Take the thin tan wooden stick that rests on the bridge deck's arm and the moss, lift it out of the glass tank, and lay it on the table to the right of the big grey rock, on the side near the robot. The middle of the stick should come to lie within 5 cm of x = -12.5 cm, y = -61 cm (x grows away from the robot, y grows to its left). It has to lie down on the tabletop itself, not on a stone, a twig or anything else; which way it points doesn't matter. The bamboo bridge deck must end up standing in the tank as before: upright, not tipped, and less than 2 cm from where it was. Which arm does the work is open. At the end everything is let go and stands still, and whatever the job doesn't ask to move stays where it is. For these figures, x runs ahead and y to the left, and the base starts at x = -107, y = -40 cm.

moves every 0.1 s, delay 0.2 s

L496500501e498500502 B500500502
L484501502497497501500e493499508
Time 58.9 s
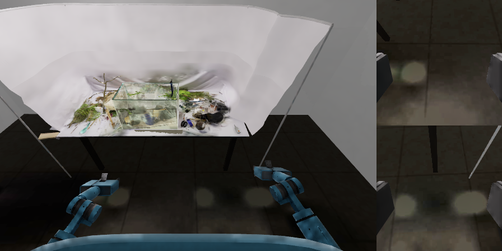C542 R601698382502570572600501496073e605655253 L393708368498569573600501502073e390657237 E500541

L467501505494494502500e487497517
L453497508493492502500e481495524
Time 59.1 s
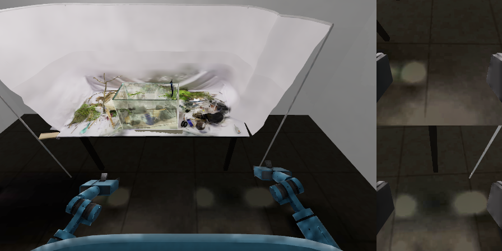C542 R601698382502570572600501496073e605655253 L391708369497569572600501503073e389657238 E500541

L439492509491489503500e475492530
L428485509490486503500e470488536
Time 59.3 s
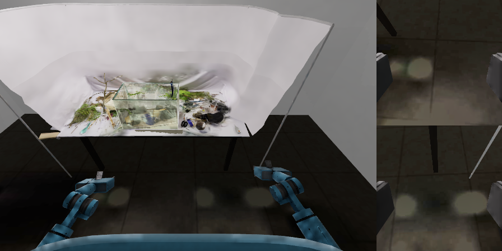C542 R601698382502570572600501496073e605655253 L382708370493573568600503508073e386656243 E500541

L421475508490484502500e467484540
L417467503490482500500e464479541
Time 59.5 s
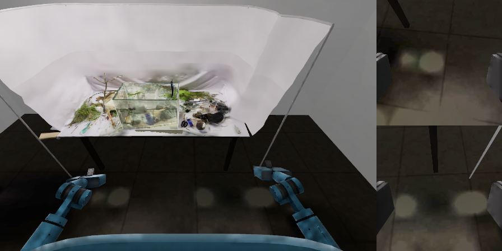C542 R601698382502570572600501496073e605655253 L368706372485578561598505517073e380654250 E500541

L416457498490480499500e462473542
L419448492490479498500e461468542
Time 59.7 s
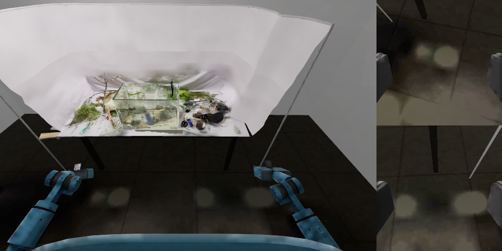C542 R601698382502570572600501496073e605655253 L350700372477582552595508529073e372650259 E500541

L426441486491479496500e461464539
L434437480492479493500e463460535
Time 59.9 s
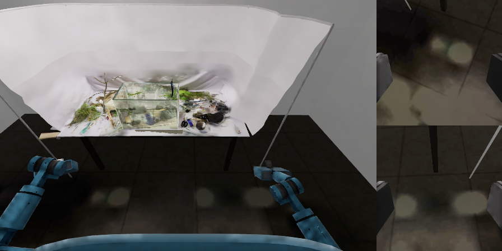C542 R601698382502570572600501496073e605655253 L332691371471587541590509543073e364644268 E500541

L444433476494479492500e464457531
L455433471494481491500e466457525
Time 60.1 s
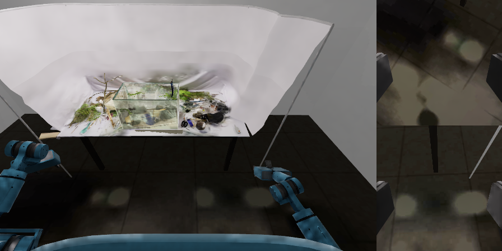C542 R601698382502570572600501496073e605655253 L317678367470591529582509557073e356636276 E500541

L465435469495483490500e469457521
L474437469497485489500e472459515
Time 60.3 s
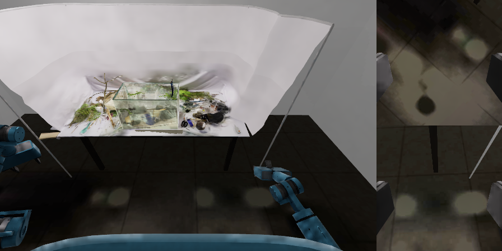C542 R601698382502570572600501496073e605655253 L306664361472594520573507568073e348627282 E500541

L481443470498488489500e476462510
L487452472498490491500e480468507
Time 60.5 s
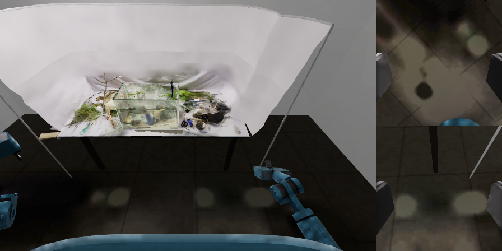C542 R601698382502570572600501496073e605655253 L299650353479597513564504577073e342617286 E500541

L492462476499493493500e484474504
L495472482499495494500e489481502
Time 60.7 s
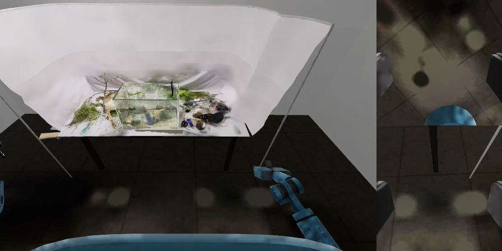C542 R601698382502570572600501496073e605655253 L296639347486598510557500582073e337610288 E500541

L498484489499497497500e493488501
L499494495e498497500
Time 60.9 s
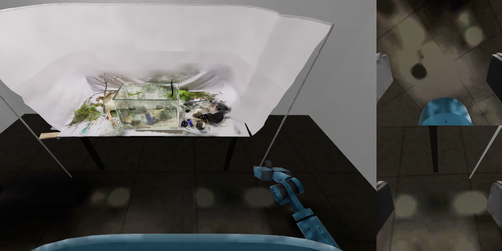C542 R601698382502570572600501496073e605655253 L294632342491599509553497584073e334605289 E500541

L500500498
hold
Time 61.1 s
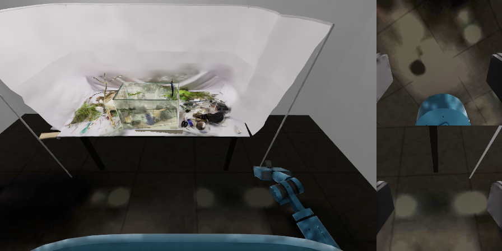C542 R601698382502570572600501496073e605655253 L294629341493599509552496585073e333603289 E500541

hold
hold
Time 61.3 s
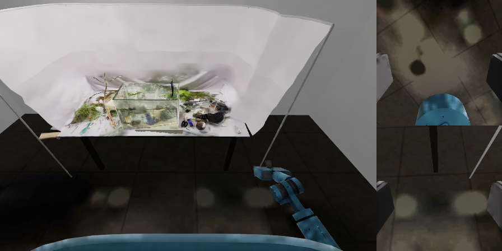C542 R601698382502570572600501496073e605655253 L294629341493599509552496586073e333603290 E500541

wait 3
B505499494
B509498489
B514497484
B517496482
B518495480
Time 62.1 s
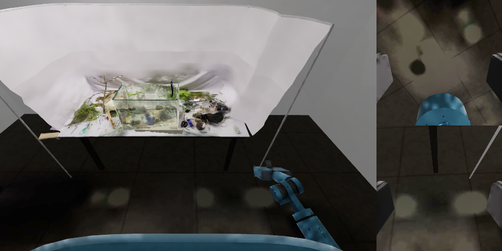C542 R602698382502570572600501496073e605655253 L295629342493599509552496585073e333603291 E500541

B519495479
B519495479
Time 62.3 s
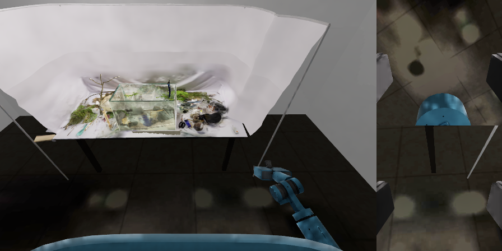C542 R608699382503570572600501495073e610655252 L300629343493599509552496585073e338603291 E500541

B519495479
B518495480
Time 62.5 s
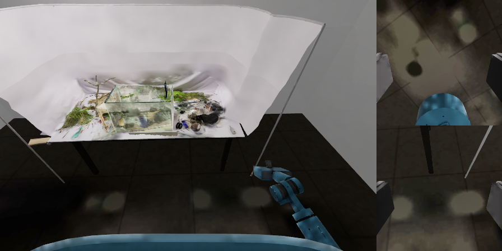C542 R607695384502570572600501496073e610652255 L299626344493599509552496585073e338600293 E500541

B518495480
B518495480
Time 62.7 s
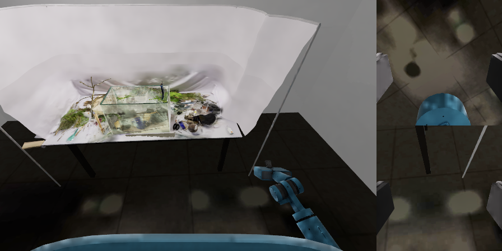C542 R604698383503570572600501495073e607654253 L297628345493599509553496585073e335602293 E500541

B518495480
B519495479
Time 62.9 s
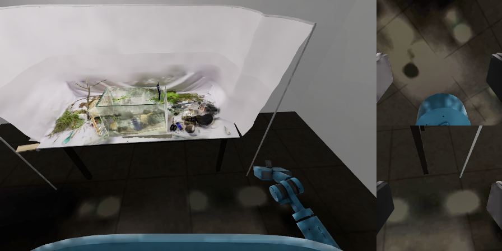C542 R605699381503570572600501495073e608656252 L298630342493599509552496585073e336604291 E500541

B519495479
B519495479
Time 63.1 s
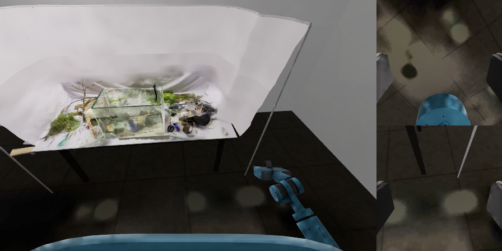C542 R606700381503570572600501495073e609656252 L298630342493599509552496585073e337604290 E500541

B518495480
B518495480
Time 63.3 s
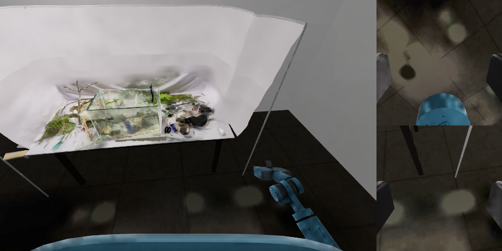C542 R606701382502570572600501496073e609657253 L298631342493599509552496585073e337605290 E500541

B518495480
B518495479
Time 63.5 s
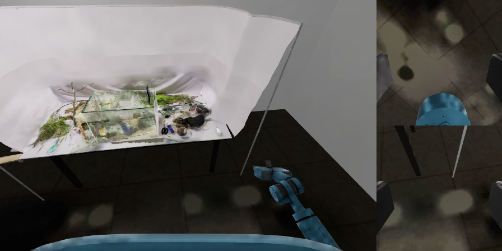C542 R605697388502570572600501496073e609654258 L298628347493599509552496585073e336601296 E500541

B519495479
B519495479
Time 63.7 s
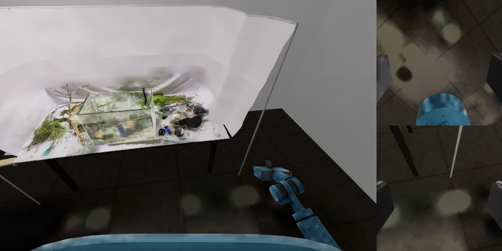C543 R603700379502570572600501496073e607656250 L296630337493599509551496586073e335604286 E500541

B519496479
B519496480
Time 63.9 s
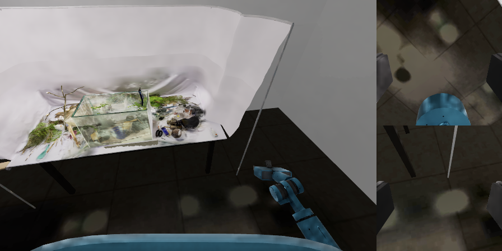C542 R603699378503570572600501495073e605656249 L295630341493599509553496585073e333603290 E500541

B518496480
B518495480
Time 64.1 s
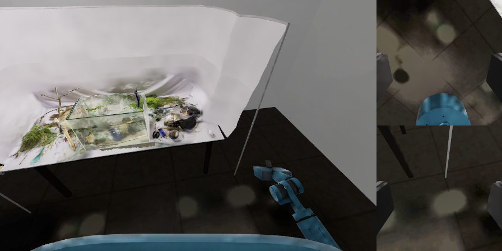C542 R603696379502570572600501496073e607652249 L296626338493599509552496585073e334600287 E500541

B518495480
B518495479
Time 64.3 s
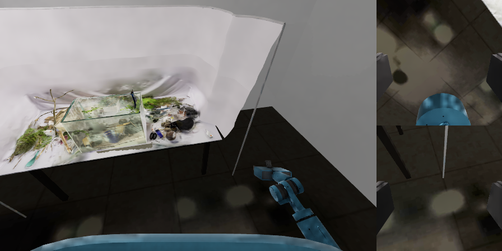C542 R604701383502570572600501495073e607657254 L297631343493599509552496585073e335605292 E500541

B519495479
B519495479
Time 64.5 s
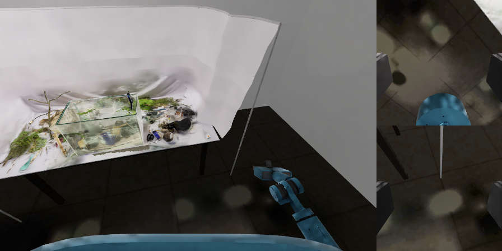C542 R604694383503570572600501495073e607650253 L297624343493599509552496585073e335598292 E500541

B519495479
B519495480
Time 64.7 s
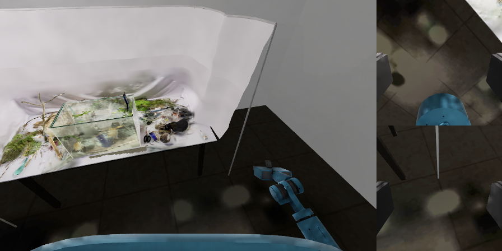C541 R606699383503570572600501495073e608655254 L298629346493599509553496585073e336603294 E500541

B518496480
B518496480
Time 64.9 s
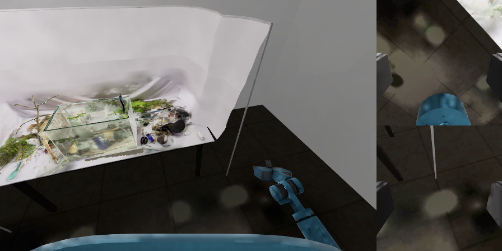C542 R602698381504570572600501493073e602654252 L294628348493599509554496584073e331602296 E500541

B518496480
B518495479
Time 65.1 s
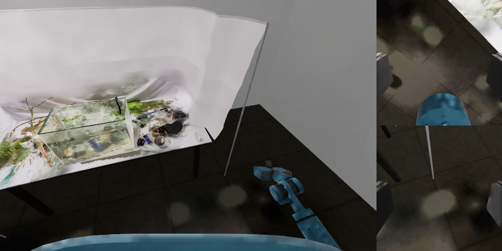C542 R604699382502570572600501496073e608656253 L297630341493599509552496585073e336604290 E500541

B519495479
B519495479
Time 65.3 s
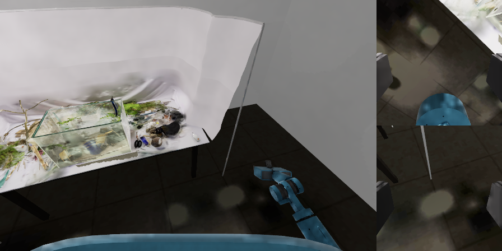C541 R603700384503570572600501495073e605657254 L295631346493599509553496585073e333605294 E500541

B519496479
B519496480
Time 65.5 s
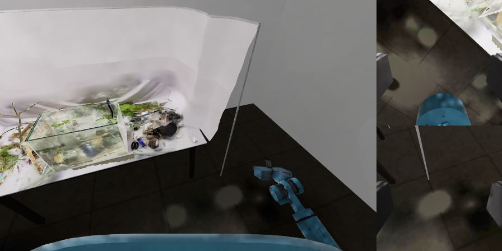C542 R606699385503570572600501495073e609656256 L298630345493599509552496585073e337604294 E500541

B519496480
B518495480
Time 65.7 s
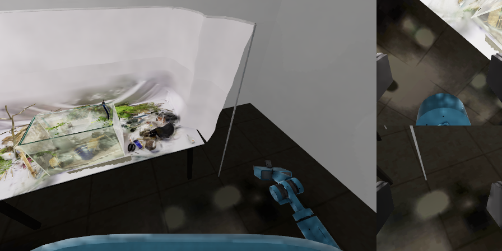C541 R604695384502570572600501496073e607651255 L296625344493599509552496585073e335599293 E500541

B518495480
B518495479
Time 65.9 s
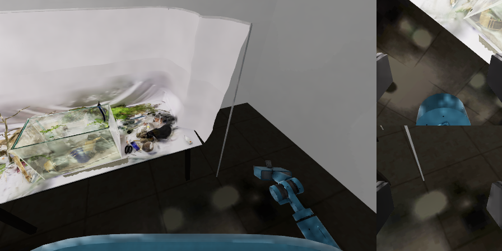C542 R605697381502570572600501496073e608653252 L297627341493599509552496585073e336601289 E500541

B519496479
B519496479
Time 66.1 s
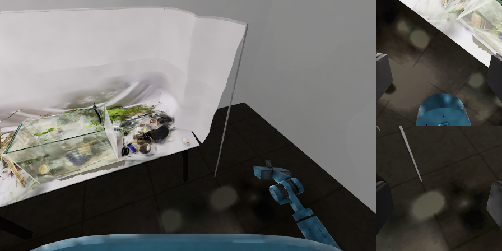C542 R605700382502570572600501496073e608656253 L297630342493599509552496585073e336604291 E500541

B519496480
B519496480
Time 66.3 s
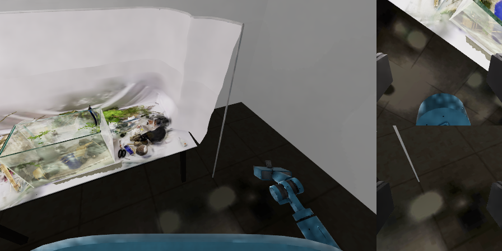C542 R606697383502570572600501496073e609653253 L298627341493599509552496586073e337601290 E500541

B518495480
B518495479
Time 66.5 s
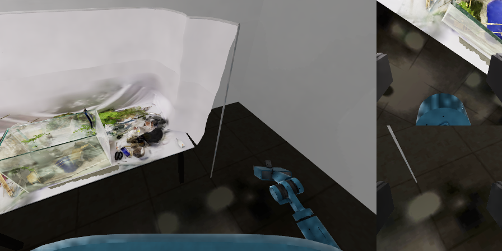C542 R605699379503570572600501495073e608655250 L298629340493599509552496585073e336603289 E500541

B518495479
B519496479
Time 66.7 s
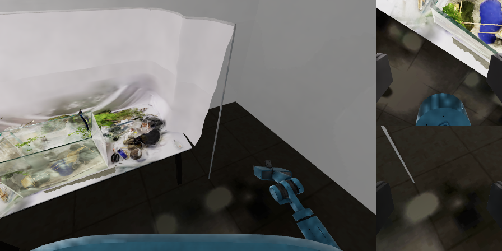C542 R604699382502570572600501496073e609655253 L297629340493599509551496586073e336603289 E500541

B519496480
B519496480
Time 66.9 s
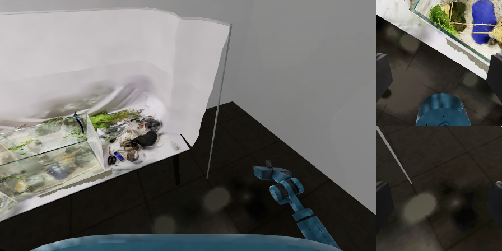C541 R605698383502570572600501496073e609654253 L298628340493599509551496586073e337602289 E500541

B519496480
B519496479
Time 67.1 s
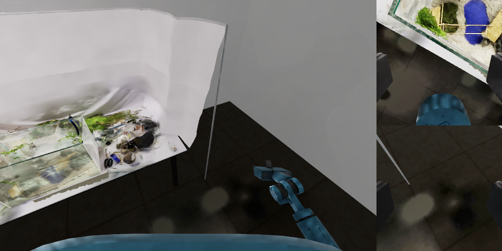C541 R606699379503570572600501495073e608656250 L298630342493599509553496585073e336604290 E500541

B518496479
B518496479
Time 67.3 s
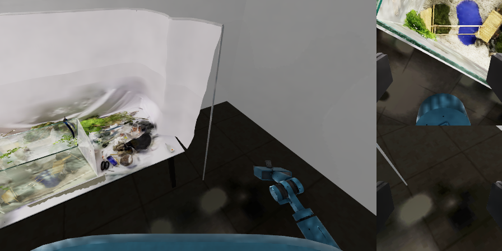C542 R605697382502570572600501496073e608654253 L298628342493599509552496585073e336602291 E500541

B518496480
B519496480
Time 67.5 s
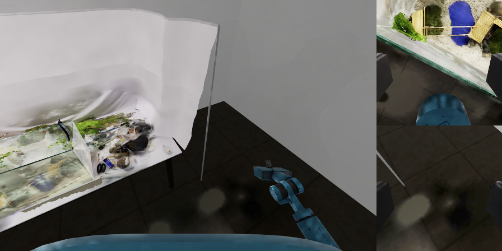C541 R606698383503570572600501495073e608655254 L298628346493599509553496585073e336602294 E500541

B519495480
B519495480
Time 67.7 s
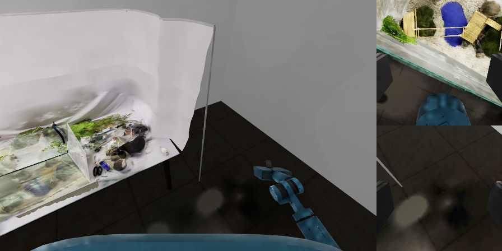C542 R604696383503570572600501494073e605652254 L296626348493599509553496585073e334600296 E500541

B519495479
B519496479
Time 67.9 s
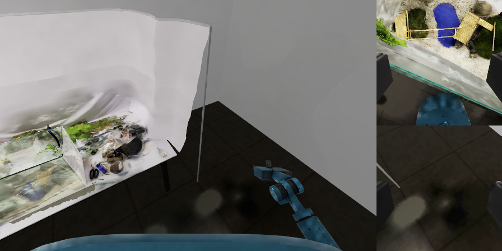C542 R603693379503570572600501495073e606650249 L296624339493599509552496585073e334598288 E500541

B518496479
B518496479
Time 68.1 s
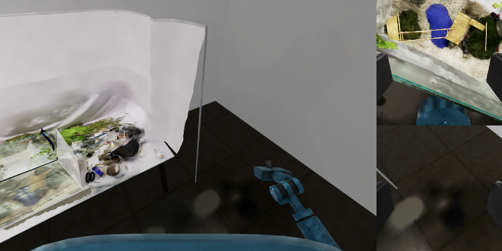C542 R605698381503570572600501495073e608654252 L298628344493599509553496585073e336602292 E500541

B518496480
B519496480
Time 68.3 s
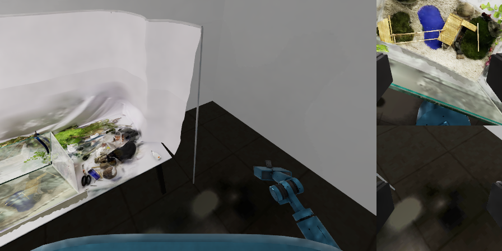C541 R607698382502570572600501495073e610654253 L300628342493599509552496585073e338602291 E500541

B519496480
B519496479
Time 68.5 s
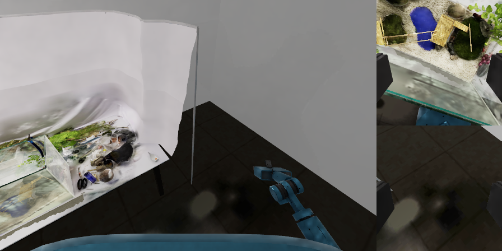C541 R604701385502570572600501496073e607658256 L296632345493599509552496585073e335606294 E500541

B514497485
B509498490
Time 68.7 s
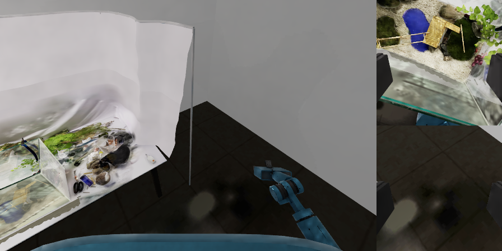C541 R609698382503570572600501495073e611655252 L301629344493599509553496585073e339603292 E500541

B505499495
hold
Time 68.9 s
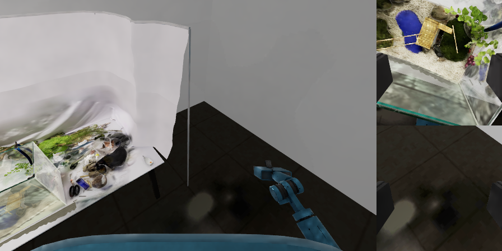C541 R602697385502570572600501496073e606654256 L295628344493599509552496585073e334602293 E500541

hold
hold
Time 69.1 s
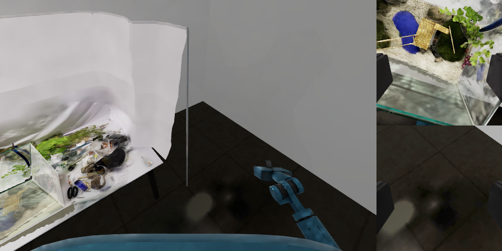C541 R602697385502570572600501496073e606654256 L295628344493599509552496586073e334602292 E500541

hold
L500508503e502503499
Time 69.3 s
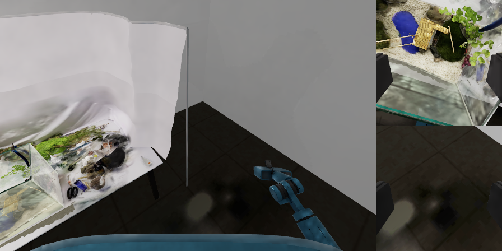C541 R602697385502570572600501496073e606654256 L295628343493599509552496586073e334602292 E500541

L501530510e507513497
L503558516e513526494
L507581516500500499500e519535490
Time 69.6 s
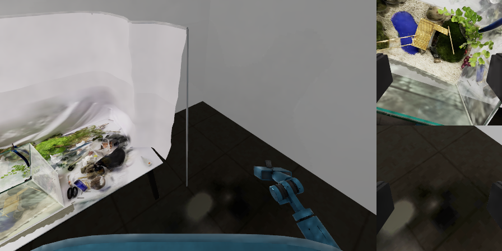C541 R602697385502570572600501496073e606654256 L295631345492599509552496586073e335604292 E500541

L510594511e522539486
L512599502e523539482
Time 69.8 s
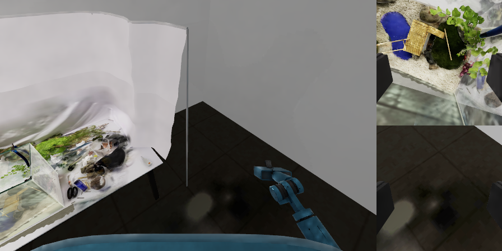C541 R602697385502570572600501496073e606654256 L295645349492599510552496586073e338610290 E500541

L513591493e521534481
L512573489e517527483
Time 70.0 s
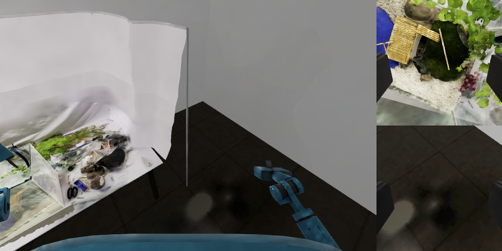C541 R602697385502570572600501496073e606654256 L297666352493599510552495586073e343618287 E500541

L508545490e510515490
L503517495e504505497
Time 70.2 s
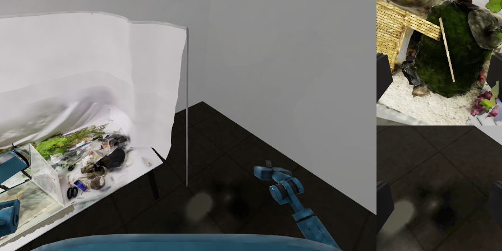C541 R602697385502570572600501496073e606654256 L300685350493599510551495586073e347625283 E500541

L501503499
hold
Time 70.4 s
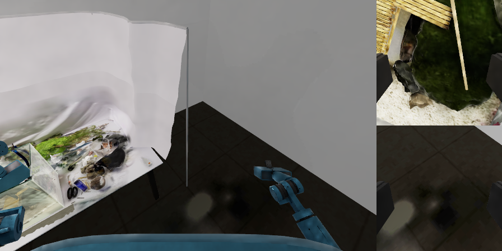C541 R602697385502570572600501496073e606654256 L301692348493599509551496586073e349628281 E500541

hold
hold
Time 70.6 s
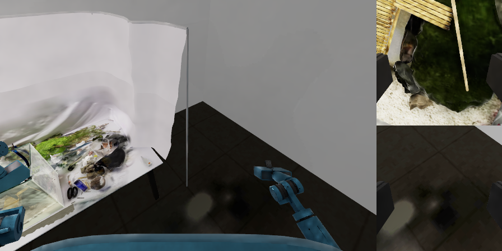C541 R602697385502570572600501496073e606654256 L301693348493599509551496586073e349628281 E500541

L500502501499500500467
L500504502499500500467
L501504503500500500480
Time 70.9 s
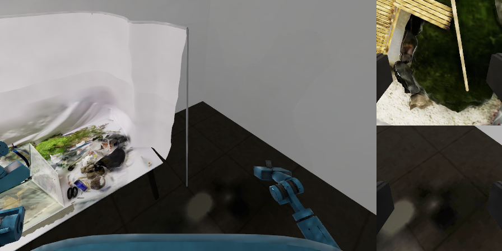C541 R602697385502570572600501496073e606654256 L301693348493599508551496586066e349628281 E500541

L501503502500500500494
L500503502
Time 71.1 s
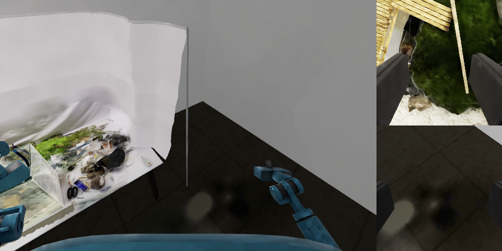C541 R602697385502570572600501496073e606654256 L301694349493599508551497586045e349628282 E500541

L500503502
L501502502
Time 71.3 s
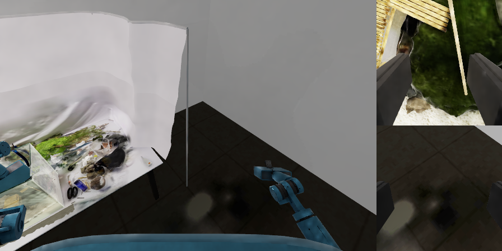C541 R602697385502570572600501496073e606654256 L301694349493599508551497586042e349628282 E500541

L500502502
L500503501
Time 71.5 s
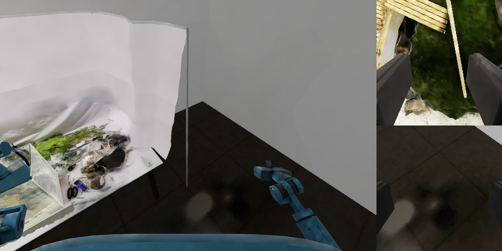C541 R602697385502570572600501496073e606654256 L301695350493599508551497586041e349628282 E500541

L501502501
L500502501
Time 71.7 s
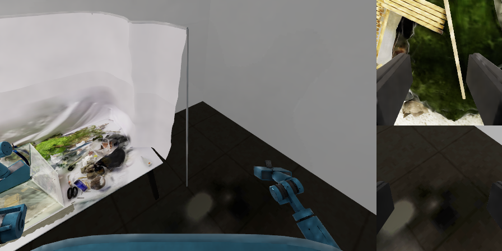C541 R602697385502570572600501496073e606654256 L301695350493599508551497586041e349628283 E500541

L500502501
L500502501
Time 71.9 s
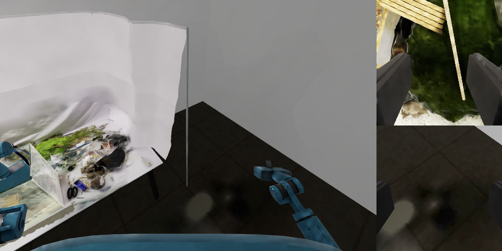C541 R602697385502570572600501496073e606654256 L302696350493599508551497586041e349628283 E500541

L500502501
L501502501
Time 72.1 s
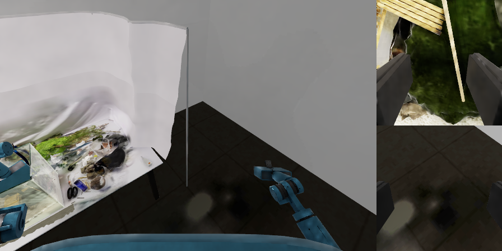C541 R602697385502570572600501496073e606654256 L302696350493599508551497586041e349627283 E500541

L500502501
L500502501
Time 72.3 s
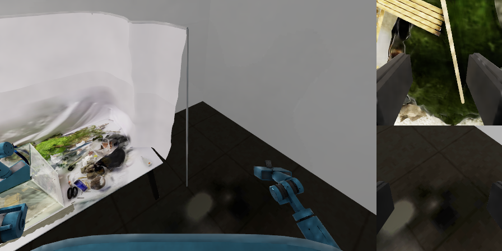C541 R602697385502570572600501496073e606654256 L302697351493599508551497586041e350627283 E500541

L500502502499500501500
hold
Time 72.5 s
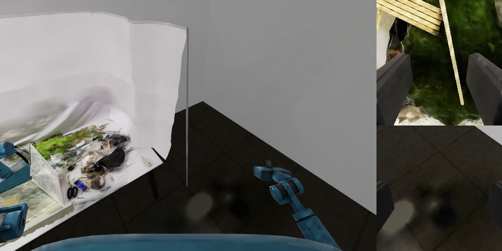C541 R602697385502570572600501496073e606654256 L302697351493599508551497586041e350627283 E500541

hold
hold
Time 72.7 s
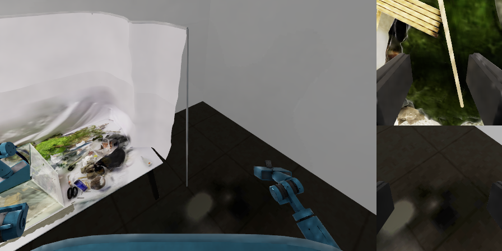C541 R602697385502570572600501496073e606654256 L302697351492599507551498586041e350627284 E500541

hold
L501503500501500499500
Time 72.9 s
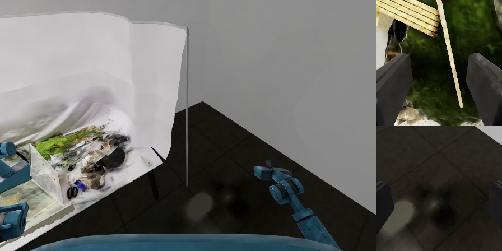C541 R602697385502570572600501496073e606654256 L302697351492599507551498586041e350627284 E500541

L501506500
L501506500
L501505500
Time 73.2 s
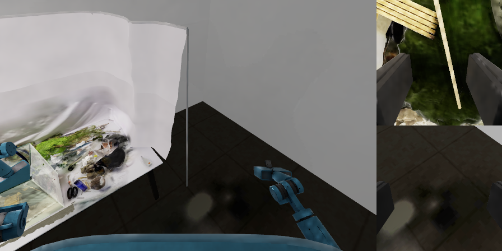C541 R602697385502570572600501496073e606654256 L302698352493599508551497586041e350627284 E500541

L500503500500500500494
L500501500500500500494
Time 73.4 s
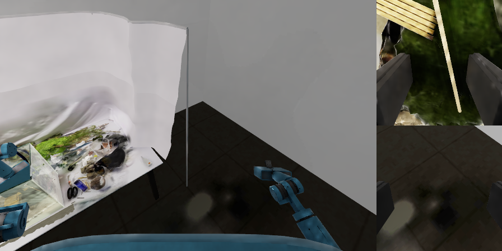C541 R602697385502570572600501496073e606654256 L302699352493599508551497586041e350627284 E500541

L500500499500500500488
L500500499500500500488
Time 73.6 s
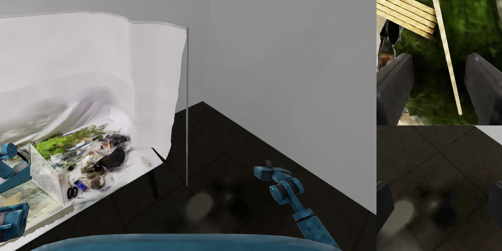C541 R602697385502570572600501496073e606654256 L302699352493599508551497586038e350627284 E500541

L500501500500500500488
L500500500500500500488
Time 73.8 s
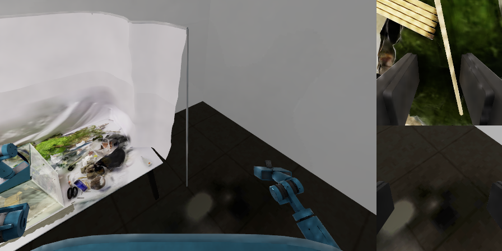C541 R602697385502570572600501496073e606654256 L302700352493599508551497586029e350627284 E500541

L500500500500500500488
L500500500500500500490
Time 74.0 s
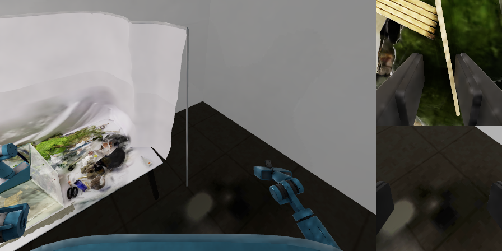C541 R602697385502570572600501496073e606654256 L302700352493599508551497586021e350627284 E500541

L500500500500500500492
L500500500500500500494
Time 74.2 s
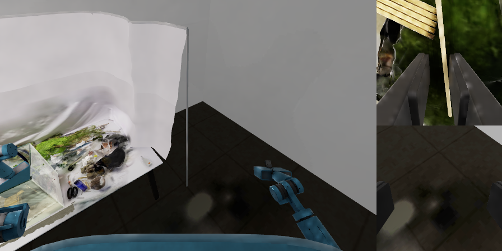C541 R602697385502570572600501496073e606654256 L302700352493599508551497586013e350627284 E500541

L500500500500500500495
hold
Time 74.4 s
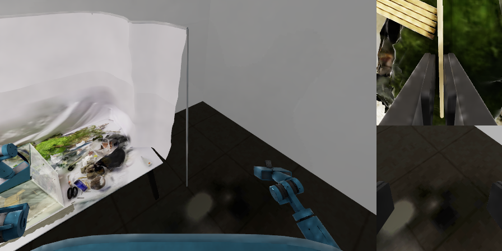C541 R602697385502570572600501496073e606654256 L302700352493599508551497586004e350627284 E500541

hold
hold
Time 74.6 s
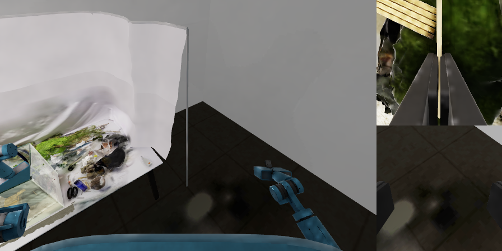C541 R602697385502570572600501496073e606654256 L302700352493599508551497586001e350627284 E500541

hold
L500498501500500500504
L501495501
L500491500
L498488498
L499493499
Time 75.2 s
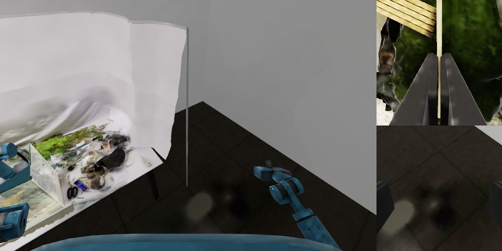C541 R602697385502570572600501496073e606654256 L302699352493599508551497586001e350627284 E500541

L498493497
L498489495
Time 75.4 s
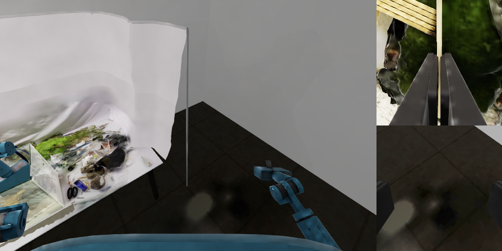C541 R602697385502570572600501496073e606654256 L302696351493599508552497586001e350627284 E500541

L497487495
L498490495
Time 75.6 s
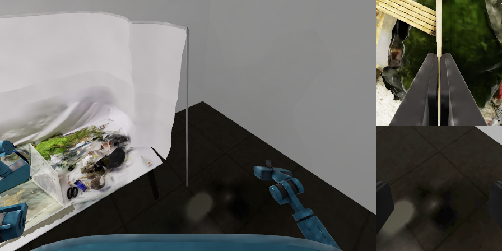C541 R602697385502570572600501496073e606654256 L302694351493599508551497586001e349627283 E500541

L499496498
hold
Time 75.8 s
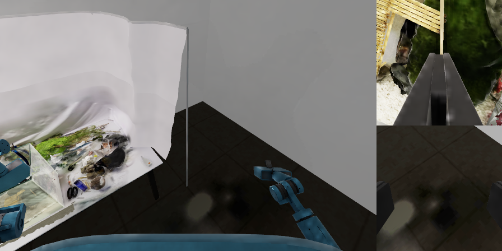C541 R602697385502570572600501496073e606654256 L301692350493599508551497586000e349627283 E500541

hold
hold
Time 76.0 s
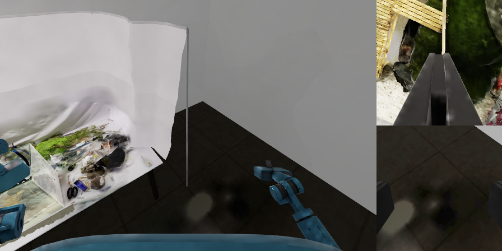C541 R602697385502570572600501496073e606654256 L301691349493599508551497586000e349627282 E500541

L500502501500500500522
L500505501500500500522
L500505501500500500512
L500505501
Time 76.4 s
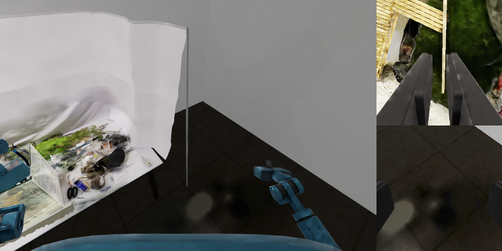C541 R602697385502570572600501496073e606654256 L301691349493599508551497586016e349627282 E500541

L500504501
L500504501500500501500
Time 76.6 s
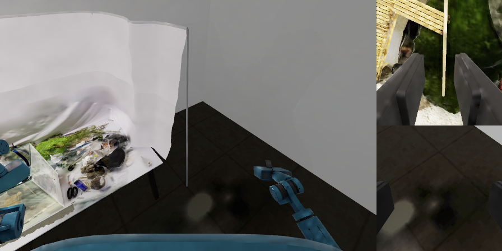C541 R602697385502570572600501496073e606654256 L301692349493599508551497586022e349627282 E500541

L500504501
L501503501
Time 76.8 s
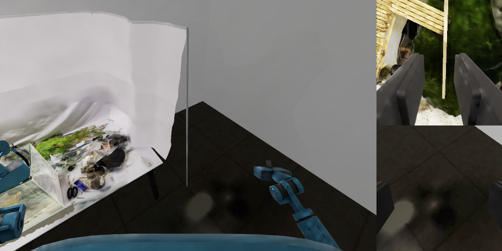C541 R602697385502570572600501496073e606654256 L301693350493599508551497586022e349627282 E500541

L500503501
L500503501
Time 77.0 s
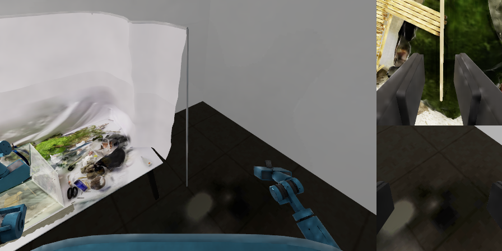C541 R602697385502570572600501496073e606654256 L301694350492599509551497586022e349628282 E500541

L500502500
L500502500
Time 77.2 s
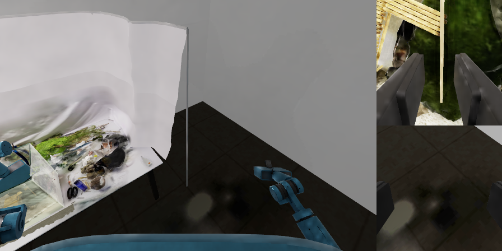C541 R602697385502570572600501496073e606654256 L301695350492599508551497586022e349628283 E500541

L500503501
L500503501
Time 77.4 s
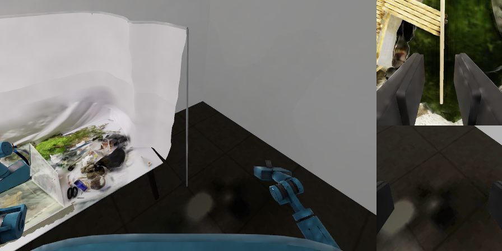C541 R602697385502570572600501496073e606654256 L301695350492599508551497586022e349628283 E500541

L500502500
L500502500500500501500
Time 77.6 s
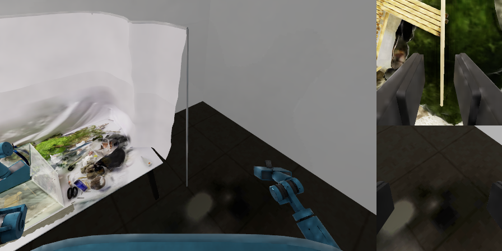C541 R602697385502570572600501496073e606654256 L301696350492599508551497586022e349628283 E500541

L500502501
L501503501
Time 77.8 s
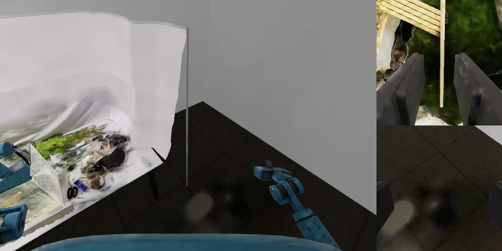C541 R602697385502570572600501496073e606654256 L301696350492599508551497586022e350628283 E500541

L500503501
hold
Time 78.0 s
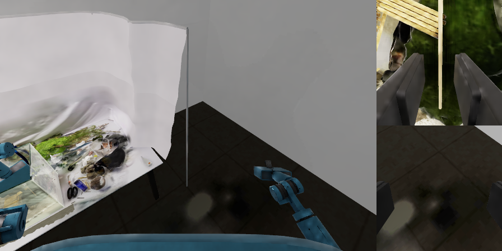C541 R602697385502570572600501496073e606654256 L301696351491599508551497586022e350628283 E500541

hold
hold
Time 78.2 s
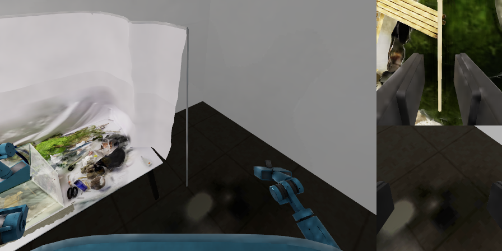C541 R602697385502570572600501496073e606654256 L301697351491599508551497586022e350628283 E500541

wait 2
L500501500
L500502500
L500503500
L501503500
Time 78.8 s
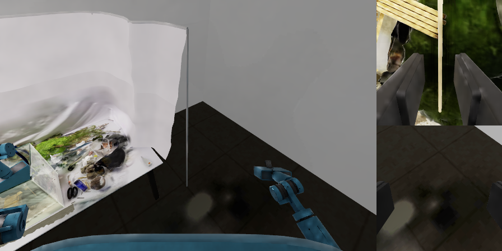C541 R602697385502570572600501496073e606654256 L301697351491599508551497586022e350628283 E500541

L501502500
L500502500
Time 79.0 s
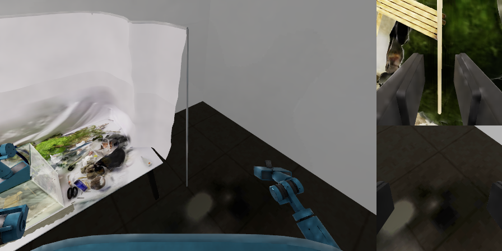C541 R602697385502570572600501496073e606654256 L301698351491599508551497586022e350628283 E500541

L500502500
L500503500
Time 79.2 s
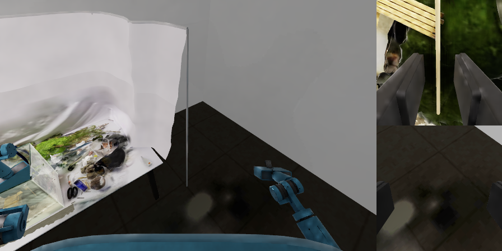C541 R602697385502570572600501496073e606654256 L301698351491599508551497586022e350628283 E500541

L500503500
L500502500
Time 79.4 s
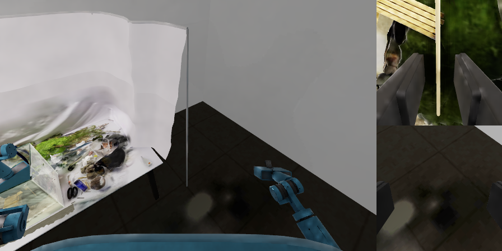C541 R602697385502570572600501496073e606654256 L301699351491599509551497586022e350628283 E500541

L500502500
L500502500
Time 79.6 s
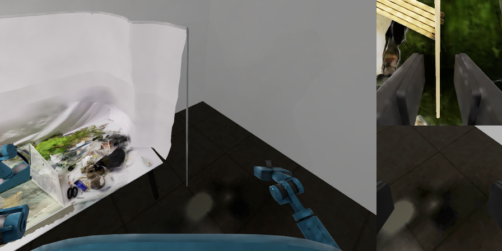C541 R602697385502570572600501496073e606654256 L301699351491599509551497586022e350628283 E500541

L500501500500500501494
L500501500500500501494
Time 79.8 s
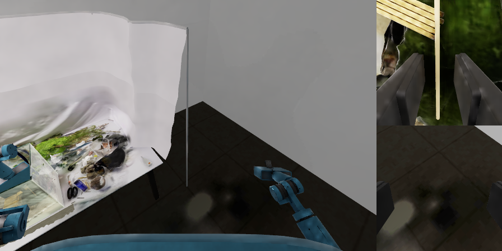C541 R602697385502570572600501496073e606654256 L301699351491599509551497586022e350628283 E500541

L500501500500500500490
L500500500500500500490
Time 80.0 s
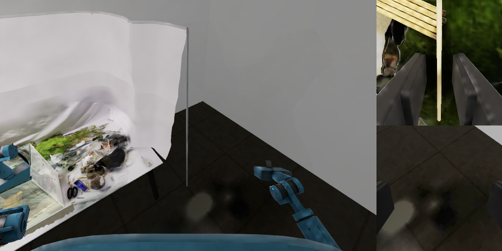C541 R602697385502570572600501496073e606654256 L301700351491599508551498586019e351628283 E500541

L500500500500500500493
L500501500500500500495
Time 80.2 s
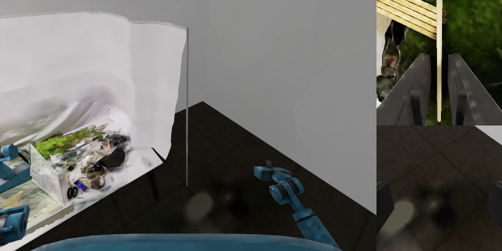C541 R602697385502570572600501496073e606654256 L301700351491599508551498586011e351628283 E500541

hold
hold
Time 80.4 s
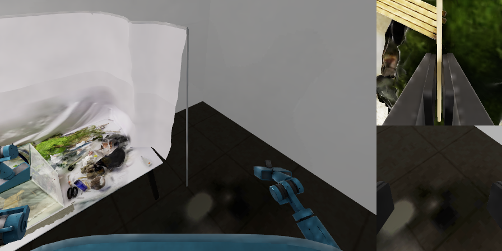C541 R602697385502570572600501496073e606654256 L301700351491599508551498586003e351628283 E500541

hold
hold
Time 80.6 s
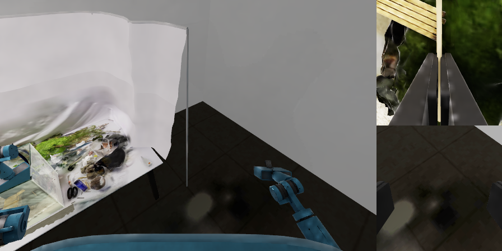C541 R602697385502570572600501496073e606654256 L301700351490599508551498586001e351628283 E500541

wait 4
L500496500
L500493500
L499490499
L499487499
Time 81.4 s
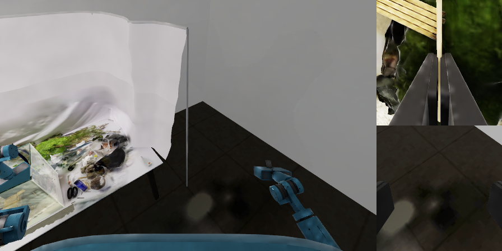C541 R602697385502570572600501496073e606654256 L301699351491599508551498586001e351628283 E500541

L500492500
L500493498
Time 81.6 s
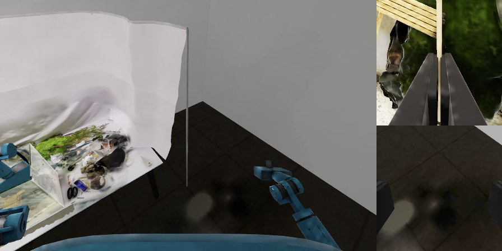C541 R602697385502570572600501496073e606654256 L301697351490599508552498586001e350628283 E500541

L500489496
L500488496
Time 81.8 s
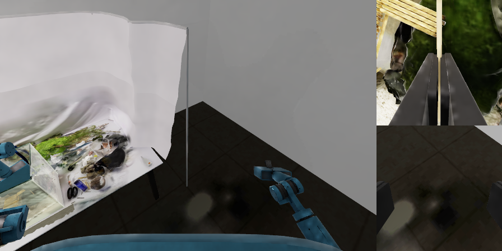C541 R602697385502570572600501496073e606654256 L301695351490599508552498586001e350628282 E500541

L500492497
L499498499
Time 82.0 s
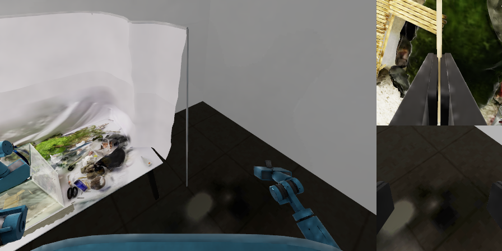C541 R602697385502570572600501496073e606654256 L301692350490599508552498586001e350628282 E500541

hold
hold
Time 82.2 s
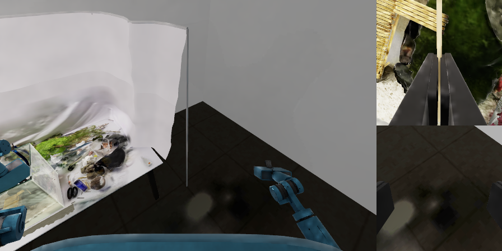C541 R602697385502570572600501496073e606654256 L301691349490599508552498586001e350628282 E500541

hold
L499488504e496496502
L496456515504500500500e486486506
L493418524509501501500e475474507
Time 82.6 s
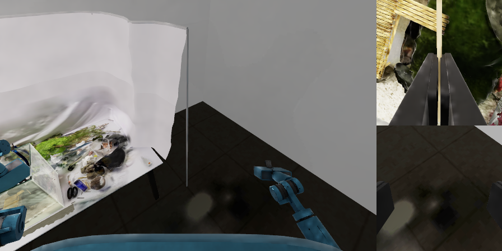C541 R602697385502570572600501496073e606654256 L301690349491599508551498586001e349628282 E500541

L494390522510503502500e466463507
L499375512510505504500e462454506
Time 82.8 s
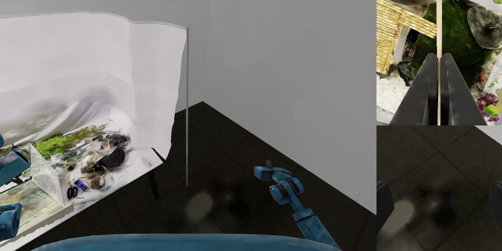C541 R602697385502570572600501496073e606654256 L300678353491599512552494586001e345624283 E500541

L504375498508507506500e462450502
L508387482505508508500e465450498
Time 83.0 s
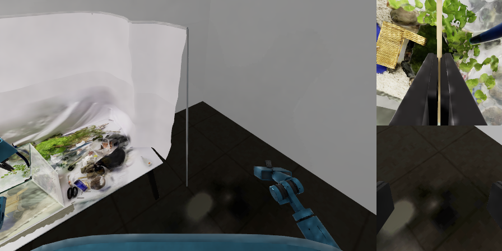C541 R602697385502570572600501496073e606654256 L300652357490598520554489583001e337615284 E500541

L508407473503507510500e471456495
L506433473501506509500e478465493
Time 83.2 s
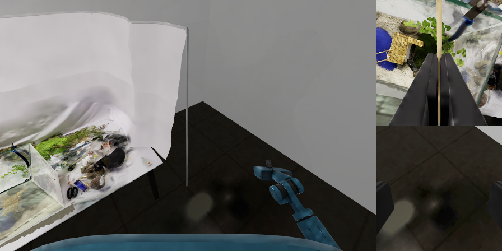C541 R602697385502570572600501496073e606654256 L302626355487596525559487579001e330604285 E500541

L503462482501503505500e487479495
L500487493e496493498
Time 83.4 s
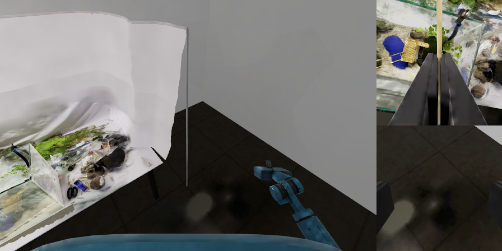C541 R602697385502570572600501496073e606654256 L304608349482594527564491576001e324596284 E500541

L500498499
hold
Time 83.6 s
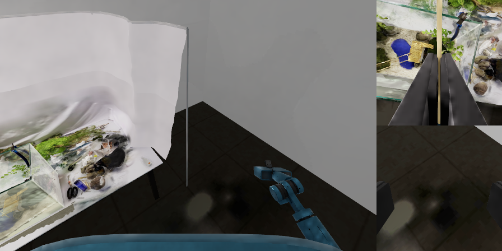C541 R602697385502570572600501496073e606654256 L304601346479594528566492575001e322592283 E500541

hold
hold
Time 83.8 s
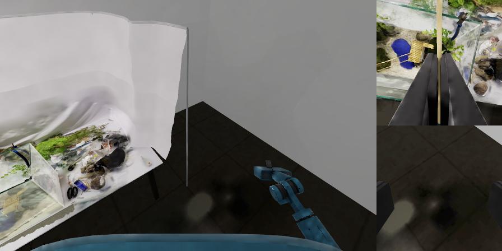C541 R602697385502570572600501496073e606654256 L304601345479594528566492575001e322592283 E500541

L503506505499502500500e501501502
L513522518496506498500e507507507
L527543533494510496500e514514515
L542564544492514495500e522521520
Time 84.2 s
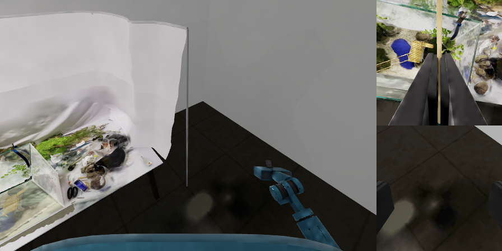C541 R602697385502570572600501496073e606654256 L306603347480594527567493573001e322592283 E500541

L557582549490518495500e529526524
L572594548489522495500e536528527
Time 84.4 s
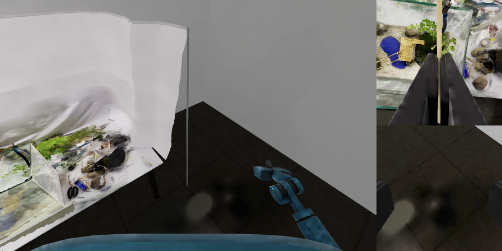C541 R602697385502570572600501496073e606654256 L313614356486596524574494567001e326596287 E500541

L585603541488524495500e542529528
L594606532489525497500e547529527
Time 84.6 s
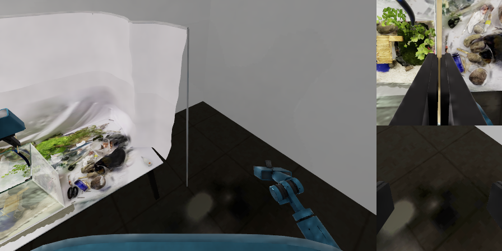C541 R602697385502570572600501496073e606654256 L327633368493598519583495556001e333602293 E500541

L599603521491526498500e551528525
L597595509493526499500e552525521
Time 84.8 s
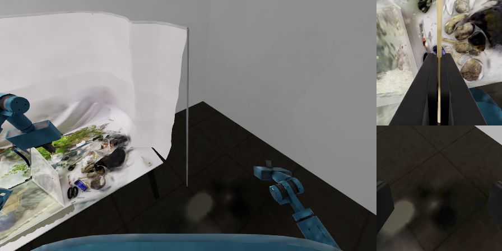C541 R602697385502570572600501496073e606654256 L346656377499599511592497539001e342608299 E500541

L592584500494525500500e551521518
L581570495496523501500e547516514
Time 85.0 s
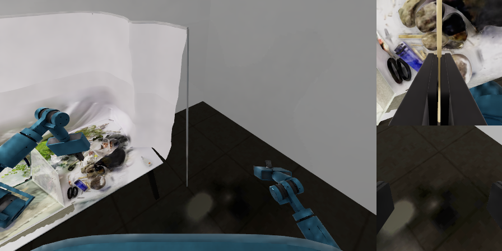C541 R602697385502570572600501496073e606654256 L367678381502600506598497520001e354613304 E500541

L567554493498519501500e540513510
L549538493499514501500e530509506
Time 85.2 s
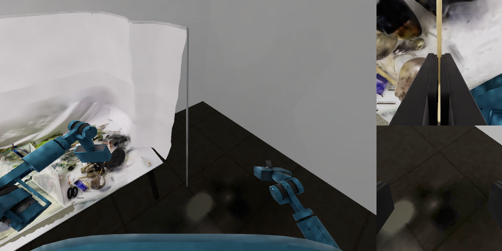C541 R602697385502570572600501496073e606654256 L386696381502600502600498502001e364618307 E500541

L528521495500509501500e517505503
L510507498500503500500e506502501
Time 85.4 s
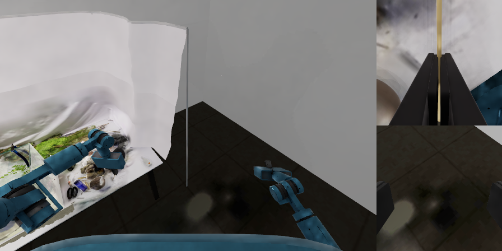C541 R602697385502570572600501496073e606654256 L399706380501600500599499489001e372620310 E500541

L502501499
hold
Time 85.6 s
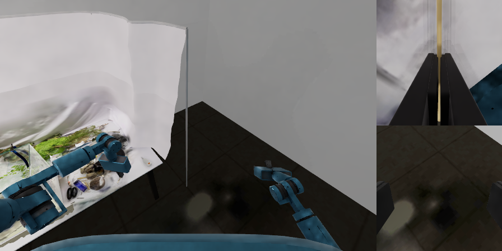C541 R602697385502570572600501496073e606654256 L404710379500600500599500483001e375621310 E500541

hold
hold
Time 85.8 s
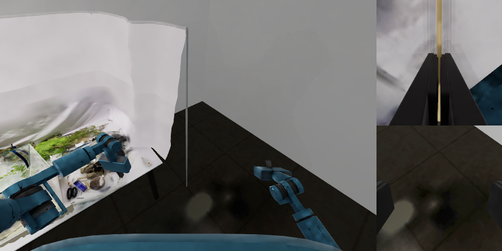C541 R602697385502570572600501496073e606654256 L404710379501600500599500484001e375621310 E500541

L500502500
L500503501
L500503501
L500503500
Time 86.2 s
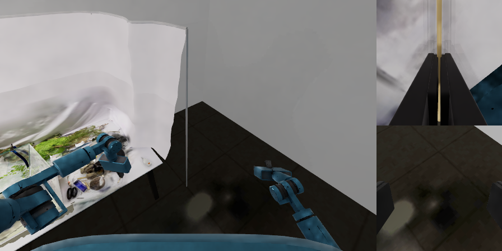C541 R602697385502570572600501496073e606654256 L404710379501600500599499484001e375621310 E500541

L500503500
L500503500
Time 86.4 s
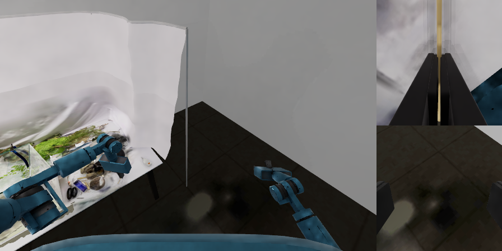C541 R602697385502570572600501496073e606654256 L404711379501600500599499484001e376621310 E500541

L500502500
L500502500
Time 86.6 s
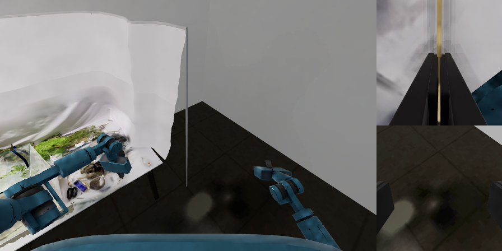C541 R602697385502570572600501496073e606654256 L404712379501600500599499484001e376621310 E500541

L500503500
L500503500
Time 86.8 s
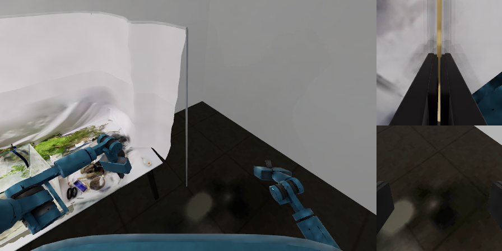C541 R602697385502570572600501496073e606654256 L404712379501600500599499484001e376621310 E500541

L500502500
L500502500500501500500
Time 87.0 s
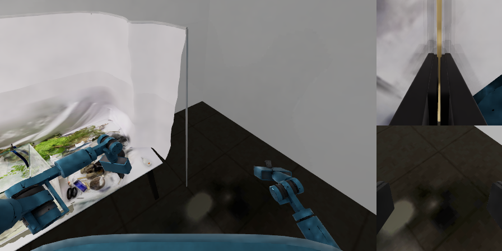C541 R602697385502570572600501496073e606654256 L404713379501600500599499484001e377621310 E500541

L500502500
L500502500
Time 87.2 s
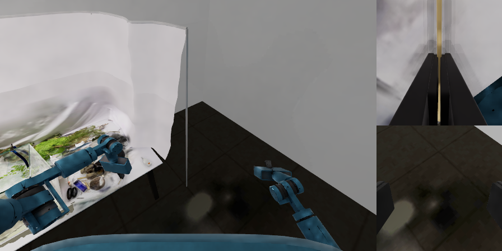C541 R602697385502570572600501496073e606654256 L404713379501600500599499483001e377621310 E500541

L500502500
hold
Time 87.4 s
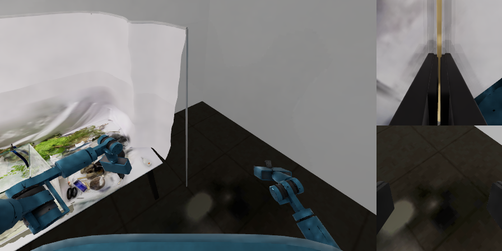C541 R602697385502570572600501496073e606654256 L404713379501600500599499483001e377621310 E500541

hold
hold
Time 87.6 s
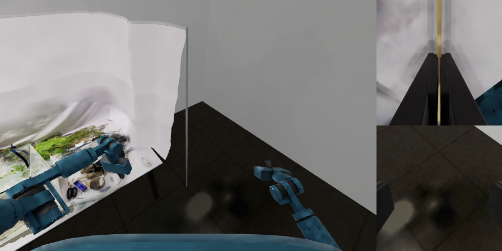C541 R602697385502570572600501496073e606654256 L404714379501600500599499483001e377621310 E500541

hold
L500501500500500500515
L500501500500500500515
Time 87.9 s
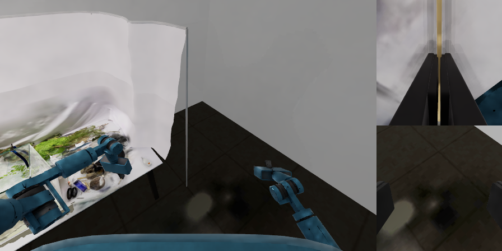C541 R602697385502570572600501496073e606654256 L404714379501600500599499483001e377621310 E500541

L500500500500500500506
hold
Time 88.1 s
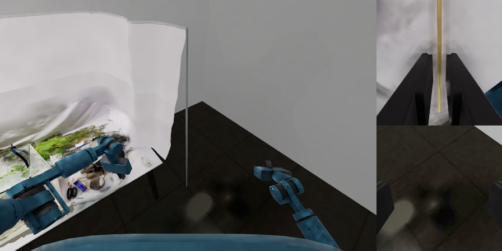C541 R602697385502570572600501496073e606654256 L404714379501600500599499483013e377621310 E500541

hold
hold
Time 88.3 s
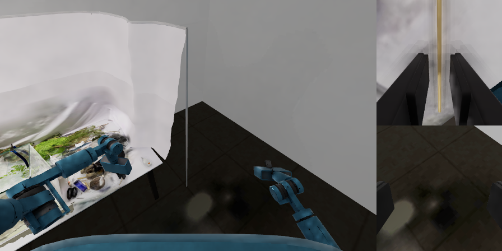C541 R602697385502570572600501496073e606654256 L404714379501600500599499483016e377621310 E500541

L500494500500500500508
L500488500500500500508
L499493501
L499493501501500500506
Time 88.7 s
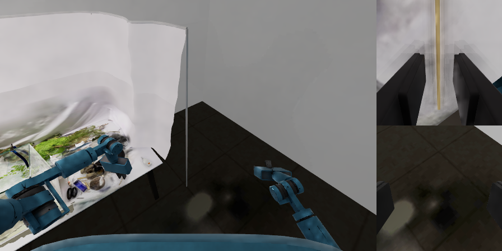C541 R602697385502570572600501496073e606654256 L404713379501600500598499483022e377621310 E500541

L501488501500500500506
L500487502
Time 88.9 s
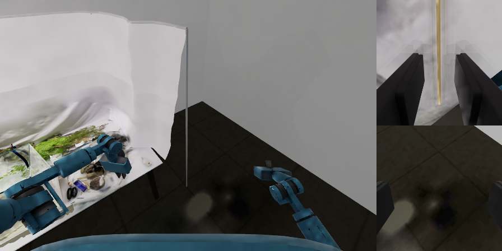C541 R602697385502570572600501496073e606654256 L404711379501600501598499482025e376621310 E500541

L500486503
L500486502
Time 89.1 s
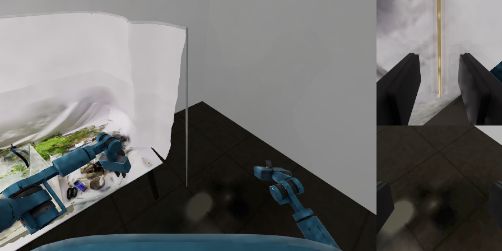C541 R602697385502570572600501496073e606654256 L404709379501600500598499482029e375620310 E500541

L500486502
L501486502
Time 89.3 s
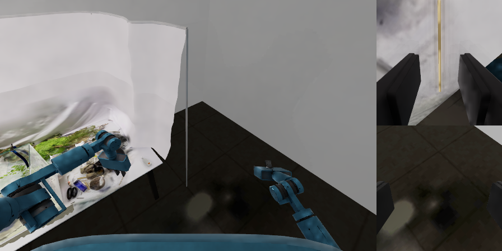C541 R602697385502570572600501496073e606654256 L404706379501600500598500482029e374619311 E500541

L501491502
L500497501
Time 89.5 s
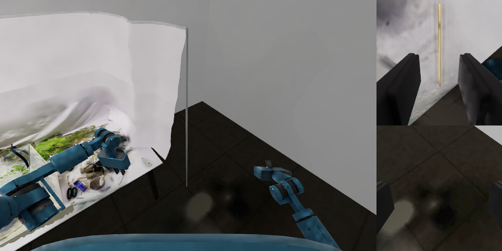C541 R602697385502570572600501496073e606654256 L404703380501600500598499482029e374619311 E500541

hold
hold
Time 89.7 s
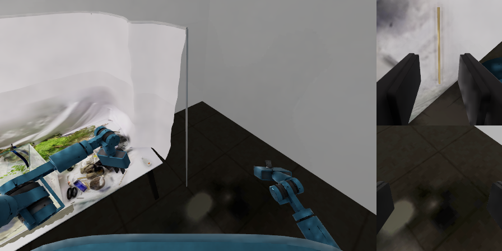C541 R602697385502570572600501496073e606654256 L404701380501600500598499482029e373618312 E500541

hold
hold
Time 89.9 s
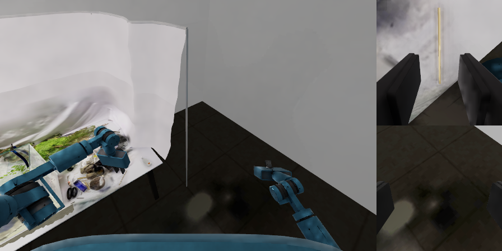C541 R602697385502570572600501496073e606654256 L404701380501600500598500482029e373618312 E500541

hold
hold
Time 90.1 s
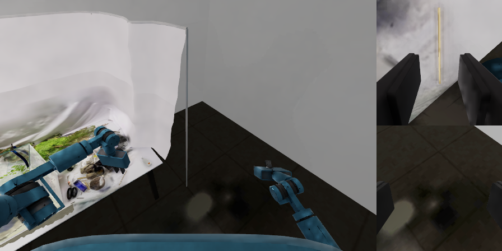C541 R602697385502570572600501496073e606654256 L404701380501600500598499482029e373618312 E500541

hold
hold
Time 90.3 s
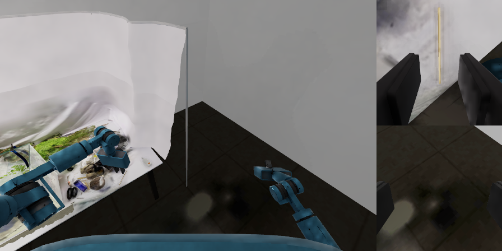C541 R602697385502570572600501496073e606654256 L404701380501600500598499482029e373618312 E500541

hold
hold
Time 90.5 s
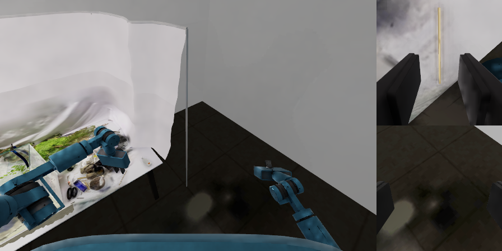C541 R602697385502570572600501496073e606654256 L404701380501600500598499482029e373618312 E500541

hold
hold
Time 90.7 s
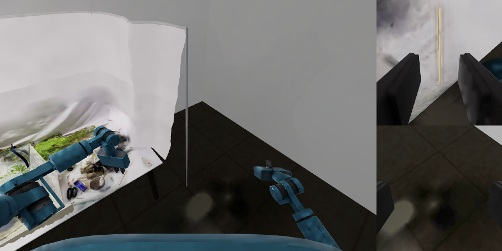C541 R602697385502570572600501496073e606654256 L404701380501600500598499482029e373618312 E500541

hold
hold
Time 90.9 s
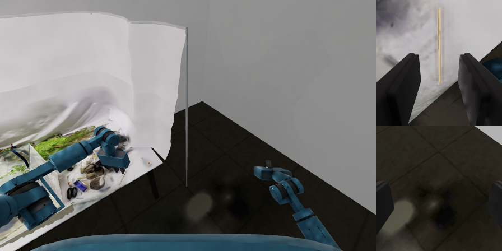C541 R602697385502570572600501496073e606654256 L404701380501600500598499482029e373618312 E500541

done
